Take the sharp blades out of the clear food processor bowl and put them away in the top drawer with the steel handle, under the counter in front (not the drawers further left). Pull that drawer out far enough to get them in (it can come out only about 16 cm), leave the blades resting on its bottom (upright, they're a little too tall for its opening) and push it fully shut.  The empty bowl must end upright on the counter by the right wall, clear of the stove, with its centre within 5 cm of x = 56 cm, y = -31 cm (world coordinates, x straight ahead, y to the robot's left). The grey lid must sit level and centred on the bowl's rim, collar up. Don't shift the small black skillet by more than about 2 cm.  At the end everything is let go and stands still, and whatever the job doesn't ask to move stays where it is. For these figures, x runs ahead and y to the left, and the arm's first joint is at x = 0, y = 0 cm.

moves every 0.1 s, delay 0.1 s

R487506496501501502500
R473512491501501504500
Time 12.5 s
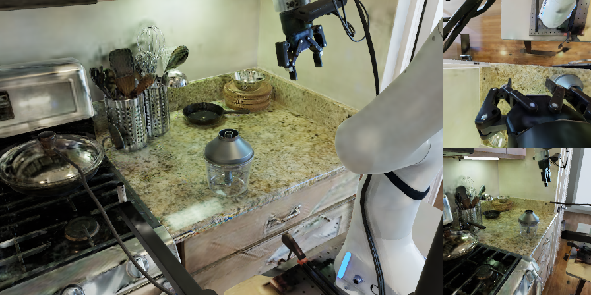C530 R556584491529595491422518441088e583495389

R461517487502502506500
R467514489503502505500
R465515489503503506495
R463515489503503507495
R458517487503503508495
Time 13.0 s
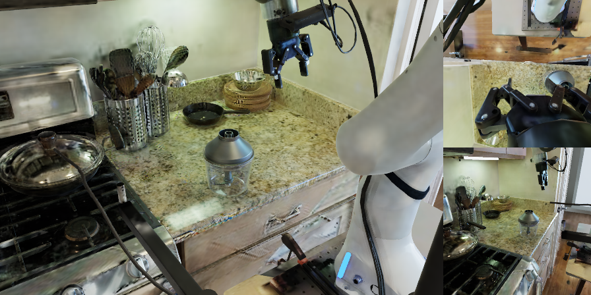C530 R543589487522597492420514442083e583495389

R468513489503503506500
R467514488503503505500
R464515488503503506500
R458517486504504507500
R467514489503503506500
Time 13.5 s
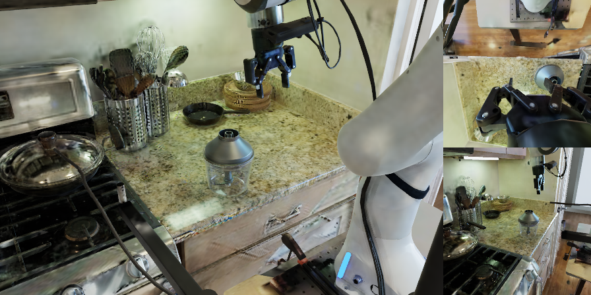C530 R532594483516599494418510444082e583495388

R466515489503503506495
R463516489503503507495
R460518488502504507500
R467515490502503505500
R470514491502503505500
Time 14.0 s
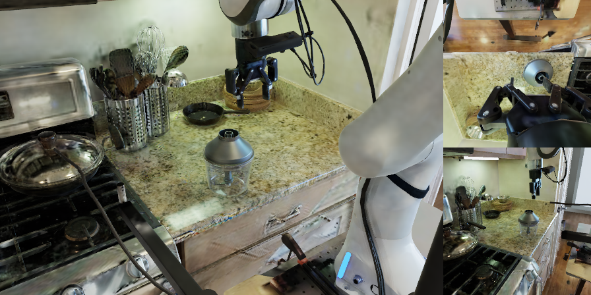C530 R519599478508600497416506446077e582495388

R473512493501503505500
R475511493501503505500
R478510494501502504500
R480509495501502503500
R483508496501502503500
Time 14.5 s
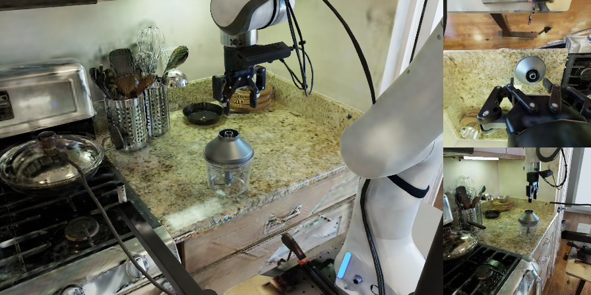C530 R511603476504600499415502447077e581495390

R484507497501502503500
R486507497501502502500
R486506497501502502500
R486506496500502502500
R488505497500502502500
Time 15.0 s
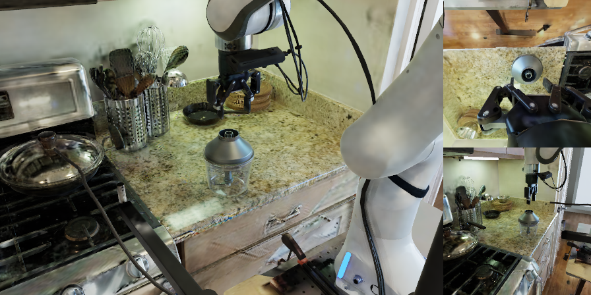C530 R507604474502600500415501448077e580495391

R491504498
R493504499
R493503500
R494503500
R495502499
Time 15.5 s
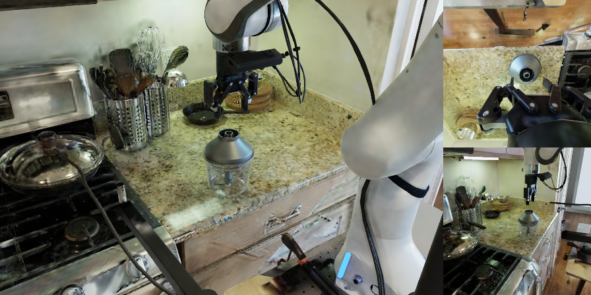C530 R506605474501600500414500448077e579495391

R497502499
R498501500
hold
hold
hold
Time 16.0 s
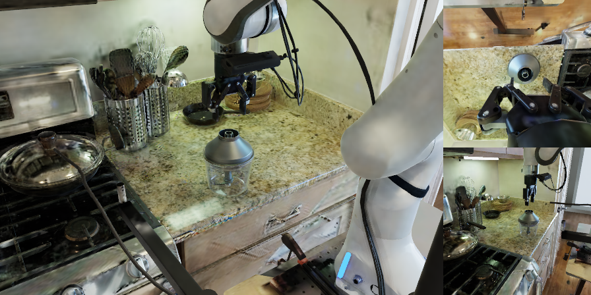C530 R505606474500600500414500449077e579495392

hold
R500509501
R501517501
R501520501
R501521501
R501518501
R501515501
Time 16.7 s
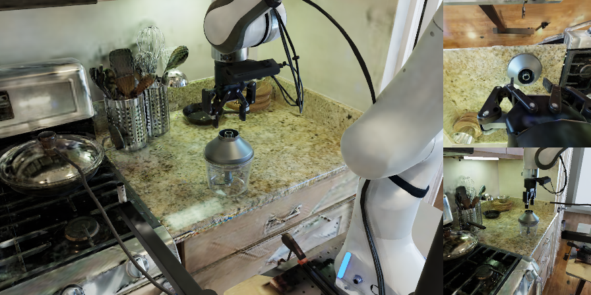C530 R505611474500600500414500449077e577494394

R501513501
R501510501
R501509501501500500495
R501509501501500500495
R501510501
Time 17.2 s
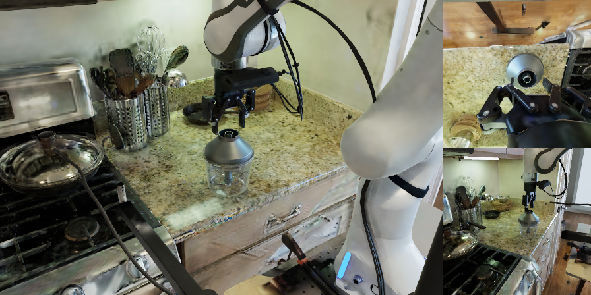C530 R505616474500600500414499449072e576494396

R502507501
R502505501
R502502501
R502501501
hold
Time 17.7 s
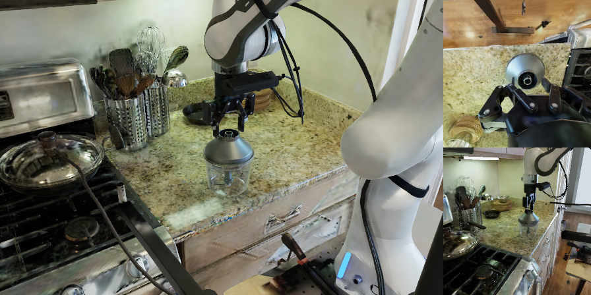C530 R505618474499600500414499449072e575494397

R502500501500499499460
R502500501500499499460
R502500501500499499460
R502500501500499499460
R502500501500499499460
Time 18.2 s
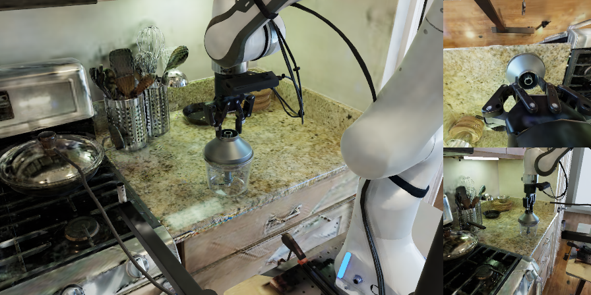C530 R505618474499600500414499449056e575494397

R501500501500499499460
R502500501500499499460
hold
hold
hold
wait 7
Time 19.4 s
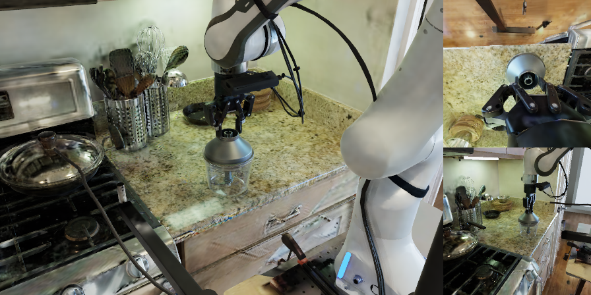C530 R505618475500600500414500449056e575494397

hold
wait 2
R499486499
R499471499
R503455502
R506440506
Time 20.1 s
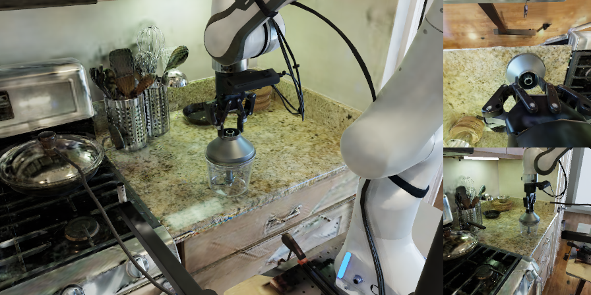C530 R506615474503600498414501449056e576494396

R517448513502501503490
R528461518503501503490
R537477521502500503490
R528487515501500503490
R528492514501500503490
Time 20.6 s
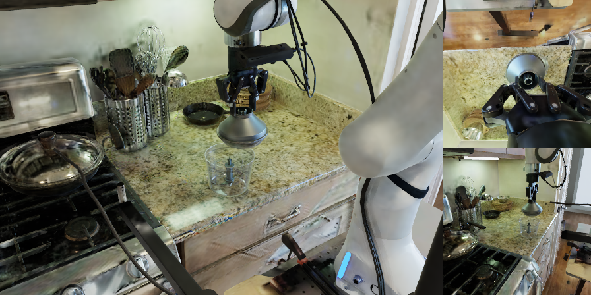C530 R517604482503600498414502449056e580495391

R529494513502500503490
R534493516502499503490
R526492512502499503490
R527492513502500504490
R528492514503500504490
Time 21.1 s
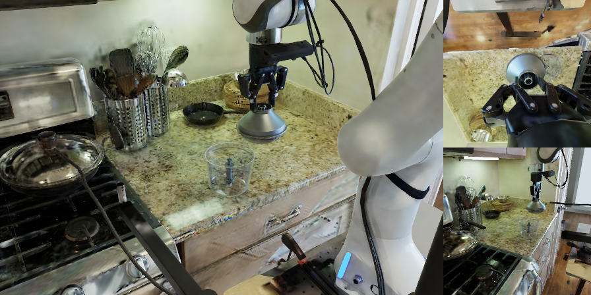C530 R529604488503600497414501449056e581495392

R533493517503500503490
R525492513503500503490
R526493514503499504490
R527493516503499504490
R532493519503499504490
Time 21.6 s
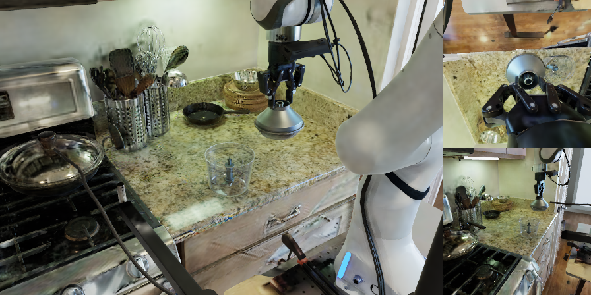C530 R542604494503600497414501449056e582495392

R523493516503500503490
R523494519503500503490
R524494522504499503490
R529494527504499503490
R521494525504500503490
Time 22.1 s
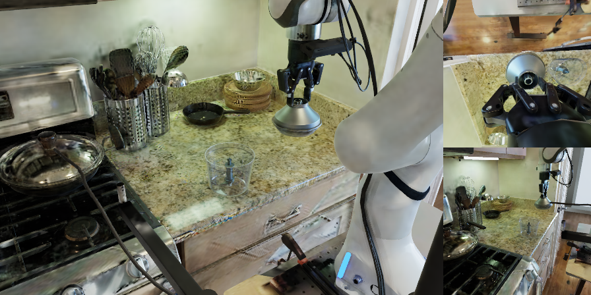C530 R554605498503600497414501449056e583495393

R522494527504500503490
R524495529504499503490
R529495533504499503490
R522495529504500503490
R520505528504500502490
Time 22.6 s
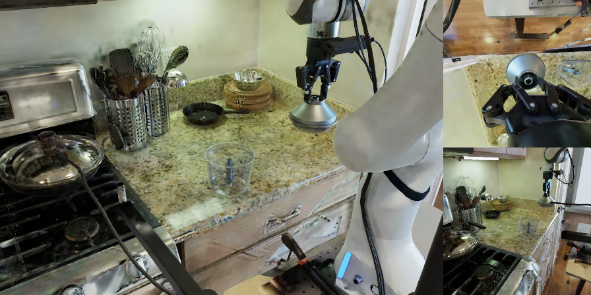C530 R569605505502600496414500449056e583495397

R518515528504499502490
R513517525504499502490
R507526521504500502490
R500533517504500502490
R494531514504500502490
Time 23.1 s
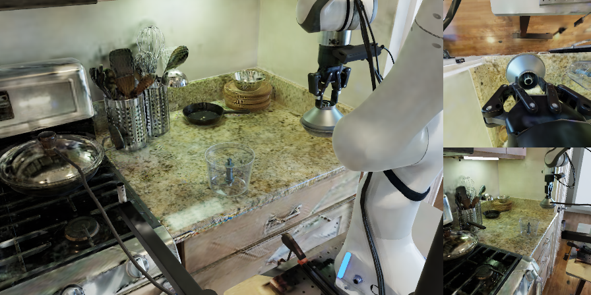C530 R576613509503600496414500449056e582495405

R492536511504500503490
R491537509504500504490
R490534508505501504490
R490530508505501504490
R490524508505501504490
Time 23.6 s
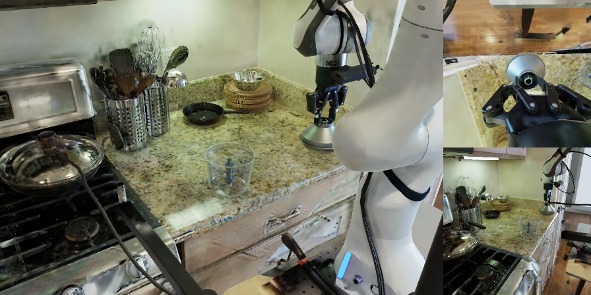C530 R577627510504600496414501448056e579496414

R490519508505501504490
R490514508505501504490
R490510508505501504490
R490507508505501504490
R490505508505502504490
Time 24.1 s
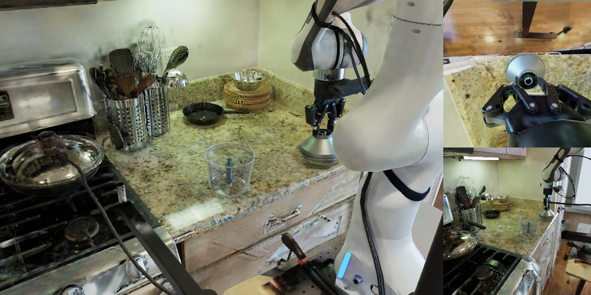C530 R577636510503600495415500448056e577497420

R490504508505502504490
R490504508505502504490
R490504508505501503490
R490503507505501503490
R490503507505501503490
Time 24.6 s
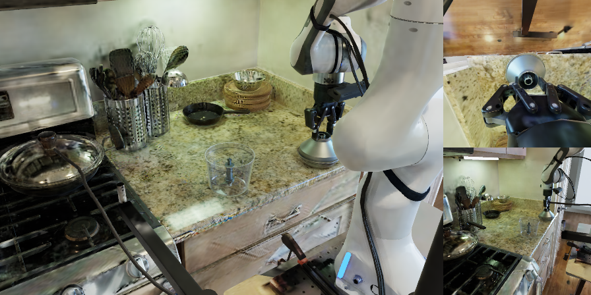C530 R577638510503600496415500448056e576498422

R490502506505502503490
R490502505504502503490
R490502505504502503490
R490502505504502503490
R492501504504501502490
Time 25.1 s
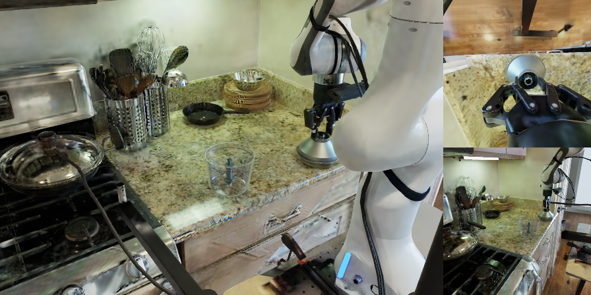C530 R576639511501600498414500449056e576498423

R494501502
R497501500
R498500499
R499500498
R499500498
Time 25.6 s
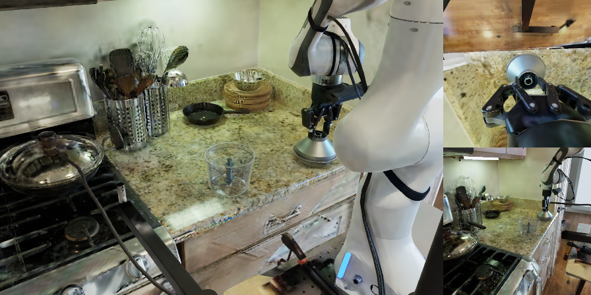C530 R574639513500600500414500449056e576498423

R499500498
R499500498
R499500498
R499500498
R499500498
R499500498
R499500498
R499500498500500500518
R499500498500500500518
R499500498500500500518
R500500499500500500512
R501498501
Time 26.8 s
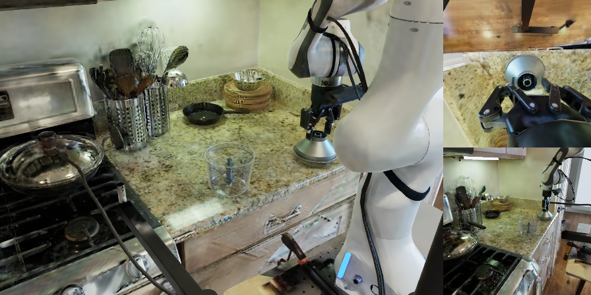C530 R574639512500600500414500449073e576498423

R501497502
R501497502
R501497502
R501497502
R501497502
R501497502
R500497502
R500477495499500502495
R500457488498500504495
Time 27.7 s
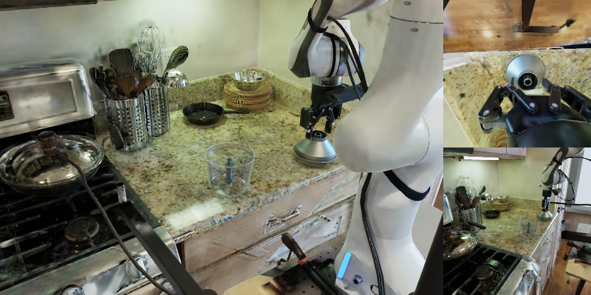C530 R574639512500600501414501449074e576498422

R500464472496499508470
R500478460495498511473
R501498449494497513476
R501508454495497510486
R500514453495497510472
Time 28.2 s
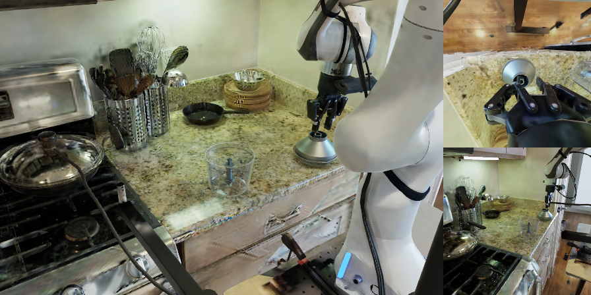C530 R574631503489599496415489449043e581495411

R498515452495496511475
R497516448495496513478
R498512457496496511488
R496515459498497511480
R493519459499497511482
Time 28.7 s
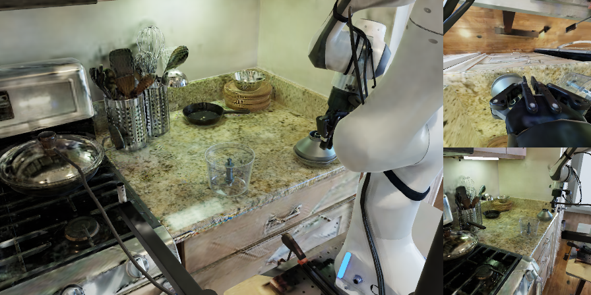C530 R574637489477597491418476448015e584495407

R492525456500497512484
R493521465501497509495
R493526470504497507500
R491531473506498506500
R491532476506498505500
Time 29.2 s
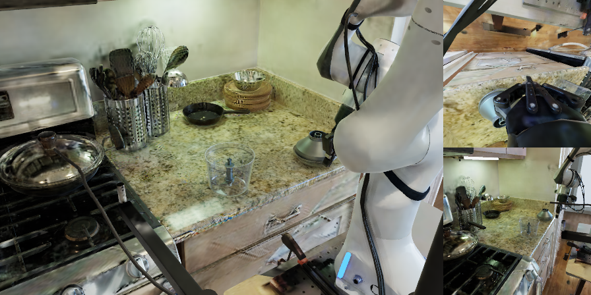C530 R572644478465593492423466446000e585495407

R494536476506498503500
R496537479506497502500
R495538482506497501500
R496539484505497499500
R495539487505497498500
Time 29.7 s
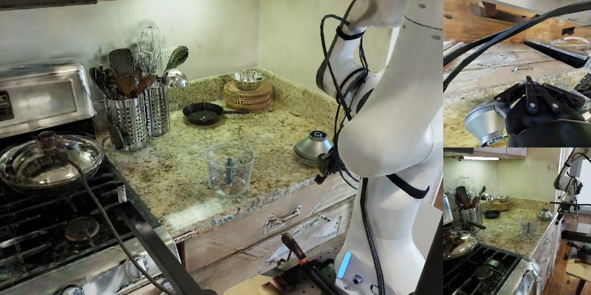C530 R566655471455589502426464443000e580496416

R493538491505497498500
R488538496505497498500
R483536499504497499500
R484532500503497499500
R486529501502497499500
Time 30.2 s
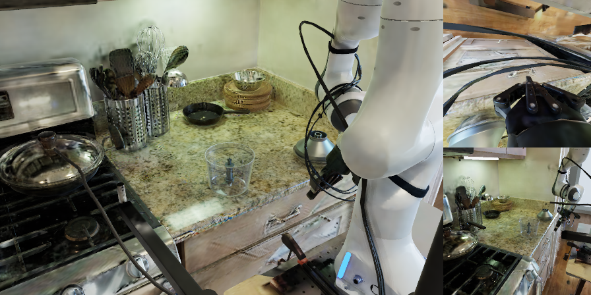C530 R560665469455589510426469441000e569500428

R488526501502497499500
R489523500
R491520499501498499500
R492518498
R492516498501498499500
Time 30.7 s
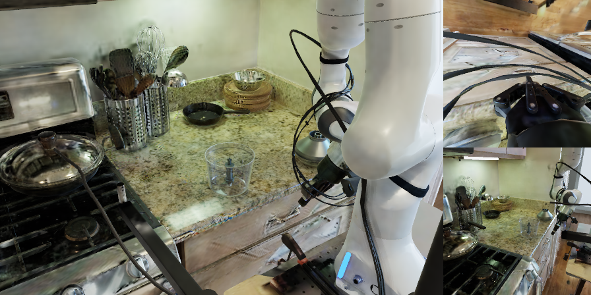C530 R556671470455588512426470440000e562505435

R493515498
R493515497501498500500
R494514497
R496512496
R498510496
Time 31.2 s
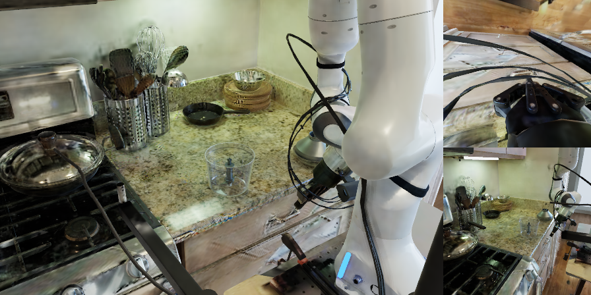C530 R554673471454588514426471439000e559507438

R498508496
R498507497
R498506496
R499506497
R499504497
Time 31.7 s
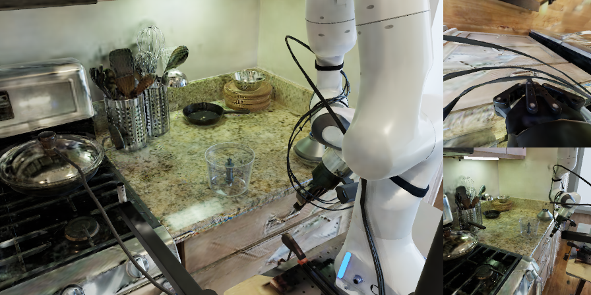C530 R554675470454588513427471438000e558508439

R500503499
hold
hold
hold
hold
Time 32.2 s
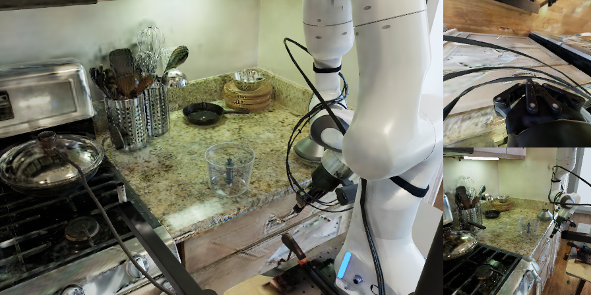C530 R554676470455588512427471438000e557509441

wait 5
R495501508505500505500
R490503515509499509500
R493504515509499509500
R499509514507500506500
R502513513504500504500
R503511510503500502500
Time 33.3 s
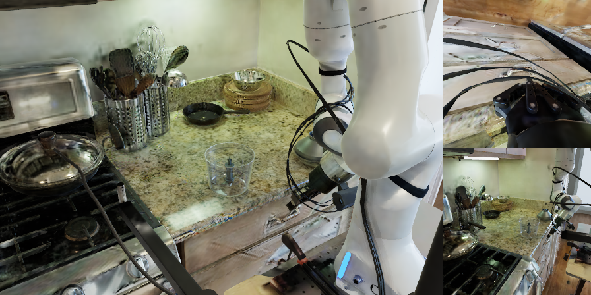C530 R549676474446582520431470434000e556511444

R502512508
R502512506
R502512505
R501512504
R501512502
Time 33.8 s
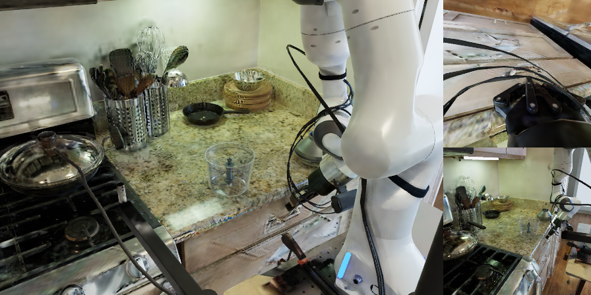C530 R549679476446581521431471434000e554515447

R501511501
R501510501
R501509501
R501509501
R501508501
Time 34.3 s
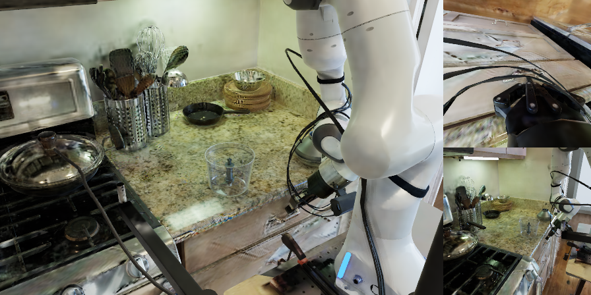C530 R549682476446581521431471434000e553517449

R501507501
R501505501
R501504501
R501503501
R501503501
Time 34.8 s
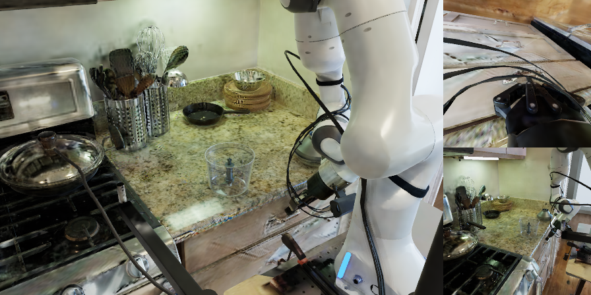C530 R549683476446582520431471434000e552518450

R501503501
R501502501
hold
hold
hold
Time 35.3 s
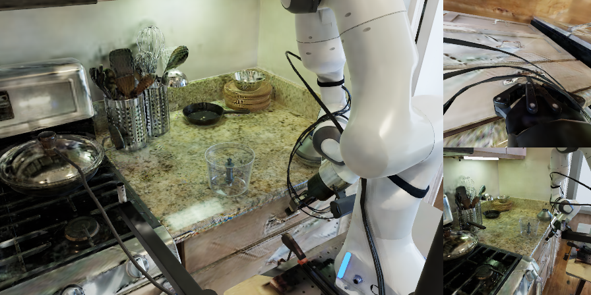C530 R549683476445581521431470434000e552518451

hold
R503499497500500499500
R506498493500501498500
R510499486499503493500
R515499479497505488500
R520499470494504484500
R524500461492503481500
R529500453490503482500
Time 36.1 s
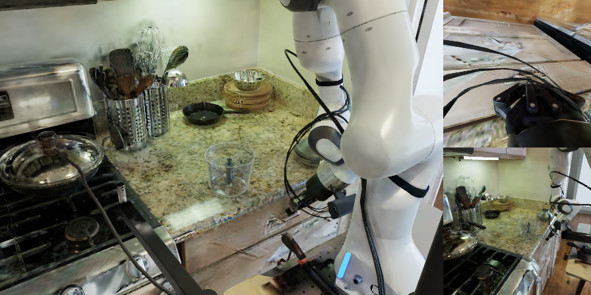C530 R550684475453585523426476437000e551517449

R533500447489503484500
R535500444490502488500
R535500444490501491500
R532500448491500493500e495496492
R529500452492499494500e495498493
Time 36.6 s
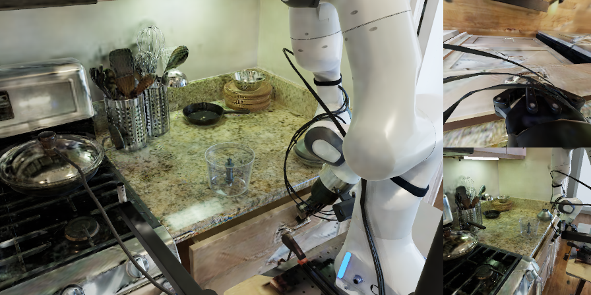C530 R556684466462591519422480441000e550515446

R525500458493498495500
R521500464494498496500
R519500468495498497500
R517500470495498498500
R516500471495498498500
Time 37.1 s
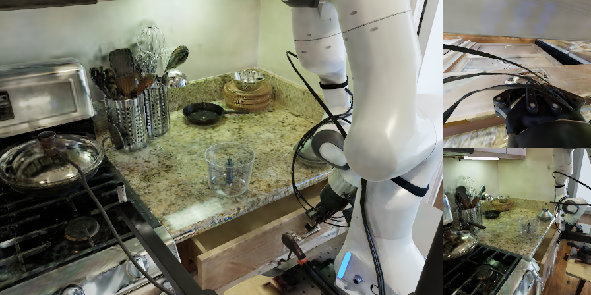C530 R562684458465592516421480442000e550515445

R516500471495498498500
R516500472495498499500
R514500474495498499500
R513500476496498499500e494501498
R512500478496498498500e494501498
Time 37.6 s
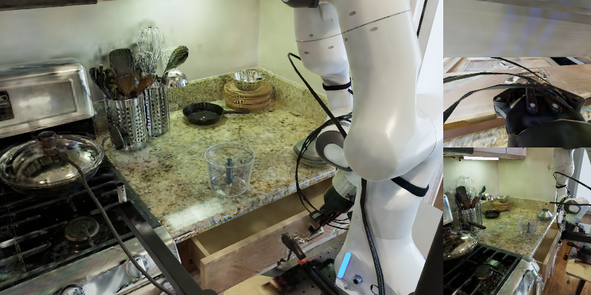C530 R563684456464592515422479441000e550515445

R511500479496498498500
R511500480496498498500
R510500481496498498500
R510500481496499498500
R508500485497499498500
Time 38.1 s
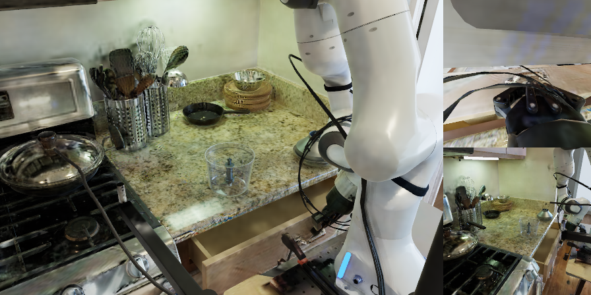C530 R565684453464592514422479441000e550515445

R504500490497499498500
R500500496
R497500501
R495500504
R495500504
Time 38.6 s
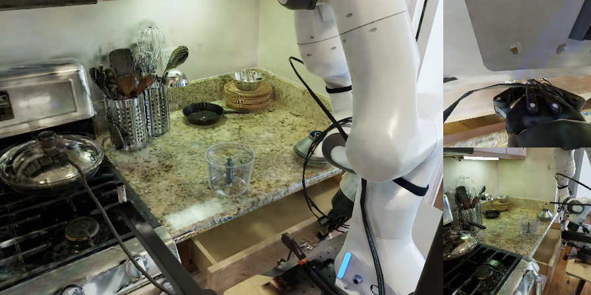C530 R567684450466593511422479441000e549515445

R495500504
R495500504
R495500504
R495500504
R495500504
R495500504
R497497503501500502500
R499494501501499503500
R499487500500499504500
R499480501499499506500
R499471501495501506500
R498464503493502506500
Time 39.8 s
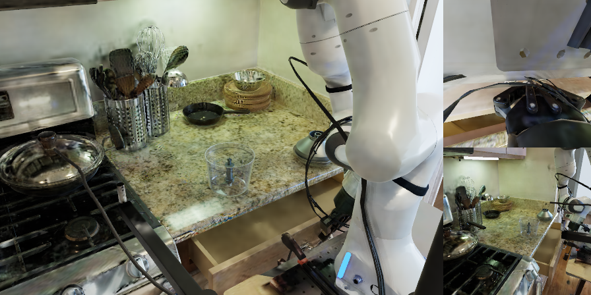C530 R569682447464593506426475438000e551514444

R499462514492503505500
R500461525493504505500
R503463530494505505500
R505465532494505505500
R506466533493506505500
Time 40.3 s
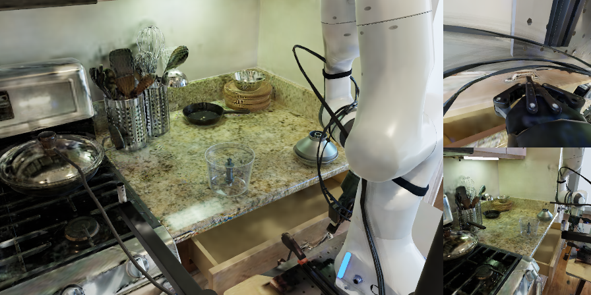C530 R573673447463592485428462442000e562505436

R506466536493506504500
R497467545492506501500
R488467552492506500500
R483472549494505500500
R475468547494505497500
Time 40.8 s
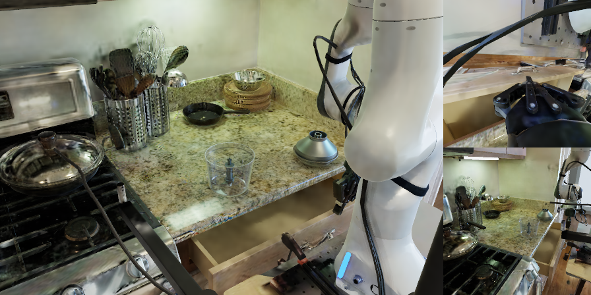C530 R577665456466591474426458448000e571500429

R470463544493504495500
R464455533496504494500
R459448522499504495500
R454440508502504497500
R449433498504505498500
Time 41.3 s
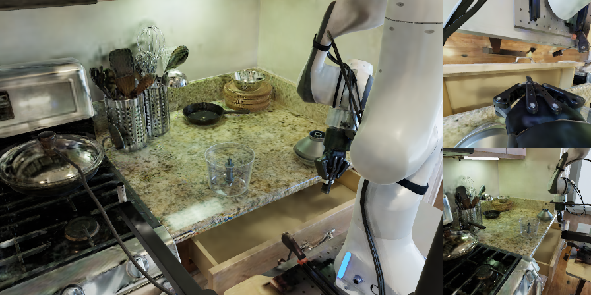C530 R570655466481592465421465450000e575498421

R445427491505504498500
R458441493506505501500
R462439492506504500500
R463439492505504497500
R457434491505503494500
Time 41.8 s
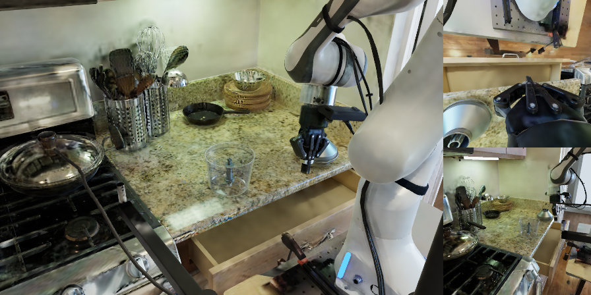C530 R552636462489594468418473449000e593496401

R454443499506502493514
R454454509506502493509
R455464516505503494507
R468474515503503496500
R466482518502503497511
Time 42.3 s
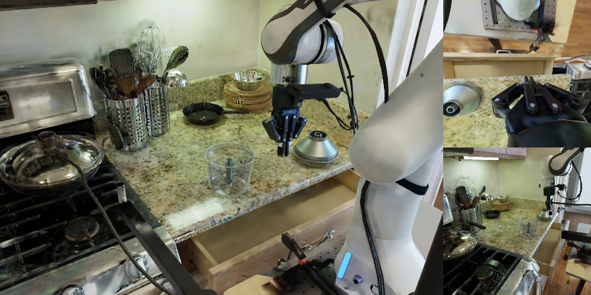C530 R536623462498597475417485447009e594496394

R463487522501503497511
R455489526501503496508
R461490523501503498500
R457491525501503498510
R455492527502504498510
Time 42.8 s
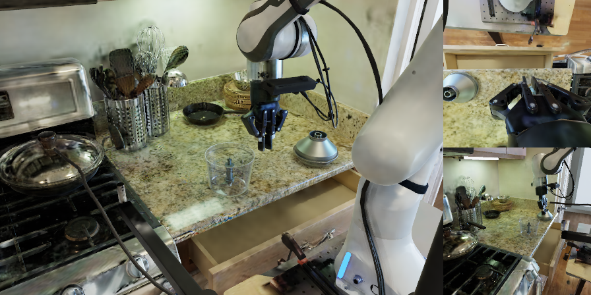C530 R527623466504597477416491446021e586495400

R451491529503504498508
R457491525502504499500
R459491523502504499511
R464491522502504500511
R467489520502504501509
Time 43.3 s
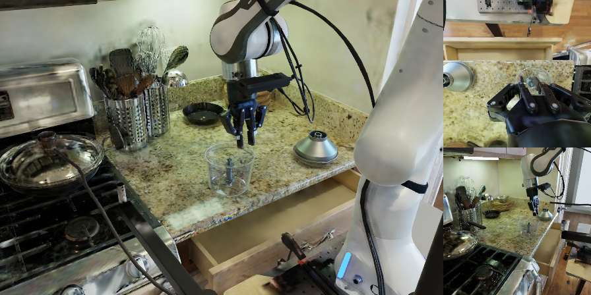C530 R514624472510597480416498446041e574495408

R470488518501504501500
R473488516501504501500
R476487515501503501500
R479486513500503502500
R481486512500503502500
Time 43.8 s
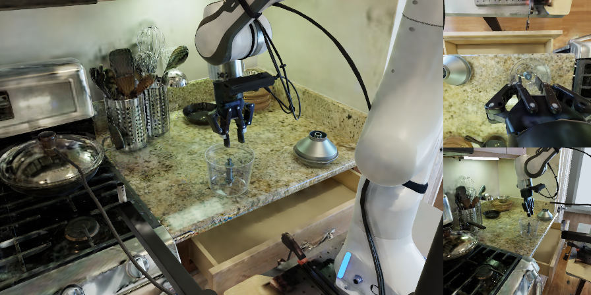C530 R508625475512598482416501446041e568496412

R482485511500504502500
R482485511500504501500
R484484509500503502500
R486484507500503502500
R489484506499503502500
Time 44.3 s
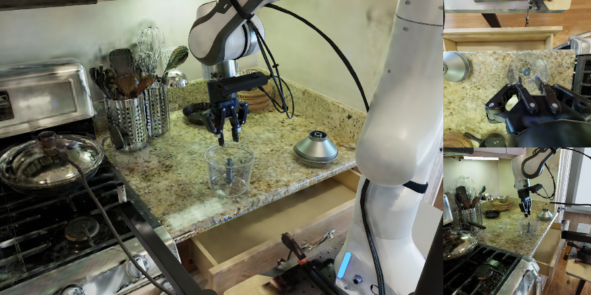C530 R505625477513598483416502447041e565497413

R491484506499503502500
R492483505499503502500
R492483505499503502500
R493485504499503502500
R496489502499503502500
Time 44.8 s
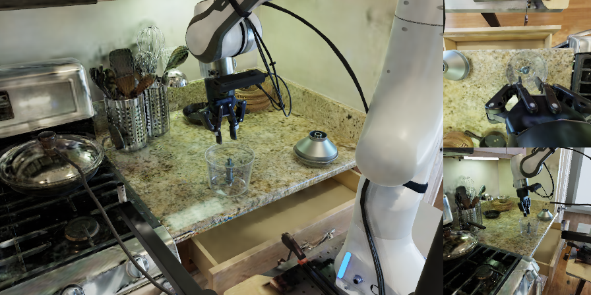C530 R503623478512598483415502447041e564497414

R499494501
R501497499
R502499498
R502499498
R501499498
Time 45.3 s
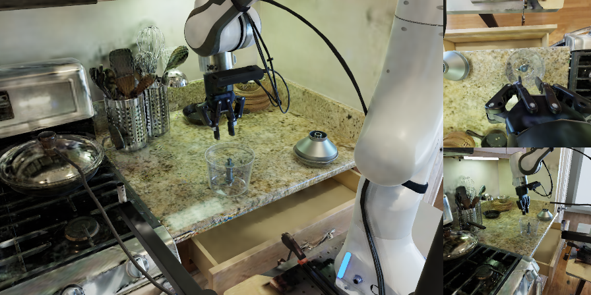C530 R502621479511598481414500449041e564497414

R502500498
R502500498
R502501498
R502501498
R501501499
hold
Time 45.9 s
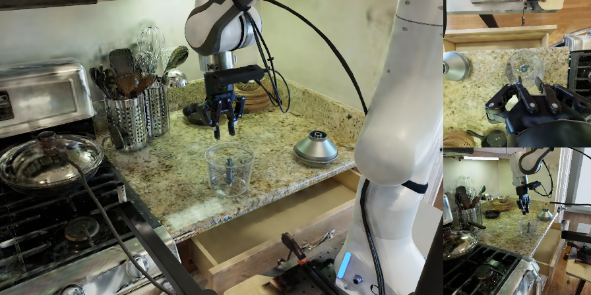C530 R502621479511598481414500449041e565497414

hold
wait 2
R501508500495503498500
R503516499490507495500
R504523500485510492500
R503528504482512490500
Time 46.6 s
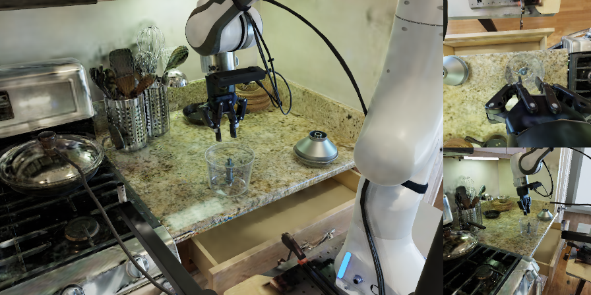C530 R504623476512596474411498454041e563498416

R501534505483511490500
R500536505486509491500
R498530505490506493500
R498525503494504495500
R498519502496502497500
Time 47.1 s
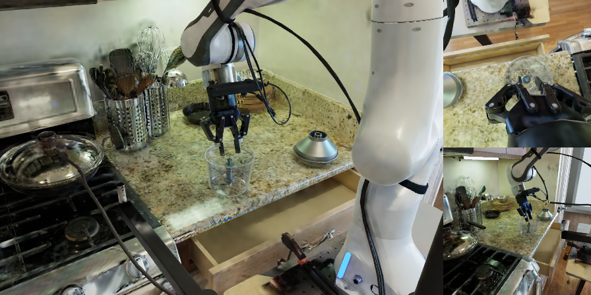C530 R506634474515589458407499464041e554502424

R499516501498501498500
R499514502
R498512503
R498513502
R498514502
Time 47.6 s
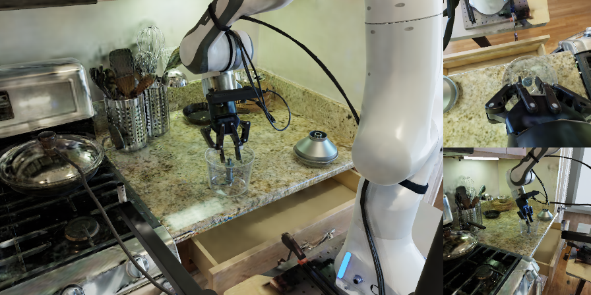C530 R507637473516588455406499465041e552504426

R499515501
R499517500
R498515501
R497512502
R496510503
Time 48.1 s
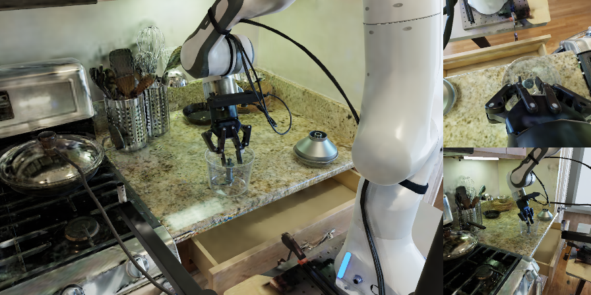C530 R507639472517588455406500465041e551504427

R496509503
R496508503
R497508503501499500460
R498506503500499500460
R500503503500500500462
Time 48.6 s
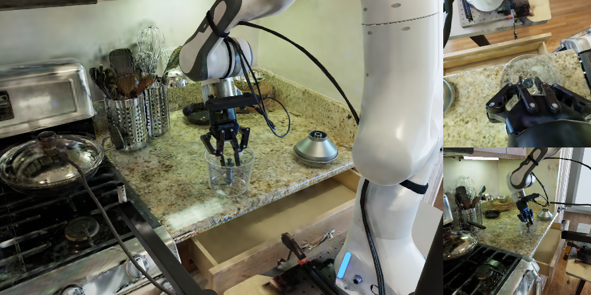C530 R506641472517588456406500465028e550505427

R500500503500500500472
R500500503500500500473
R500500503500500500473
R500500503500500500473
R500500503
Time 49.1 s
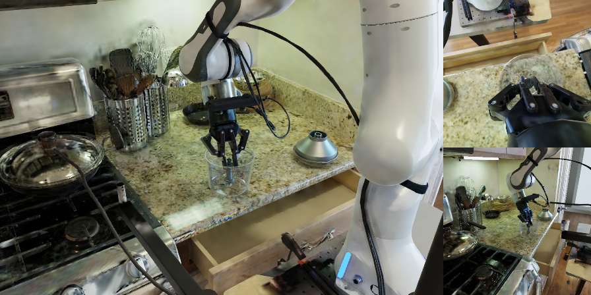C530 R506641472516588456406500465027e549505427

R500500503
hold
hold
hold
hold
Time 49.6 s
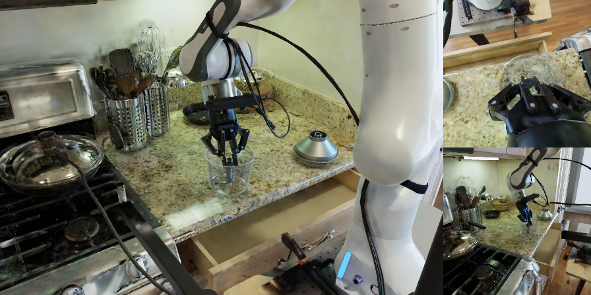C530 R506641473516588456406500465027e550505427

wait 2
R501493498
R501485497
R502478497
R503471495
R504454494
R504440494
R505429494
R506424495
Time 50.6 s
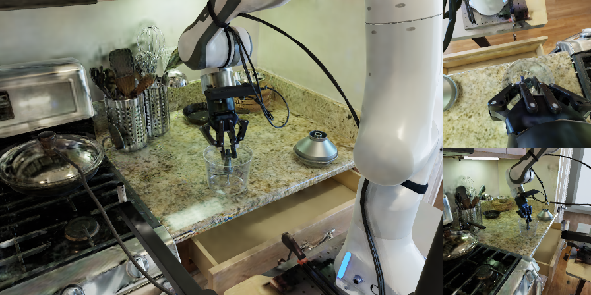C530 R505632473515588455407498464027e553503425

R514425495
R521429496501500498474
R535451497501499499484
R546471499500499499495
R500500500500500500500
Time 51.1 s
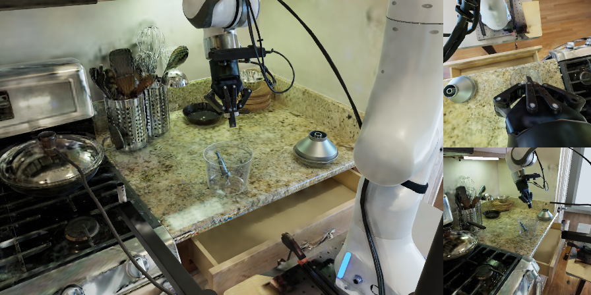C530 R508610475515588456407497464000e562498418

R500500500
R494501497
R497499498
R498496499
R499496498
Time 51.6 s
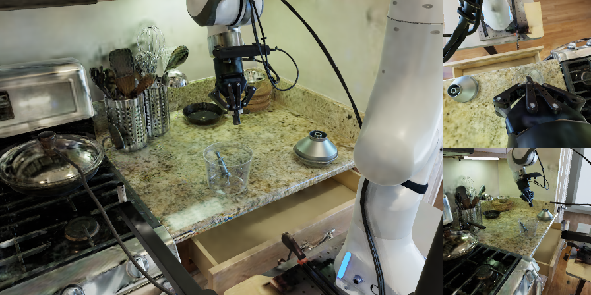C530 R510610476515588455407497463000e563498418

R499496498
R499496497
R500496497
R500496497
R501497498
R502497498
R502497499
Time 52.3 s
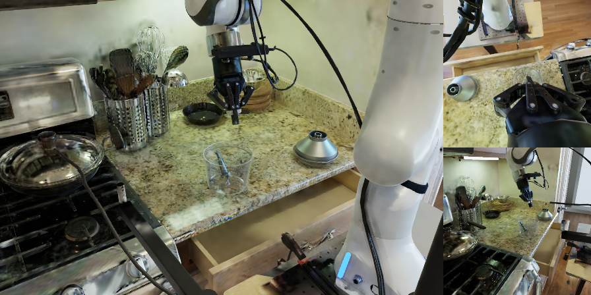C530 R509609476515588456407497463000e563498418

R502497498
R502498498
R502499497
R501500497
R501501498
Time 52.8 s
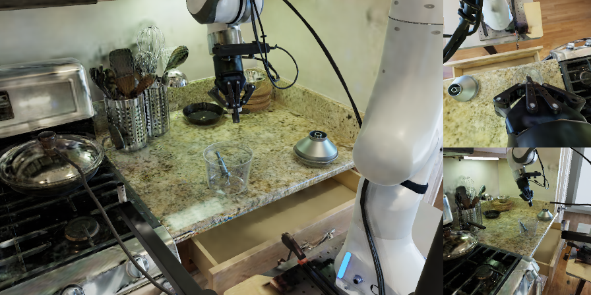C530 R509608476514588456407497463000e563498417

R501501498
hold
hold
R499507500507498503514
R496512501514497506506
R494516502521495509510
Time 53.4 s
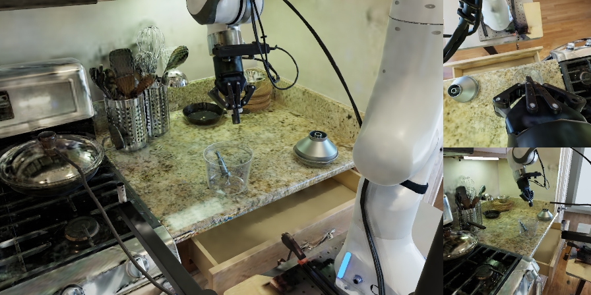C530 R509610476513590458407496463012e565497416

R495517501524494510500
R496517499526493511511
R496517499526493511506
R496517499526493512511
R496517499525493512506
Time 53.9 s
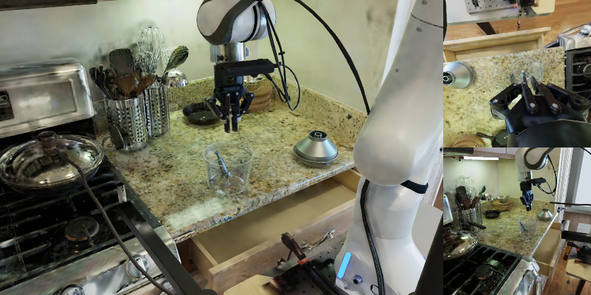C530 R506617477503599486410497457020e574495407

R496515499524493511511
R496513498521493510506
R496510499519494508506
R497506500513495506500
R498505502512496505506
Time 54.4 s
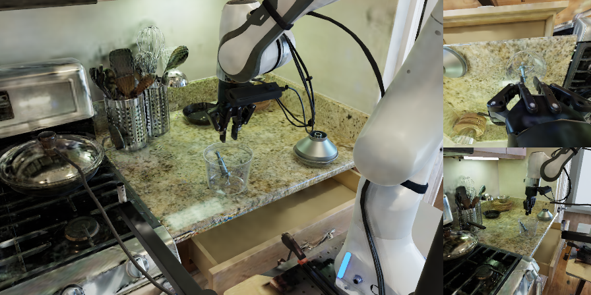C530 R504622476493599508413498451031e580494401

R497505504512496505506
R496506504514495506506
R496507503513495506500
R497505501510496504500
R498502501506497503500
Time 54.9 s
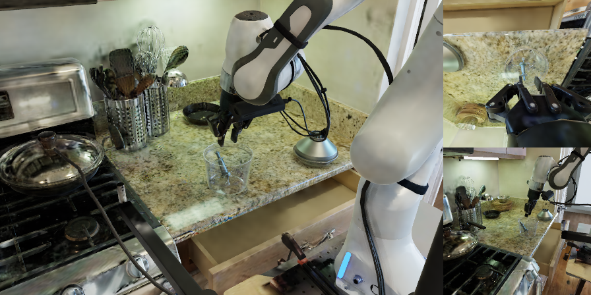C530 R504624477486597521414499448037e580494399

R497499502504497502500
R497498503503497502500
R497498503503497501500
R497498502503497501500
R498499502
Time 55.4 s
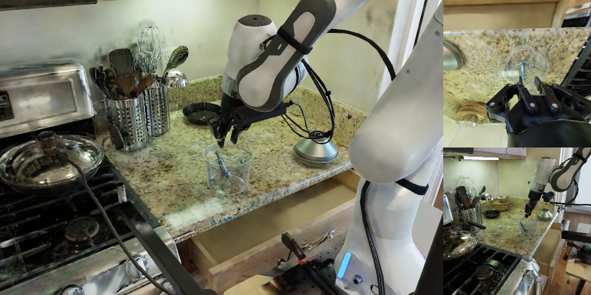C530 R503625477485596524415500447037e580494398

hold
hold
hold
hold
hold
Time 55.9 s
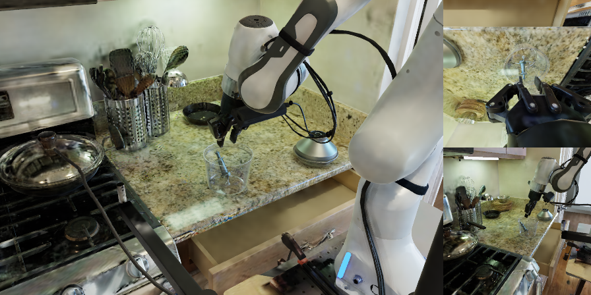C530 R503625477484595525416500446037e579494399

R500512501502499500500
R500523503503497499500
R500534504504496499493
R498542505503496499493
R495542507501498499495
R493540509
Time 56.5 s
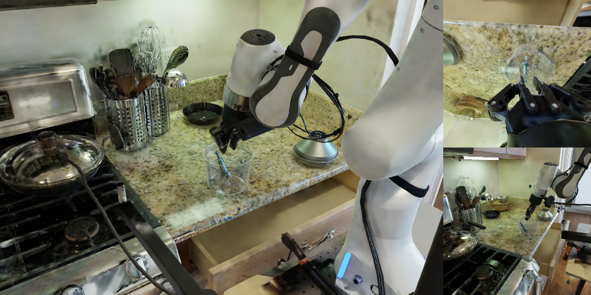C530 R504633477484593532419505442030e573495403

R490528510
R487523513
R486520514
R487519514
R488516513
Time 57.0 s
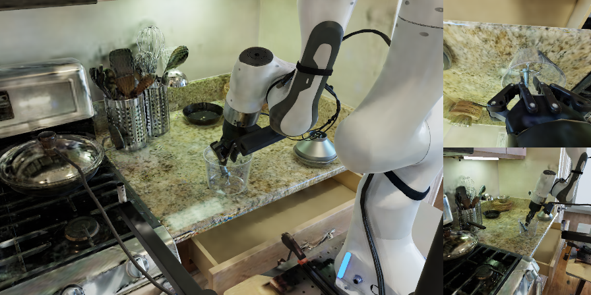C530 R504641478484594531419505442030e567497414

R489515512
R490514512
R492512512
R493512513
R494513513
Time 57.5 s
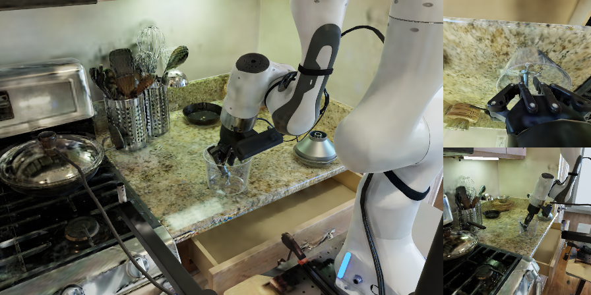C530 R502645479484594530419505442030e565498420

R493513513
R493510511
R493508510
R493506509
R494504509
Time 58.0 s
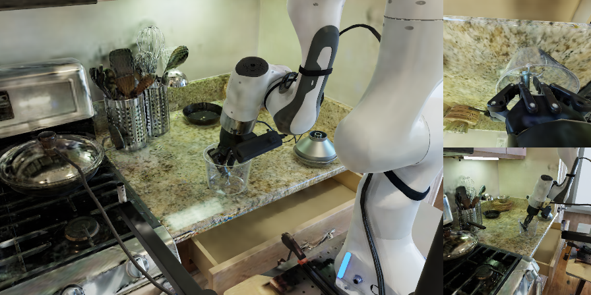C530 R502647480484594530419504442030e563499424

R494503509
R494503509
R494503507
R496503504
R497503502
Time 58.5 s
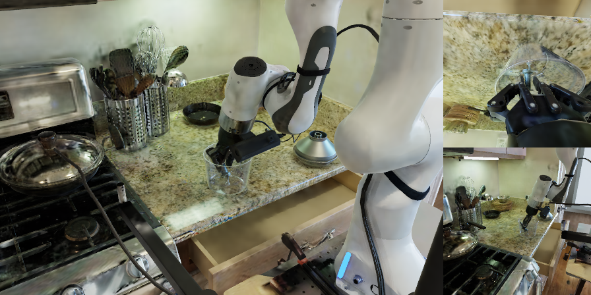C530 R501648482484594530419504442030e563500425

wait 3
R502498500
R502498500
R502498500
R501498499
R501498499
R501498499
R501498499
R503499499
R504500499
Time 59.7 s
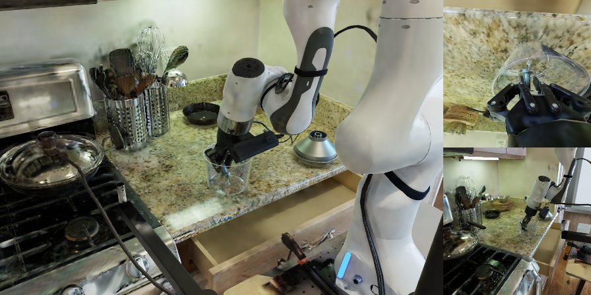C530 R500648482484594530419504442030e562501426

R504500500500500500494
R503500500500500500494
R502500500
hold
hold
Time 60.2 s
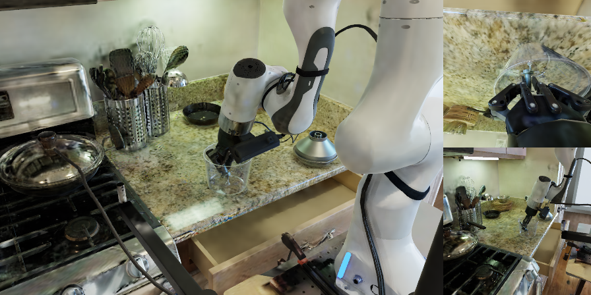C530 R501649483484594530419504442024e562501427

hold
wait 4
R501499499500500500476
R501499499500500500476
R501499499500500500478
R501500499500500500483
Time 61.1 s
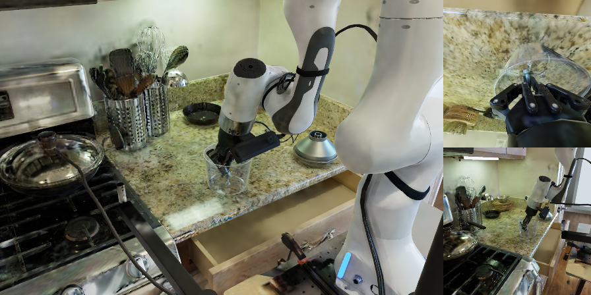C530 R501649483484594530419504442017e562501426

R501500499500500500483
R501500499500500500483
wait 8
R500496500
R499492500
R499488500
R499486499
R500480497
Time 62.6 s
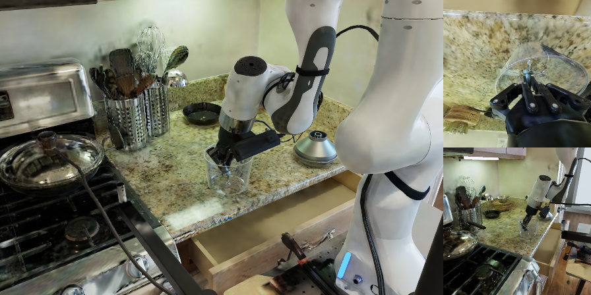C530 R501646483483594530418504443017e563499423

R501475495
R503472494
R506470493
R508465492
R507460491501498498490
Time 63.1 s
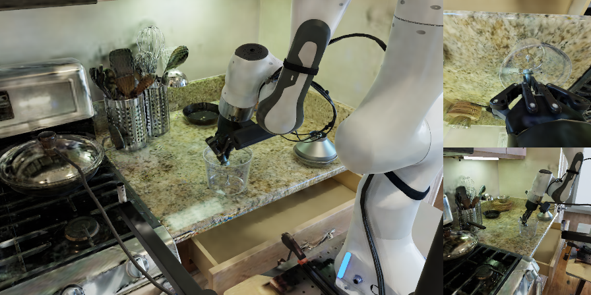C530 R501637483482594530418502443017e568496412

R507454489501498497490
R507449489500498497490
R517450490498498498490
R527453492497498499490
R539470494495497501490
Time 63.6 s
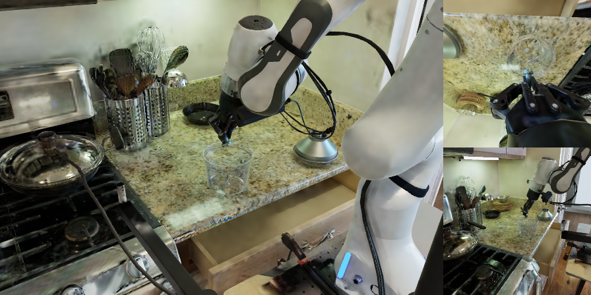C530 R504620482482593531418503443017e579495396

R546485495493497502490
R548497495492497502490
R547503495492497503490e540508488
R545504496492496503490e538509490
R543503496492496503490
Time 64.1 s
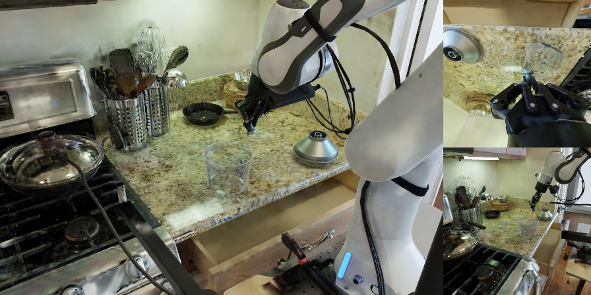C530 R522616485479594526417497444017e594497387

R543502497492496503490
R543501498492496504490
R542501499492496504490
R544500500493496504490
R545500501493496504490
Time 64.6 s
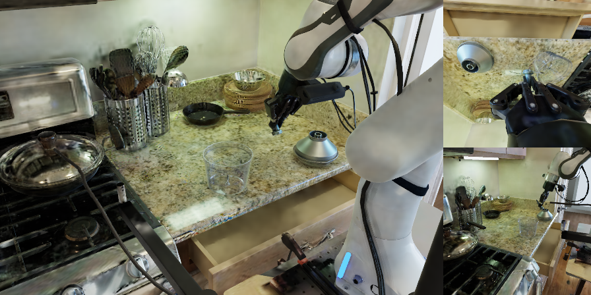C530 R539617486474595519418489443017e604500383

R545500501493496504490
R546502501493496504490
R546504502493496504490
R546505503494496504490
R544512500494496504490
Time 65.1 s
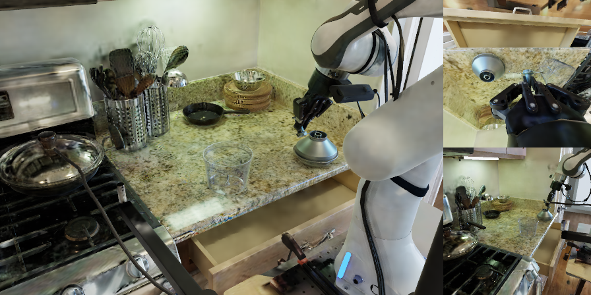C530 R555618487469594514420481443017e610503380

R542518497495496504490
R539522494496496504490
R536529491497496504490
R532535487498496503490
R529539486499496503490
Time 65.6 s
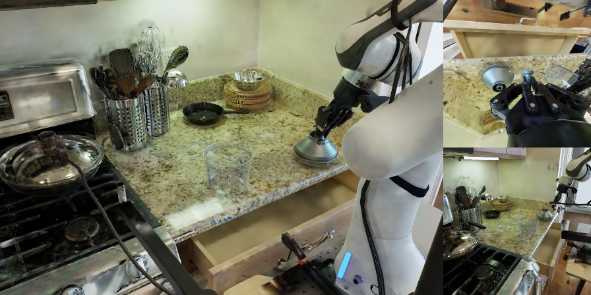C530 R570626484461592510423473443017e614505380

R524543487500496502490
R519542490500497501490
R515539493500497500490
R512531497
R510527499500498498490
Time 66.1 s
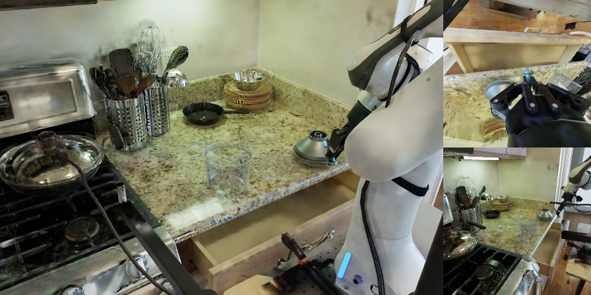C530 R576640479456590510425470441017e616505386

R509524501
R508522502501498498490
R508519502501498498490
R508517502501498498490
R508515502501499497490
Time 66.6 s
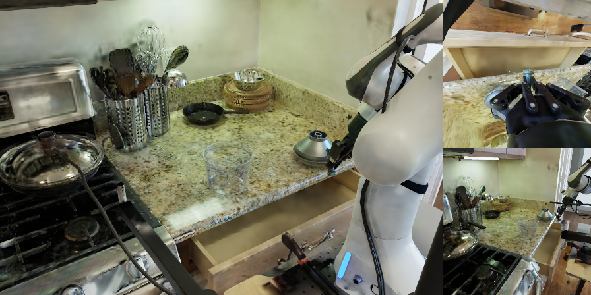C530 R576646479456589510425470441017e618505394

R508514502500499497490
R508514501500499497490
R508512501500498497490
R509509502500498497490
R509506503500498497490
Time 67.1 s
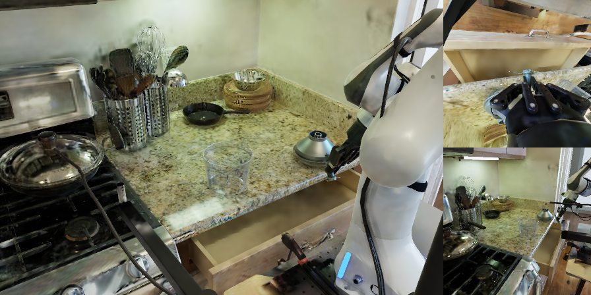C530 R576649479456589511425470440017e619505398

R509504503501499497490
R510504504501499497490
R509504503500499497490
R508503502500499497490
R506502503
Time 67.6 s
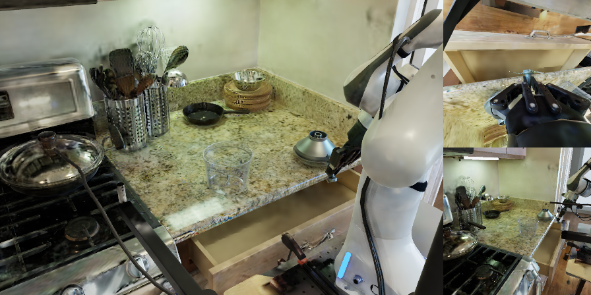C530 R577650479457589511425471440017e619505399

R505501503
R502500502
hold
hold
hold
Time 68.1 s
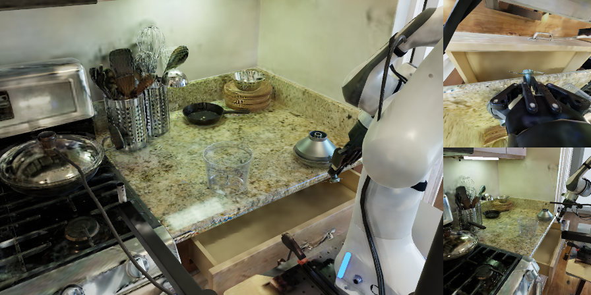C530 R579651479459590511425473440017e618505403

R498499500
R498499500
R498499500
R498499500
R498499500
R498499500
R498499500
R499509500
R499520500
R499530500501500500490
R499534501502500500490
R499537502
R500539503501500499490
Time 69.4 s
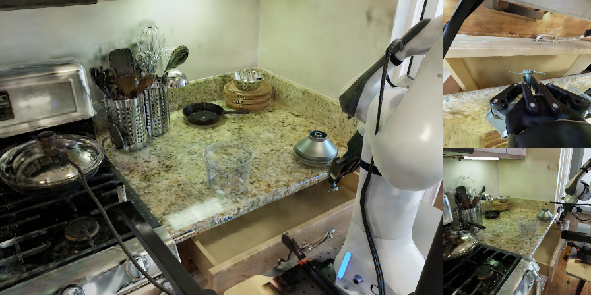C530 R579660478459590512424474440017e621508413

R499540504500500497490
R498540506499500496490
R497537507497500494490
R497534508495500492490
R498529509493500490490
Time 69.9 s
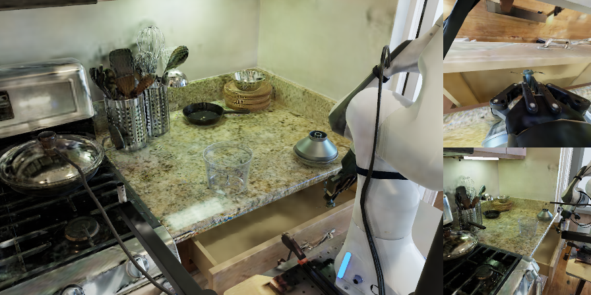C530 R578674478464593509423476441017e621515432

R499525510492501489490
R500516510494501492490
R502512509495502493490
R505510507495502494490
R507511504495502494490
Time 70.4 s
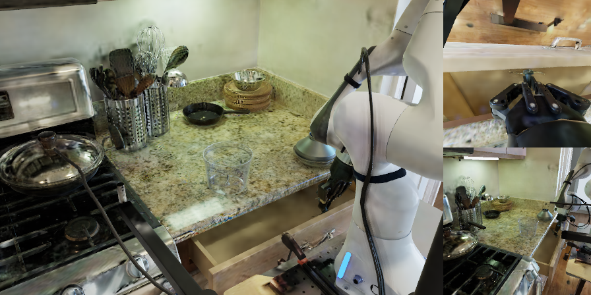C530 R576681480473596501421478442017e611518446

R505508503496502495490
R502507503496501496490
R501507502496501497490
R501508502495502497490
R501509502495502497490
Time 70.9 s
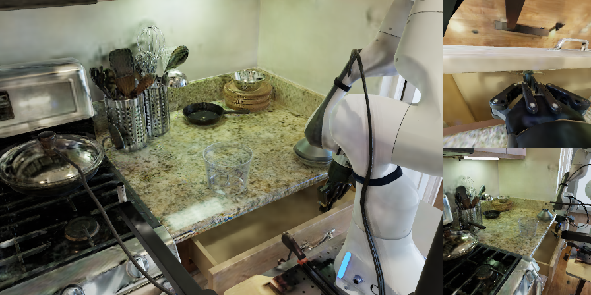C530 R578685480479598497420481443017e604519451

R500507502496502498490
R500505502497501499490
R500503501
R501502501
R501502501
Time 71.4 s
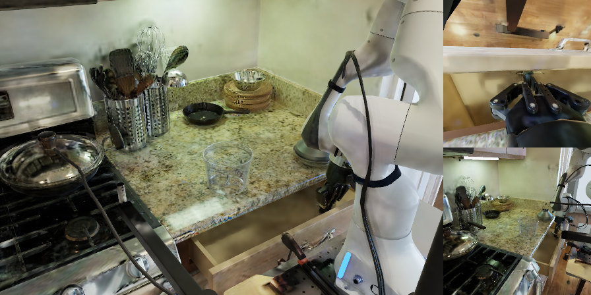C530 R578686480481598496419482444017e600519453

R500502501
R500501502
hold
hold
hold
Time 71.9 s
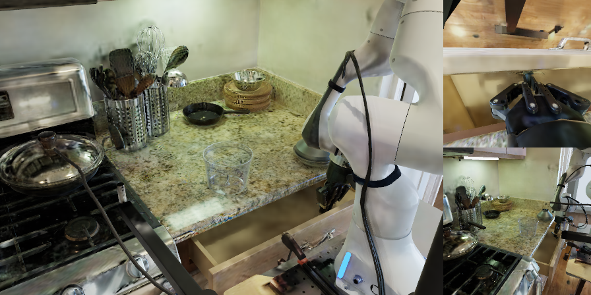C530 R578687480480598495419481445017e600519453

hold
hold
R500501500500500500527
R500501500500500500527
R500501500500500500527
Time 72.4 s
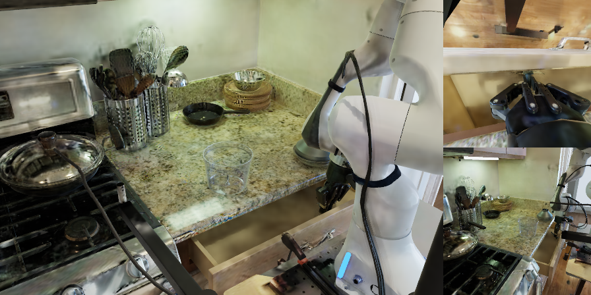C530 R578687480481598494419481445025e600519453

R499500500500500500518
R499500499500500500509
hold
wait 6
R501480498499501505500
R502461496498502511500
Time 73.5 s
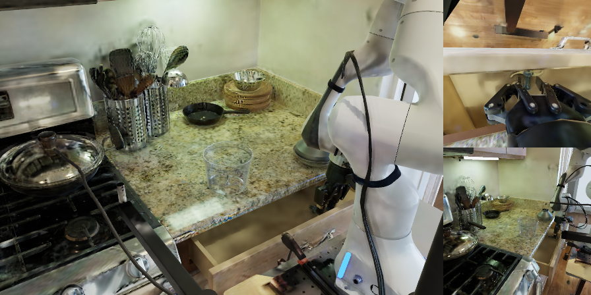C530 R577687480480598494419480445044e601519452

R505443494498503515500
R514431491498502515500
R525428477496499509487
R530430464493497502487
R532452454494496497489
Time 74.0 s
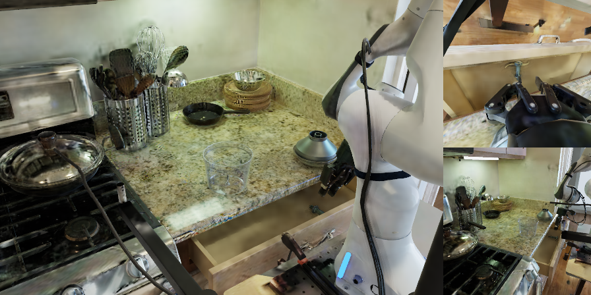C530 R578668481461592491422462450037e609509433

R534472447495496494500
R529489452496496493500
R528502454498497495500
R527509459500498497500
R520509470
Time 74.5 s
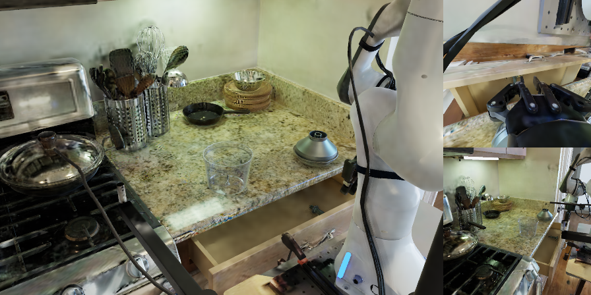C530 R588660465465592485422462450031e594499420

R513517482503500500500
R508522492505499499500
R501526497505500500500
R494522500505501502500
R491520503504502503500
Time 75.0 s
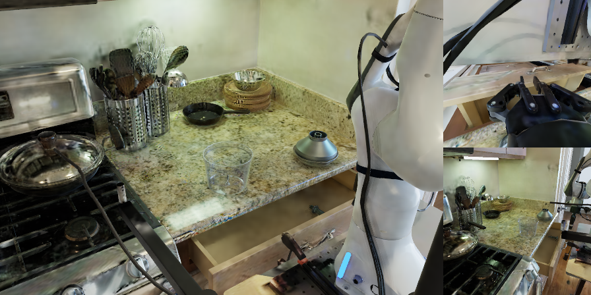C530 R593666460466593486422464448031e602501420

R493518504504502502500
R495516504503502501500
R496514504503501500500
R497513504503501500500
R498512505503501500500
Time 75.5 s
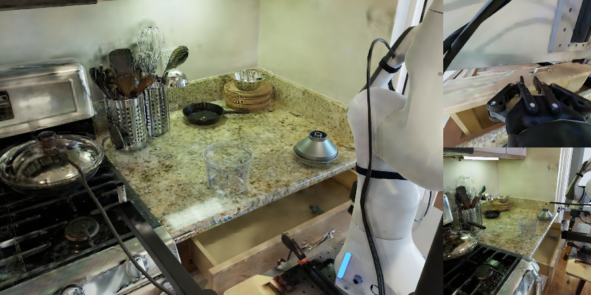C530 R591671460464593489422464449031e611505423

R499512505503501500500
R499511505503501500500
R500508506503501500500
R500505506
R501503506
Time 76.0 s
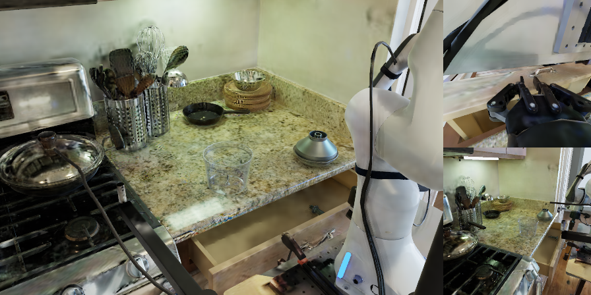C530 R591674459464593490422464449031e615508425

R501502506
R502502506
R501501504
R500501503
hold
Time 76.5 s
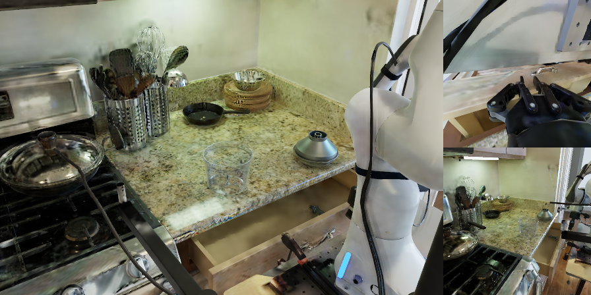C530 R591674461464593492422465449031e616508425

hold
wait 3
R498501504
R495502508
R490503515501501500500
R486504520502501501500
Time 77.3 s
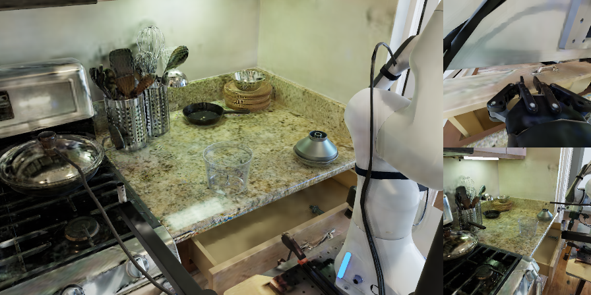C530 R590674462464593492422466448031e616509426

R481506527505503503500
R475507536508504505500
R470508543510505507500
R466508548512505508500
R464508551512505509500
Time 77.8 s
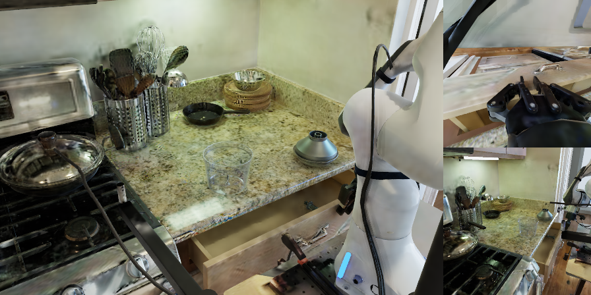C530 R585677470463593500421468448031e622515430

R464507551512505510500
R471504541510504508500
R474505537513505509500
R478505532515506510500
R482503525513505509500
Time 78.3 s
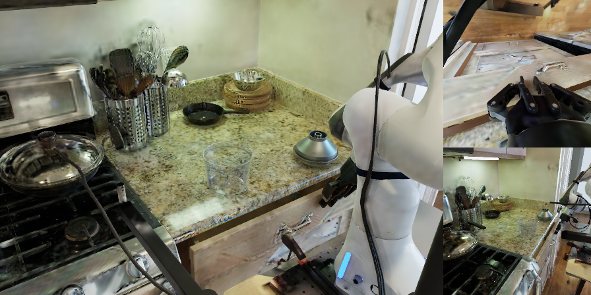C530 R577680482457589512420469448031e632526434

R484502523513505509500
R487501523512504508500
R488500523511503507500
R489499522509502506500
R490498521506501504500
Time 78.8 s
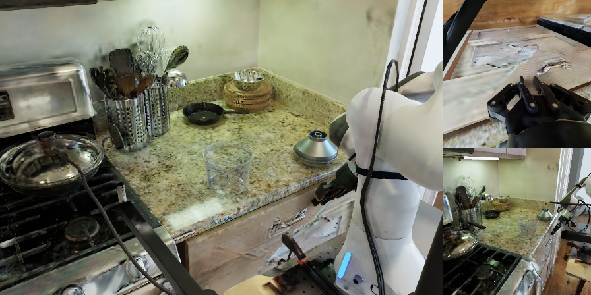C530 R572682487451583526420468449031e643539431

R492497518505500502500
R493496518504499501500
R493495518504499501500
R493495517503499500500
R494495516503499500500
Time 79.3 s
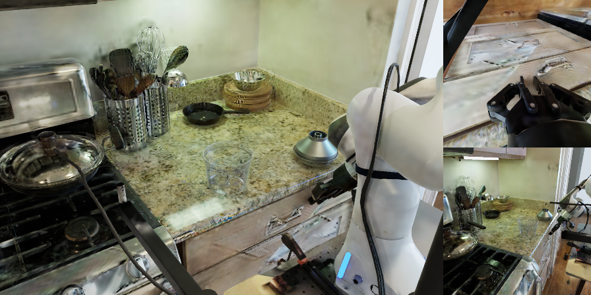C530 R571683489449582527420468449031e646543431

R495495514
R496494513
R497494512
R497494511
R497495510
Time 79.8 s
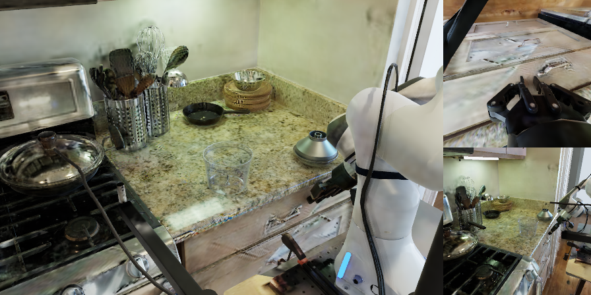C530 R570683491449582527421468448031e645543432

R497495509
R497495509
R497495509
R497495509
R497495509
R497495509
R497495509
R497495509
R497495509
R497495509
R505490497498499499500
R513484485494497497500
R515483482493497497500
R519473471488495495500
R522465459483494493500
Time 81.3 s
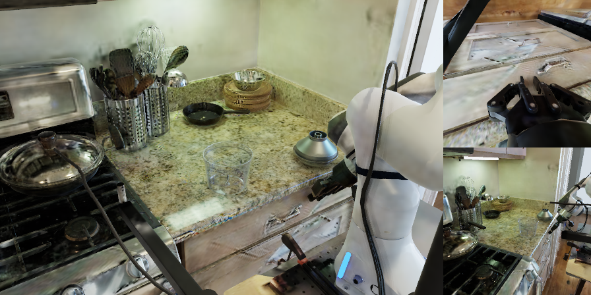C530 R571680491449583525421468447031e642537431

R518453455480493490500
R515445455478493486500
R513447456479493484500
R500500500500500500500
R500500500500500500500
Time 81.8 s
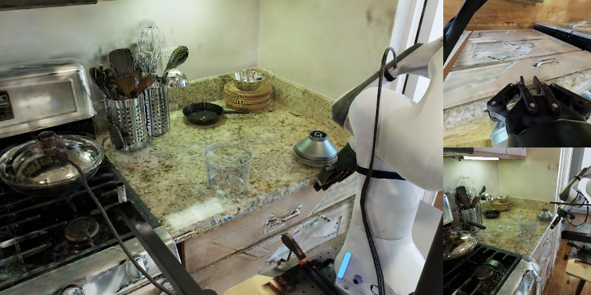C530 R574670489451586516423467446031e633523427

R500506501
R500506501
R500506501e503506505
R500505501
R501504500
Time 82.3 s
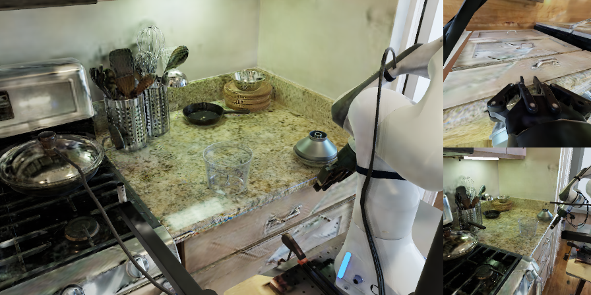C530 R574671489452586517423467446031e633523427

R501503500
R501503500
R501503500
R501502500
R501501499
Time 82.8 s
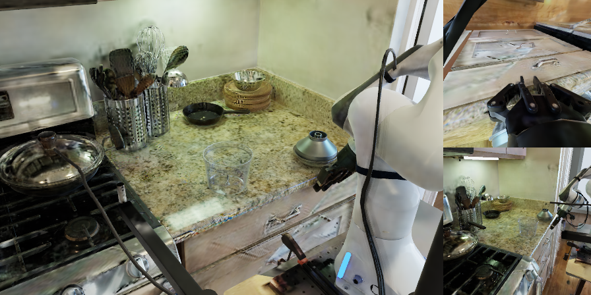C530 R574672490451586517423467445031e634524428

hold
R501500498
R501500498
R504501494
R506502490
R510502484
R512501480
R513501477
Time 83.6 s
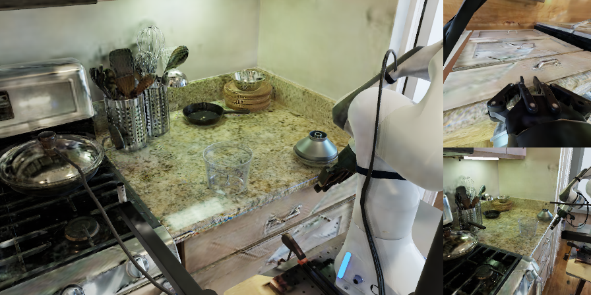C530 R575672490452586517423467445031e634524427

R512500475
R510500475
R508499476
R508499476
R508499476
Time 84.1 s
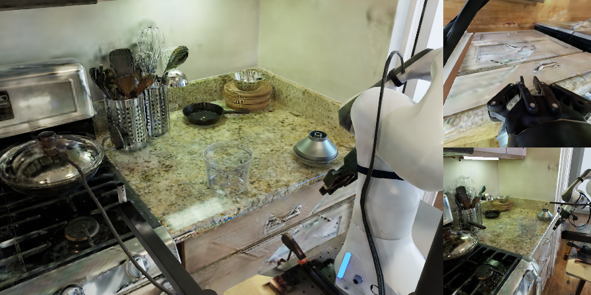C530 R578672486451586518422467447031e636524423

R508499477
R506499479
R505499481
R504499482499497499500
R503499483499497499500
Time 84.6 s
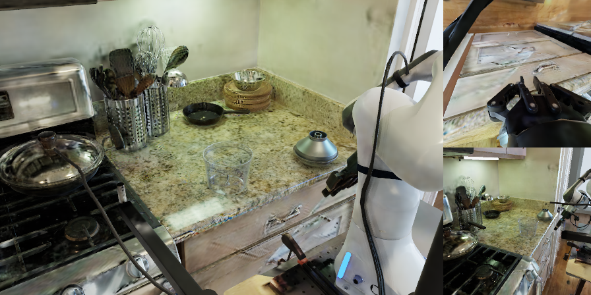C530 R579672485451585519422467447031e637524421

R503499483498497499500
R503499483
R504499485
R504499488
R503499493
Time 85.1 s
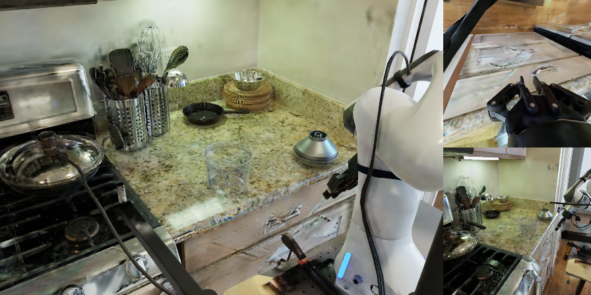C530 R580672481451586517423467446031e637523420

R501499497
hold
R498499503
R497499503
R498499503
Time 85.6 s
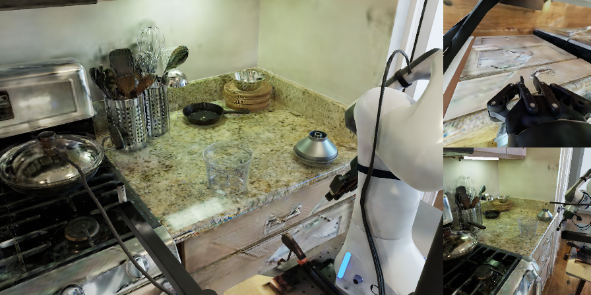C530 R580672480452586516423467445031e635521419

R498500502
R499500502
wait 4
R499486499496501499500
R499472497491500497500
R502463495489499495500
R508461490487498492500
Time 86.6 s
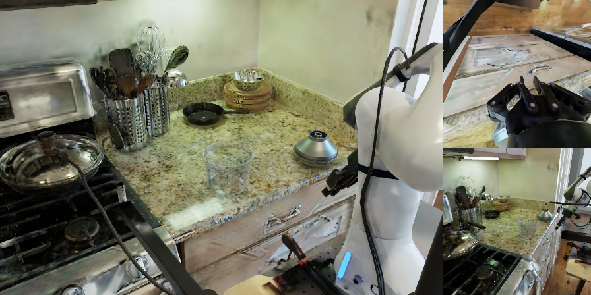C530 R577667481450585513424464446031e632518418

R511466486488498491500
R511472484488498491500
R508475483490498491500
R504476484491499492500
R500475486492499492500
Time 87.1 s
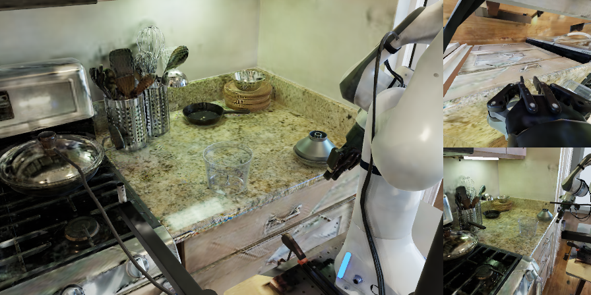C530 R577652479456590499423462448031e614503408

R497473486493499492500
R491466487493498491500
R486459487494497490500
R475452487495497489500
R466447487497498489500
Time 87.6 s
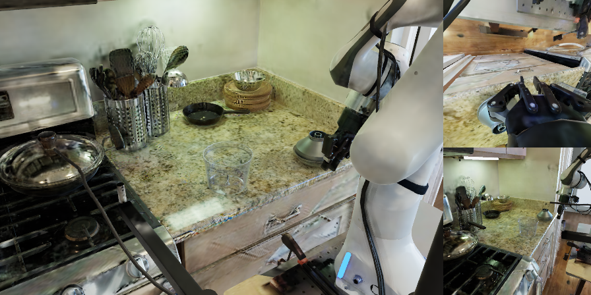C530 R571641473467593486421465449031e605499397

R462452487500499490504
R462459487503499492500
R465466487504500493500
R466470486504500493500
R466472487504500493500
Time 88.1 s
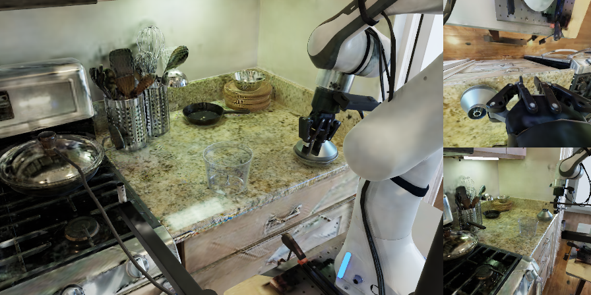C530 R556628468478596482419472448035e605500385

R465473488504500493500
R460476491504500493505
R457480494504500494505
R454482497504500494500
R452487503505501495500e481490517
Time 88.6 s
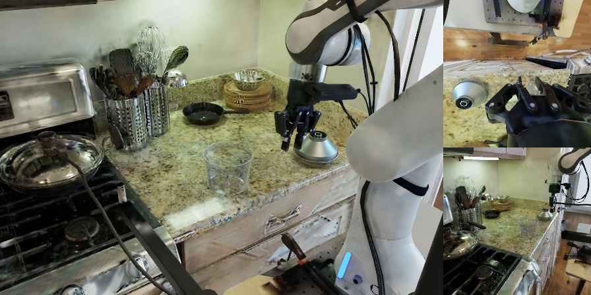C530 R540620462489598486417483447040e605501382

R451492509505501495500e471486523
R450497514506502494500
R448502519507502494500
R446505521507502495500
R445507522507502495500
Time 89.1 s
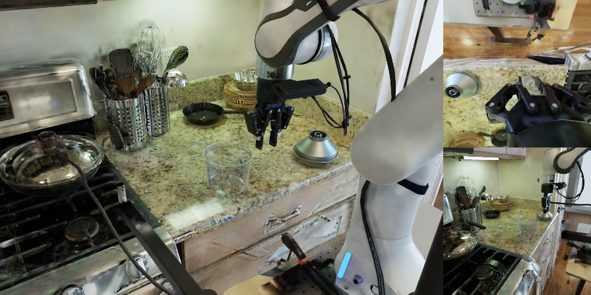C530 R524619462496600492416493447040e597497388

R444507523507502496500
R443507523507502496500
R446506523507502496500
R458504521506502497500
R463503521506502498500
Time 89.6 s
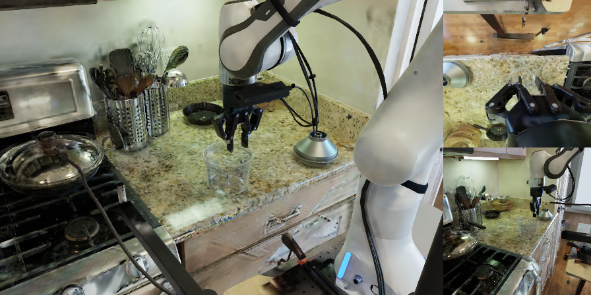C530 R509622464502600497415500448040e583495397

R468501521506501498500
R471500520506501499500
R473499519506500499500
R476498518506500499500
R479498517506500500500
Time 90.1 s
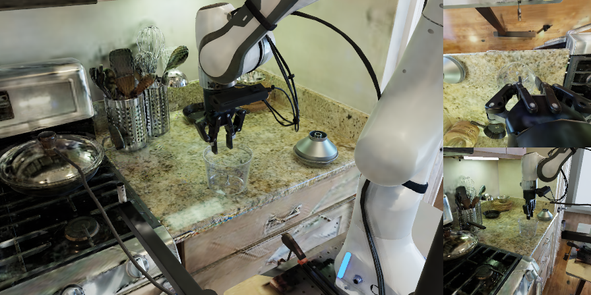C530 R499624466506600500414505449040e574494403

R480497516505500500500
R482497516505500500500
R482497516505500500500
R483497515505500500500
R486496514505500501500
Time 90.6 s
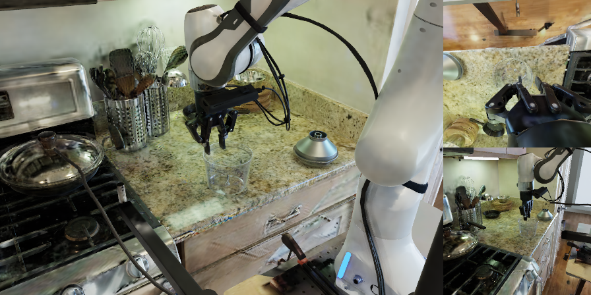C530 R495625467508600501414507450040e570495405

R489495514504500501500
R491495514504500501500
R492494513504500501500
R493494513504500501500
R493494513504500501500
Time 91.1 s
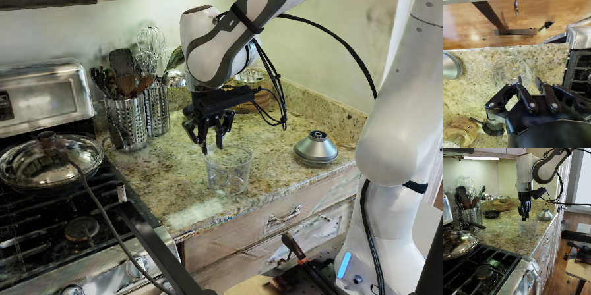C530 R494625468508600502414508450040e569495406

R494495511503500501500
R495497508
R498499505
R500501503
hold
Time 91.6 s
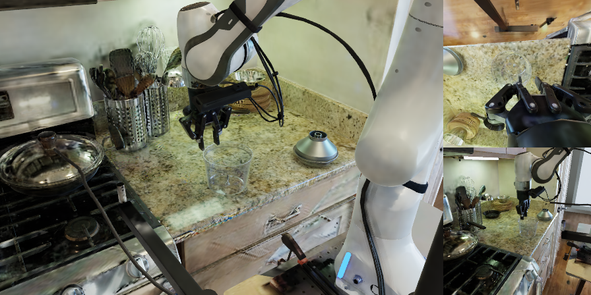C530 R492623471508600505414509450040e568495407

hold
hold
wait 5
R498509494
R496517490
R496521489
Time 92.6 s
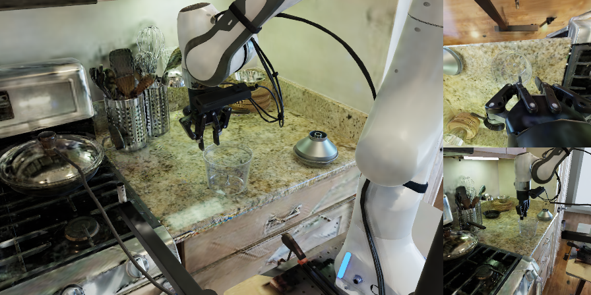C530 R491625470507600505414509450040e567495407

R498524490
R499523493
R500520495
R501515496
R501512497
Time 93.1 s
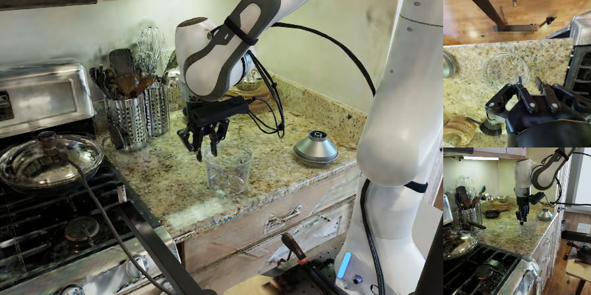C530 R490632468507600505414509450040e563496410

R501511497
R502511497
R502512497
R503512497
R502510498
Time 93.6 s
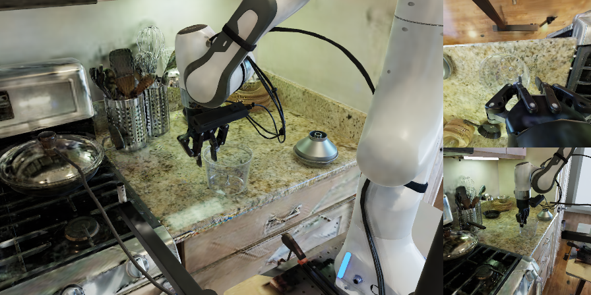C530 R490635468507600505414509450040e561497411

R502506498
R502504498
R502502498500500500460
R502501498500500500460
R502501498500500500462
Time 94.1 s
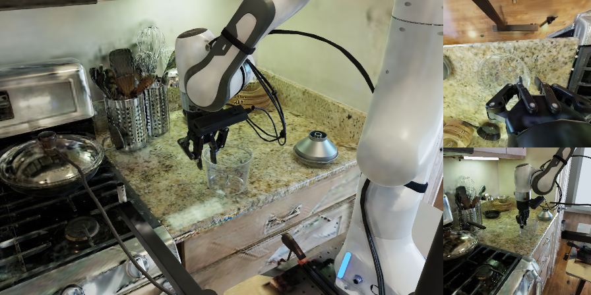C530 R490637468507600505414509450027e560497412

R502501498500500500473
R502501498500500501483
R502501499500500501493
R502501499500500501495
R502501499500500501495
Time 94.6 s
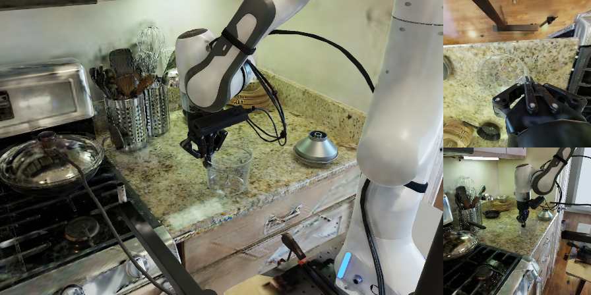C530 R491637468507600505414509450005e560497412

R502501499500500500495
hold
hold
hold
hold
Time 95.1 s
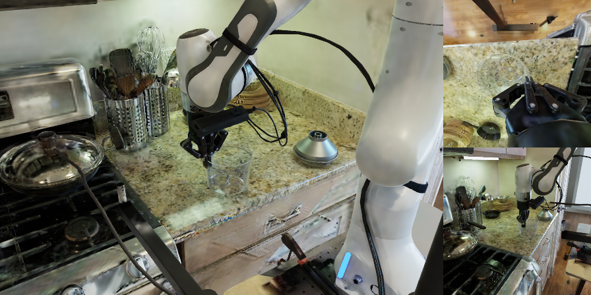C530 R491637468507600505414509450005e562497411

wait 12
R503484503
R505467506
R512466519
R518467530
R521473540
R517479535
R516482537
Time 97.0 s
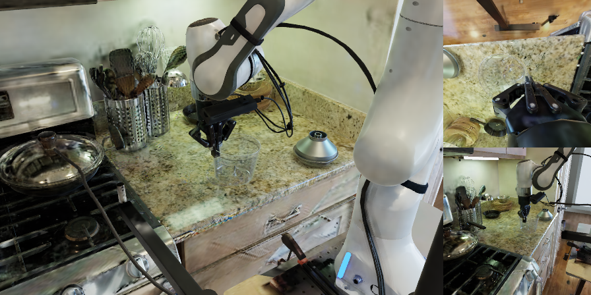C530 R497632475507600505413509451005e565496410

R514483539
R515482544
R510483538
R511485541
R512487543
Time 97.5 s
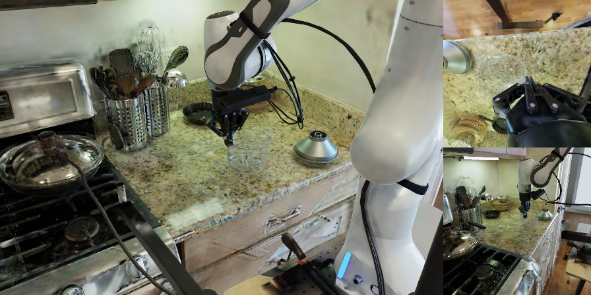C530 R506630487507600506413508451005e566496413

R514487548
R510488542
R511488543
R511488544
R514487549
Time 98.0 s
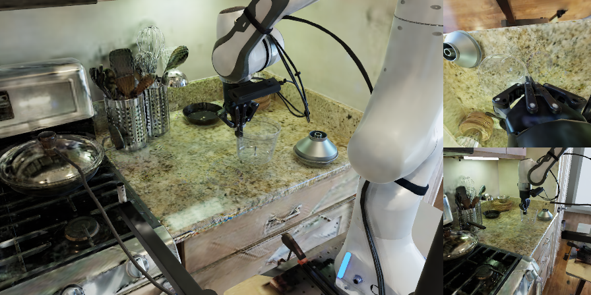C530 R514630500507600506413509451005e566497417

R509487542
R510488543
R510488544
R513488548
R509488541
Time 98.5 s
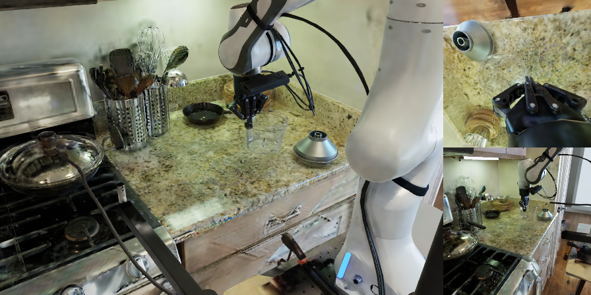C530 R522629513508600506413510451005e564499422

R512488542
R514488542
R518488546
R513488539
R516489539
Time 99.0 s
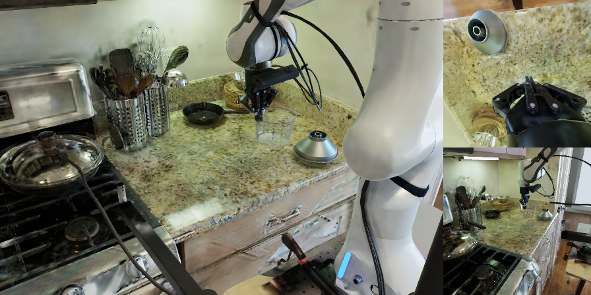C530 R530629523508599506413510451005e563501427

R518489539
R523489542
R518489536
R520490536
R522490535
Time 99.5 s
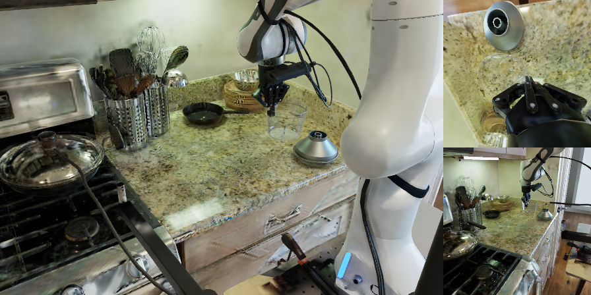C530 R542630534508599506413510451005e563503433

R526490537
R520489533
R521489533
R520490532
R512489527
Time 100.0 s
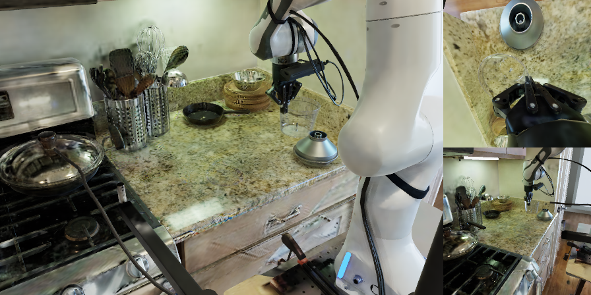C530 R552631541509599505413510451005e563505437

R512493527
R509495526
R507496524
R503499521
R498500519
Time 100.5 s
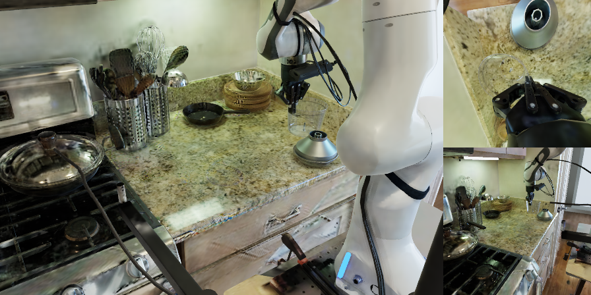C530 R559634545509600504413510451005e564507441

R494500517
R492499518501498502495
R492497518502498502495
R492499517502498502495
R492502517502498502495
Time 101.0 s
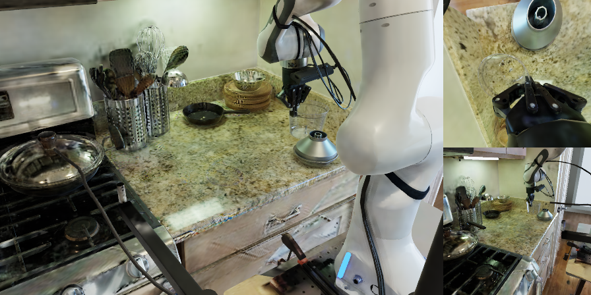C530 R560636546509600503413510451005e563509443

R492505516502498502495
R492504515501498502495
R492504515
R493503514
R493503514
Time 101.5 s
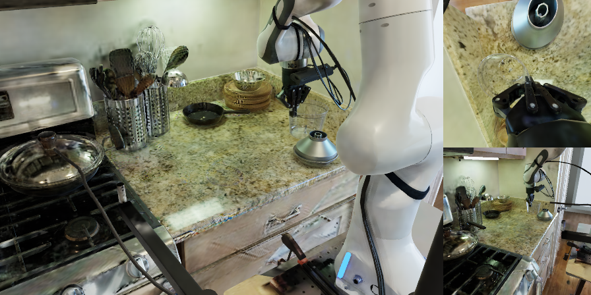C530 R560637546509600504413510451005e563509443

R493503514
R493503514
R493503514
R493503514
R493503514
R493503514
R493503514
R493503514
R493503514
R495502509501498502532
R498501504501498502532
R498501504501498502531
R497497506501498502521
R494476508502498502511
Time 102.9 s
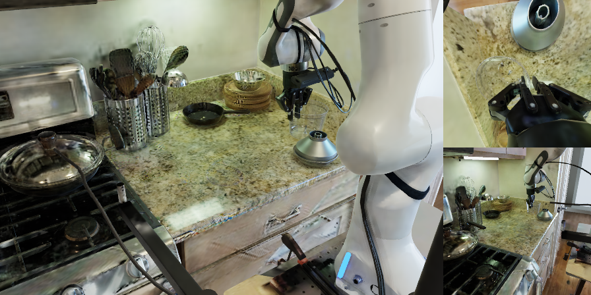C530 R561639545509600503413509451030e563509443

R492457510502498502500
R497448496502498503509
R504444481500498504509
R511455466499498504520
R515468455498498504513
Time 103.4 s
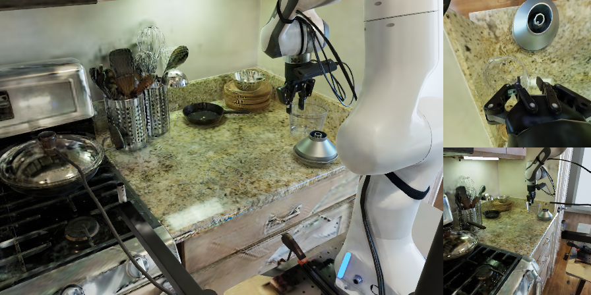C530 R562631544507600504413508452047e566506439

R515478453498498504511
R514484452498497505514
R514486455498497505513
R513486460499497504511
R509485473501497504500
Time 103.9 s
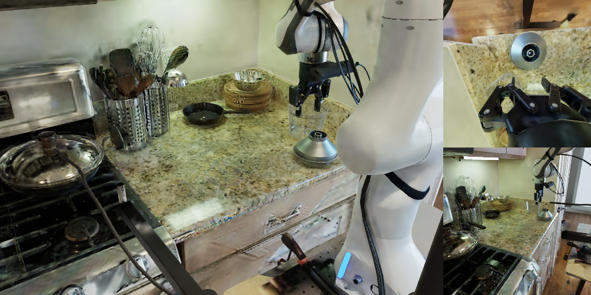C530 R569628525503600499412502452072e573499426

R507488479502497503500
R506491484502497503500
R506493487502497502500
R505493490503498502500
R504492493503498501500
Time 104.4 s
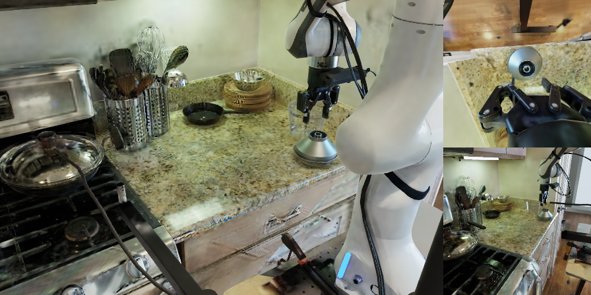C530 R572629516501600498412500452072e576497420

R504491496503498501500
R503491497503498501500
R503491498503498501500
R503491499503498501500
R503490500503498502500
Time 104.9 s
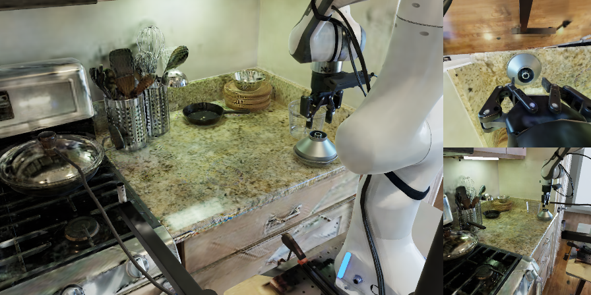C530 R573631512501600498413500451072e578496417

R502489503503499502500
R501488505503498501500
R500488507502498501500
R500488508502498501500
R500488508502498501500
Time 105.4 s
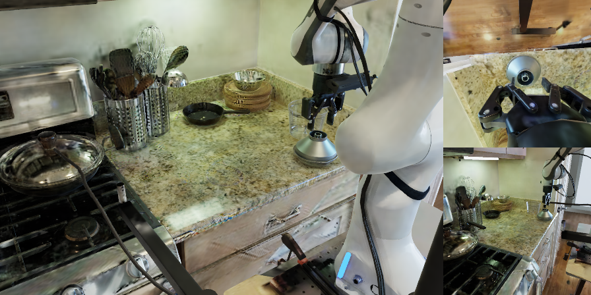C530 R574631511500600499413500451072e579496416

R500488508502498501500
R500489508
R500491507
R499495505
R498498502
R498501500
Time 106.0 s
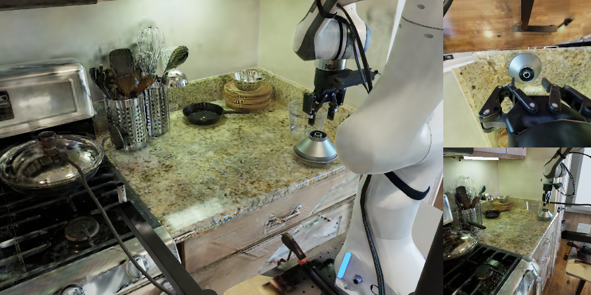C530 R574628513499600502414500450072e580496414

R498501499
hold
hold
hold
hold
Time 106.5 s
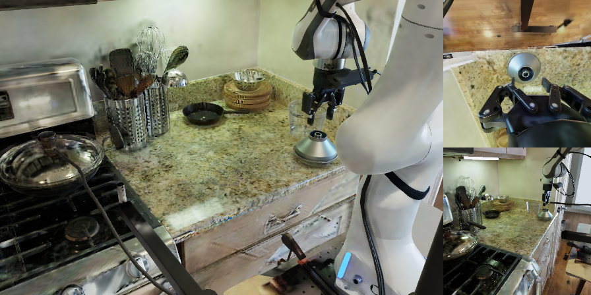C530 R574628513499600501414500449072e579496414

R501502501
R501502501
R500502501
hold
hold
hold
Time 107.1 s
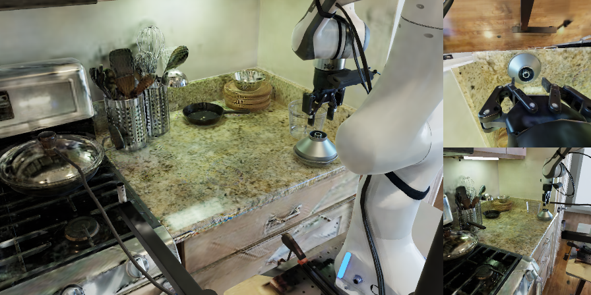C530 R574628513500600500414500449072e579496415

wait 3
R499508500
R500515500
R500519500
R499520502
R499519502
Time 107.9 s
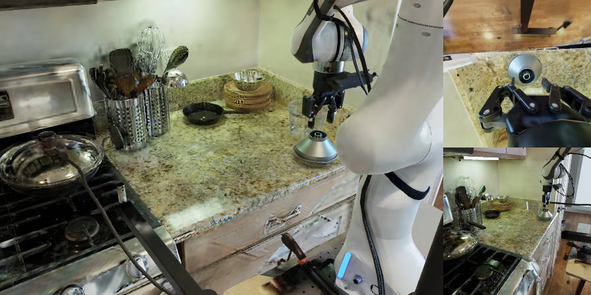C530 R574631512501600499414500450072e578496417

R499517502
R499514502503499502500
R499510502503499502500
R499510501503499502500
R499510500
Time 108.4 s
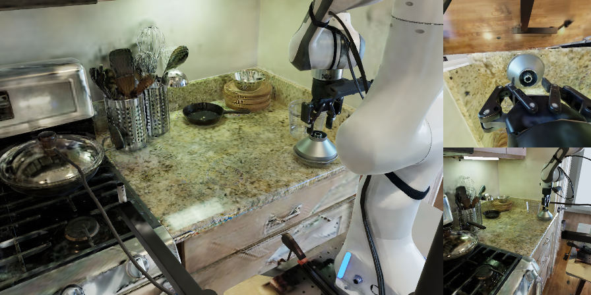C530 R574636513501600499413500450072e576497421

R499511500
R499509499
R499507499
R499505499
R499503499
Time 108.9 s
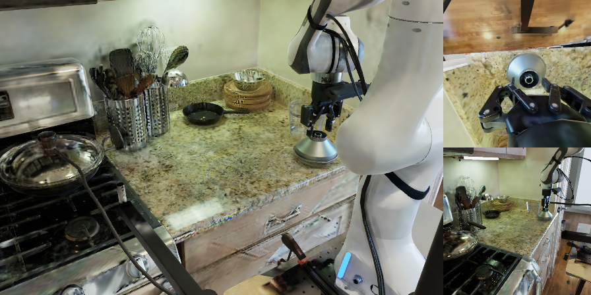C530 R574638513501600499413500450072e575498423

R499503499502499501460
R499503499502499501460
R499502498502499501460
R499502498501500501460
R500499497501500501460
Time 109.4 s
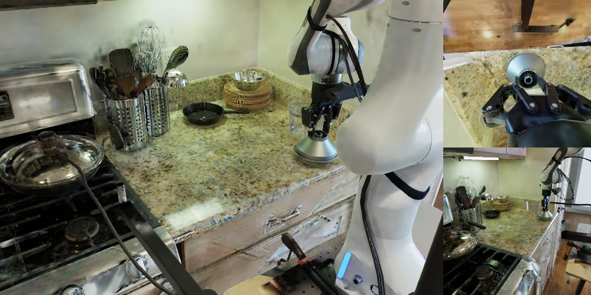C530 R574638514500600500413500450056e575498423

R500499496501500501460
R500499496500500501460
R500499496
R500499496
R500499496
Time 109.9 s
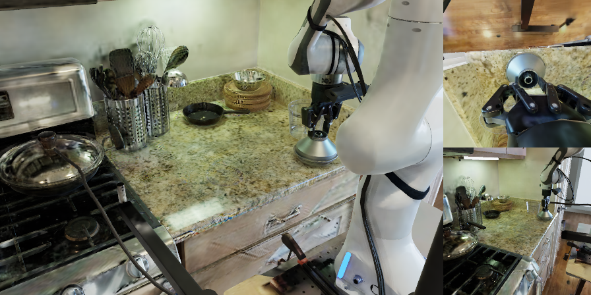C530 R574638514500600500413500450056e575498423

R500499496
R500499496
R500499496
R500499497
R500499498
hold
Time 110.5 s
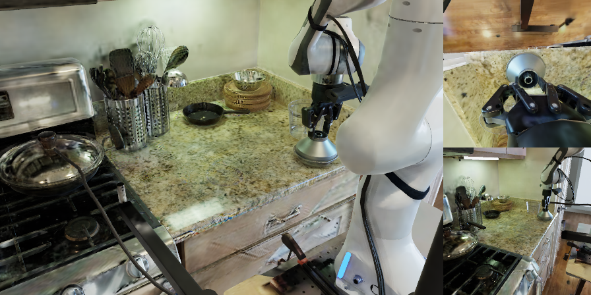C530 R574638513499600500413500450056e576498422

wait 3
R500487499
R500475498
R500458496
R501443494
R502434494
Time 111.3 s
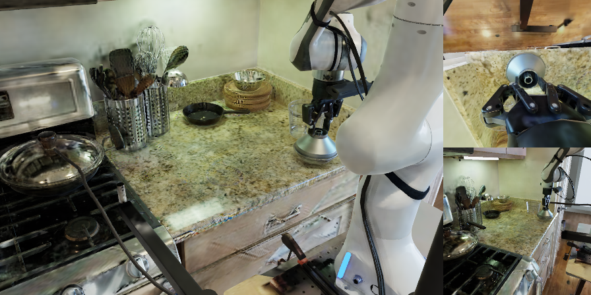C530 R574634512498600500414499449056e578497418

R504430494
R505430497
R507431500500502497490
R507438512500502496490
R507445524500502496490
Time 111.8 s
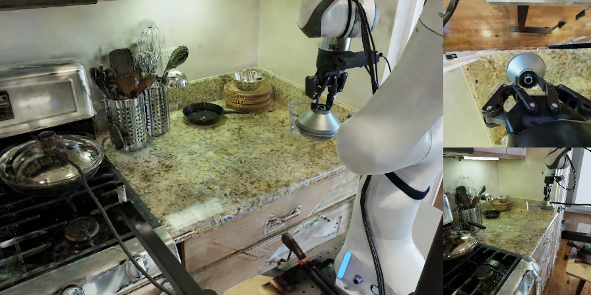C530 R573610510495600501415496448056e585495403

R506463538500502495490
R505479549499502495490
R504491546498502495490
R502499550497501496490
R501502554497501496490
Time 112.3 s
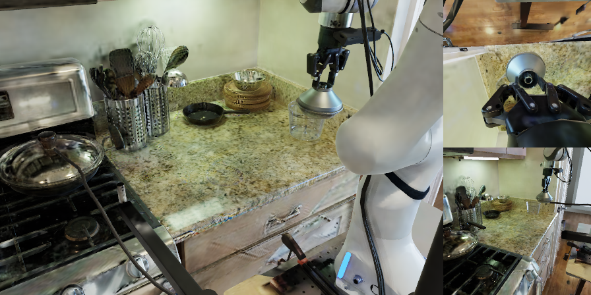C530 R574601520496600503414499450056e584495404

R501501549497500497490
R501500553497500497490
R501499555497500497490
R500498550497500497490
R500499551497500497490
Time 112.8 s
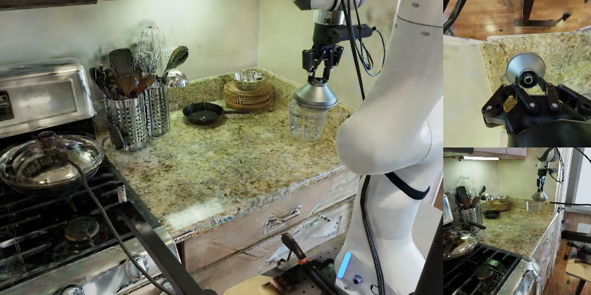C530 R574602536497600503413499450056e577497420

R500499549498500497490
R501499546498500497490
R502499538498500497490
R502503532498500498490
R502505527498500498490
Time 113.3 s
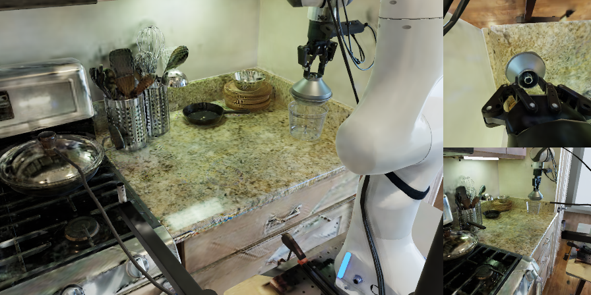C530 R573603548498600503413500450056e572501431

R503507523497500498490
R503506520497500498490
R502506517
R502506515
R501506513
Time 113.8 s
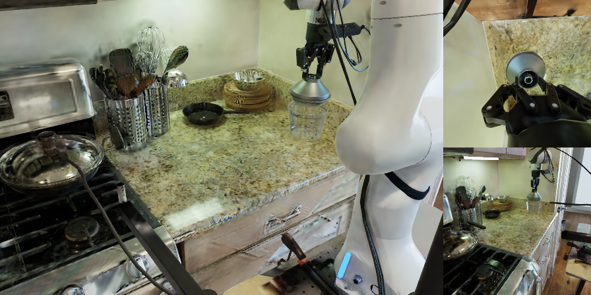C530 R573606552499600502413500450056e570503436

R501506512
R501505512
R501502512
R501500512
R501499512
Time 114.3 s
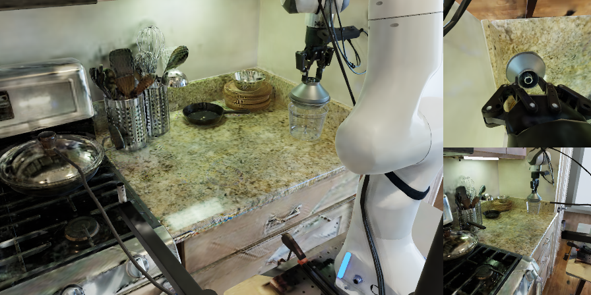C530 R573608552499600501413499450056e569505438

R501498511
R501498511
R500499509
R499499506
R499500503
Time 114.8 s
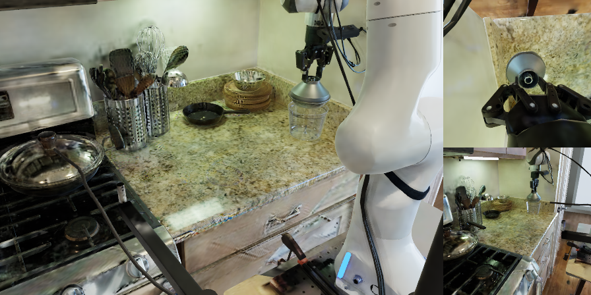C530 R574608555500600501413500450056e569506439

hold
hold
R500499498
R500499498
R500499498
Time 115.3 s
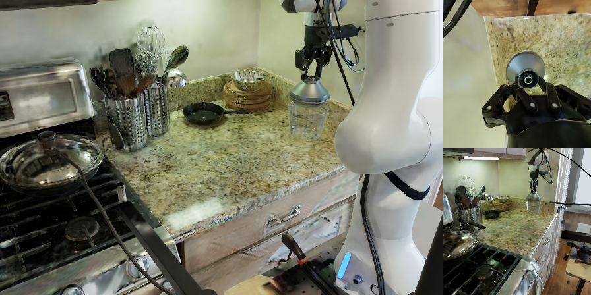C530 R574608555500600500413500450056e568506441

R499499498
R499499498
R499499498
R499499498
R500504498
R500509498
R500515498
R500519498
R501517500
R501517502
R502515504
R502513504503499500490
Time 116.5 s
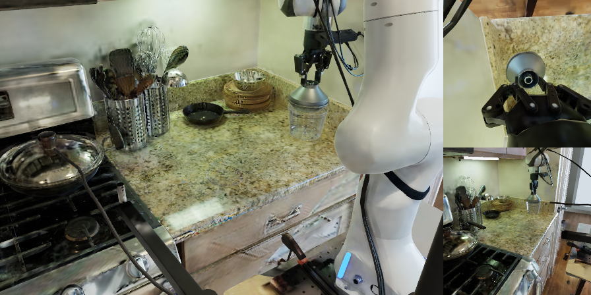C530 R573612554499600498413498450056e568507442

R502513504503499500490
R502513504503499500490
R502514504
R502515504
R502513504
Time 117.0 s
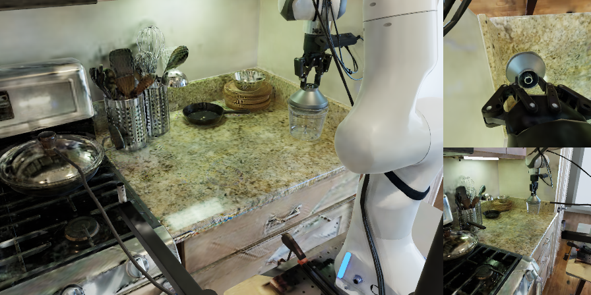C530 R573615554499600498413498450056e568507442

R502511504
R502508504
R501507504
R501506502
R501504501
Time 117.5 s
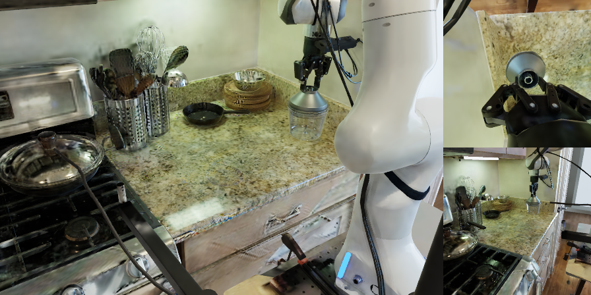C530 R574617555499600500414499450056e568508443

hold
hold
hold
hold
R500500500500500500523
R500500500500500500523
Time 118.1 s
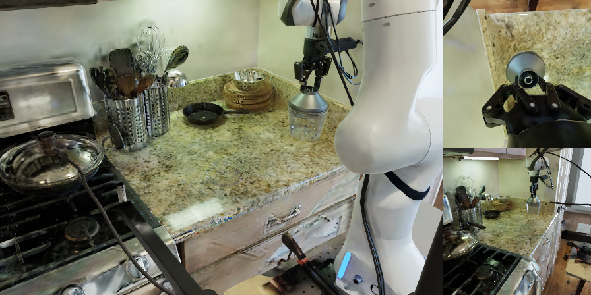C530 R574618555499600500414500450056e568508443

R500500500500500500523
R500500499500500500516
R500500499500500500507
hold
hold
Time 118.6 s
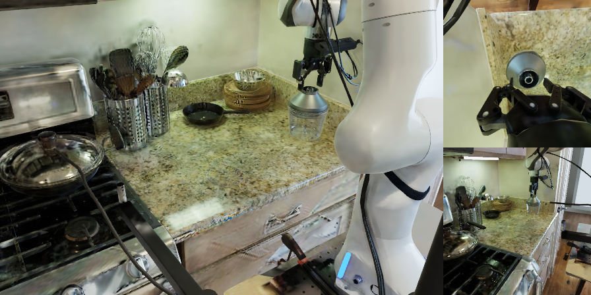C530 R574618555499600501414500450079e568507442

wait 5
R499478496
R499457494
R497443480
R496435466
R498451468498501498500
R500472474497502498500
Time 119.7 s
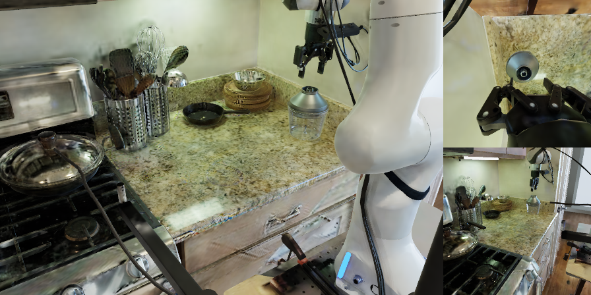C530 R572601551497600503415499448079e571503436

R503491482497502498500
R505502488497502497500
R505505492497502496500
R505503494497502496500
R504500496498502497500
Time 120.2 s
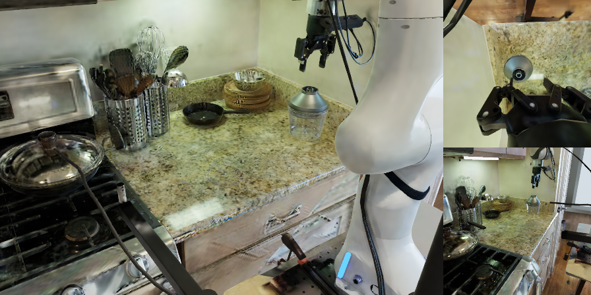C530 R572599547498600502414499449079e572501430

R502498498
R502498500
R501498501
R500498501
R500498502
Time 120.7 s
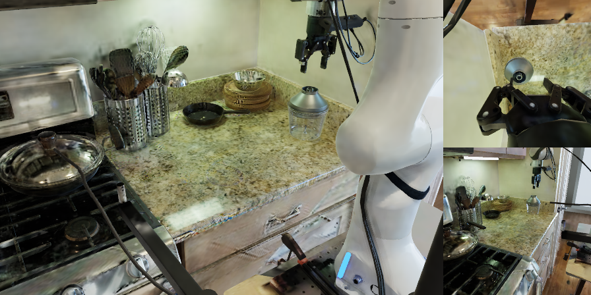C530 R572599546499600501413500450079e572501430

R500498502
R500498502
hold
hold
hold
hold
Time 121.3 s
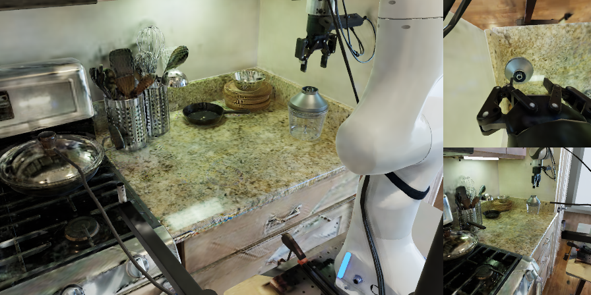C530 R572599547499600501413500450079e572501430

hold
hold
hold
hold
hold
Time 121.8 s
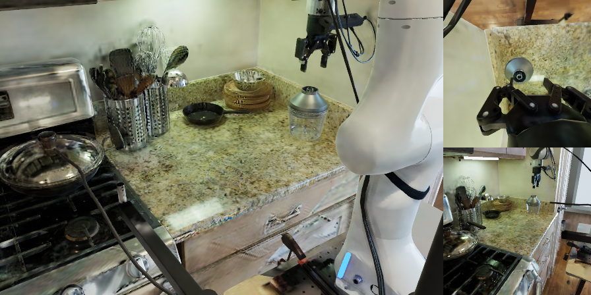C530 R572599547499600501413500450079e572501430

hold
hold
hold
hold
hold
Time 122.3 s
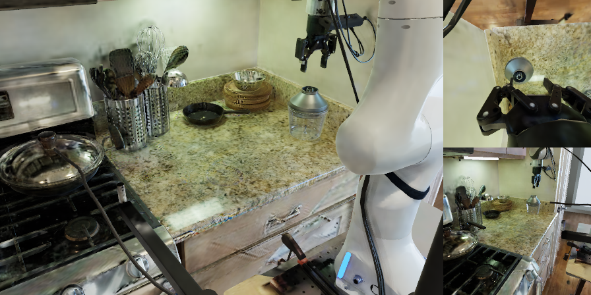C530 R572599547499600500413500450079e572501430

done
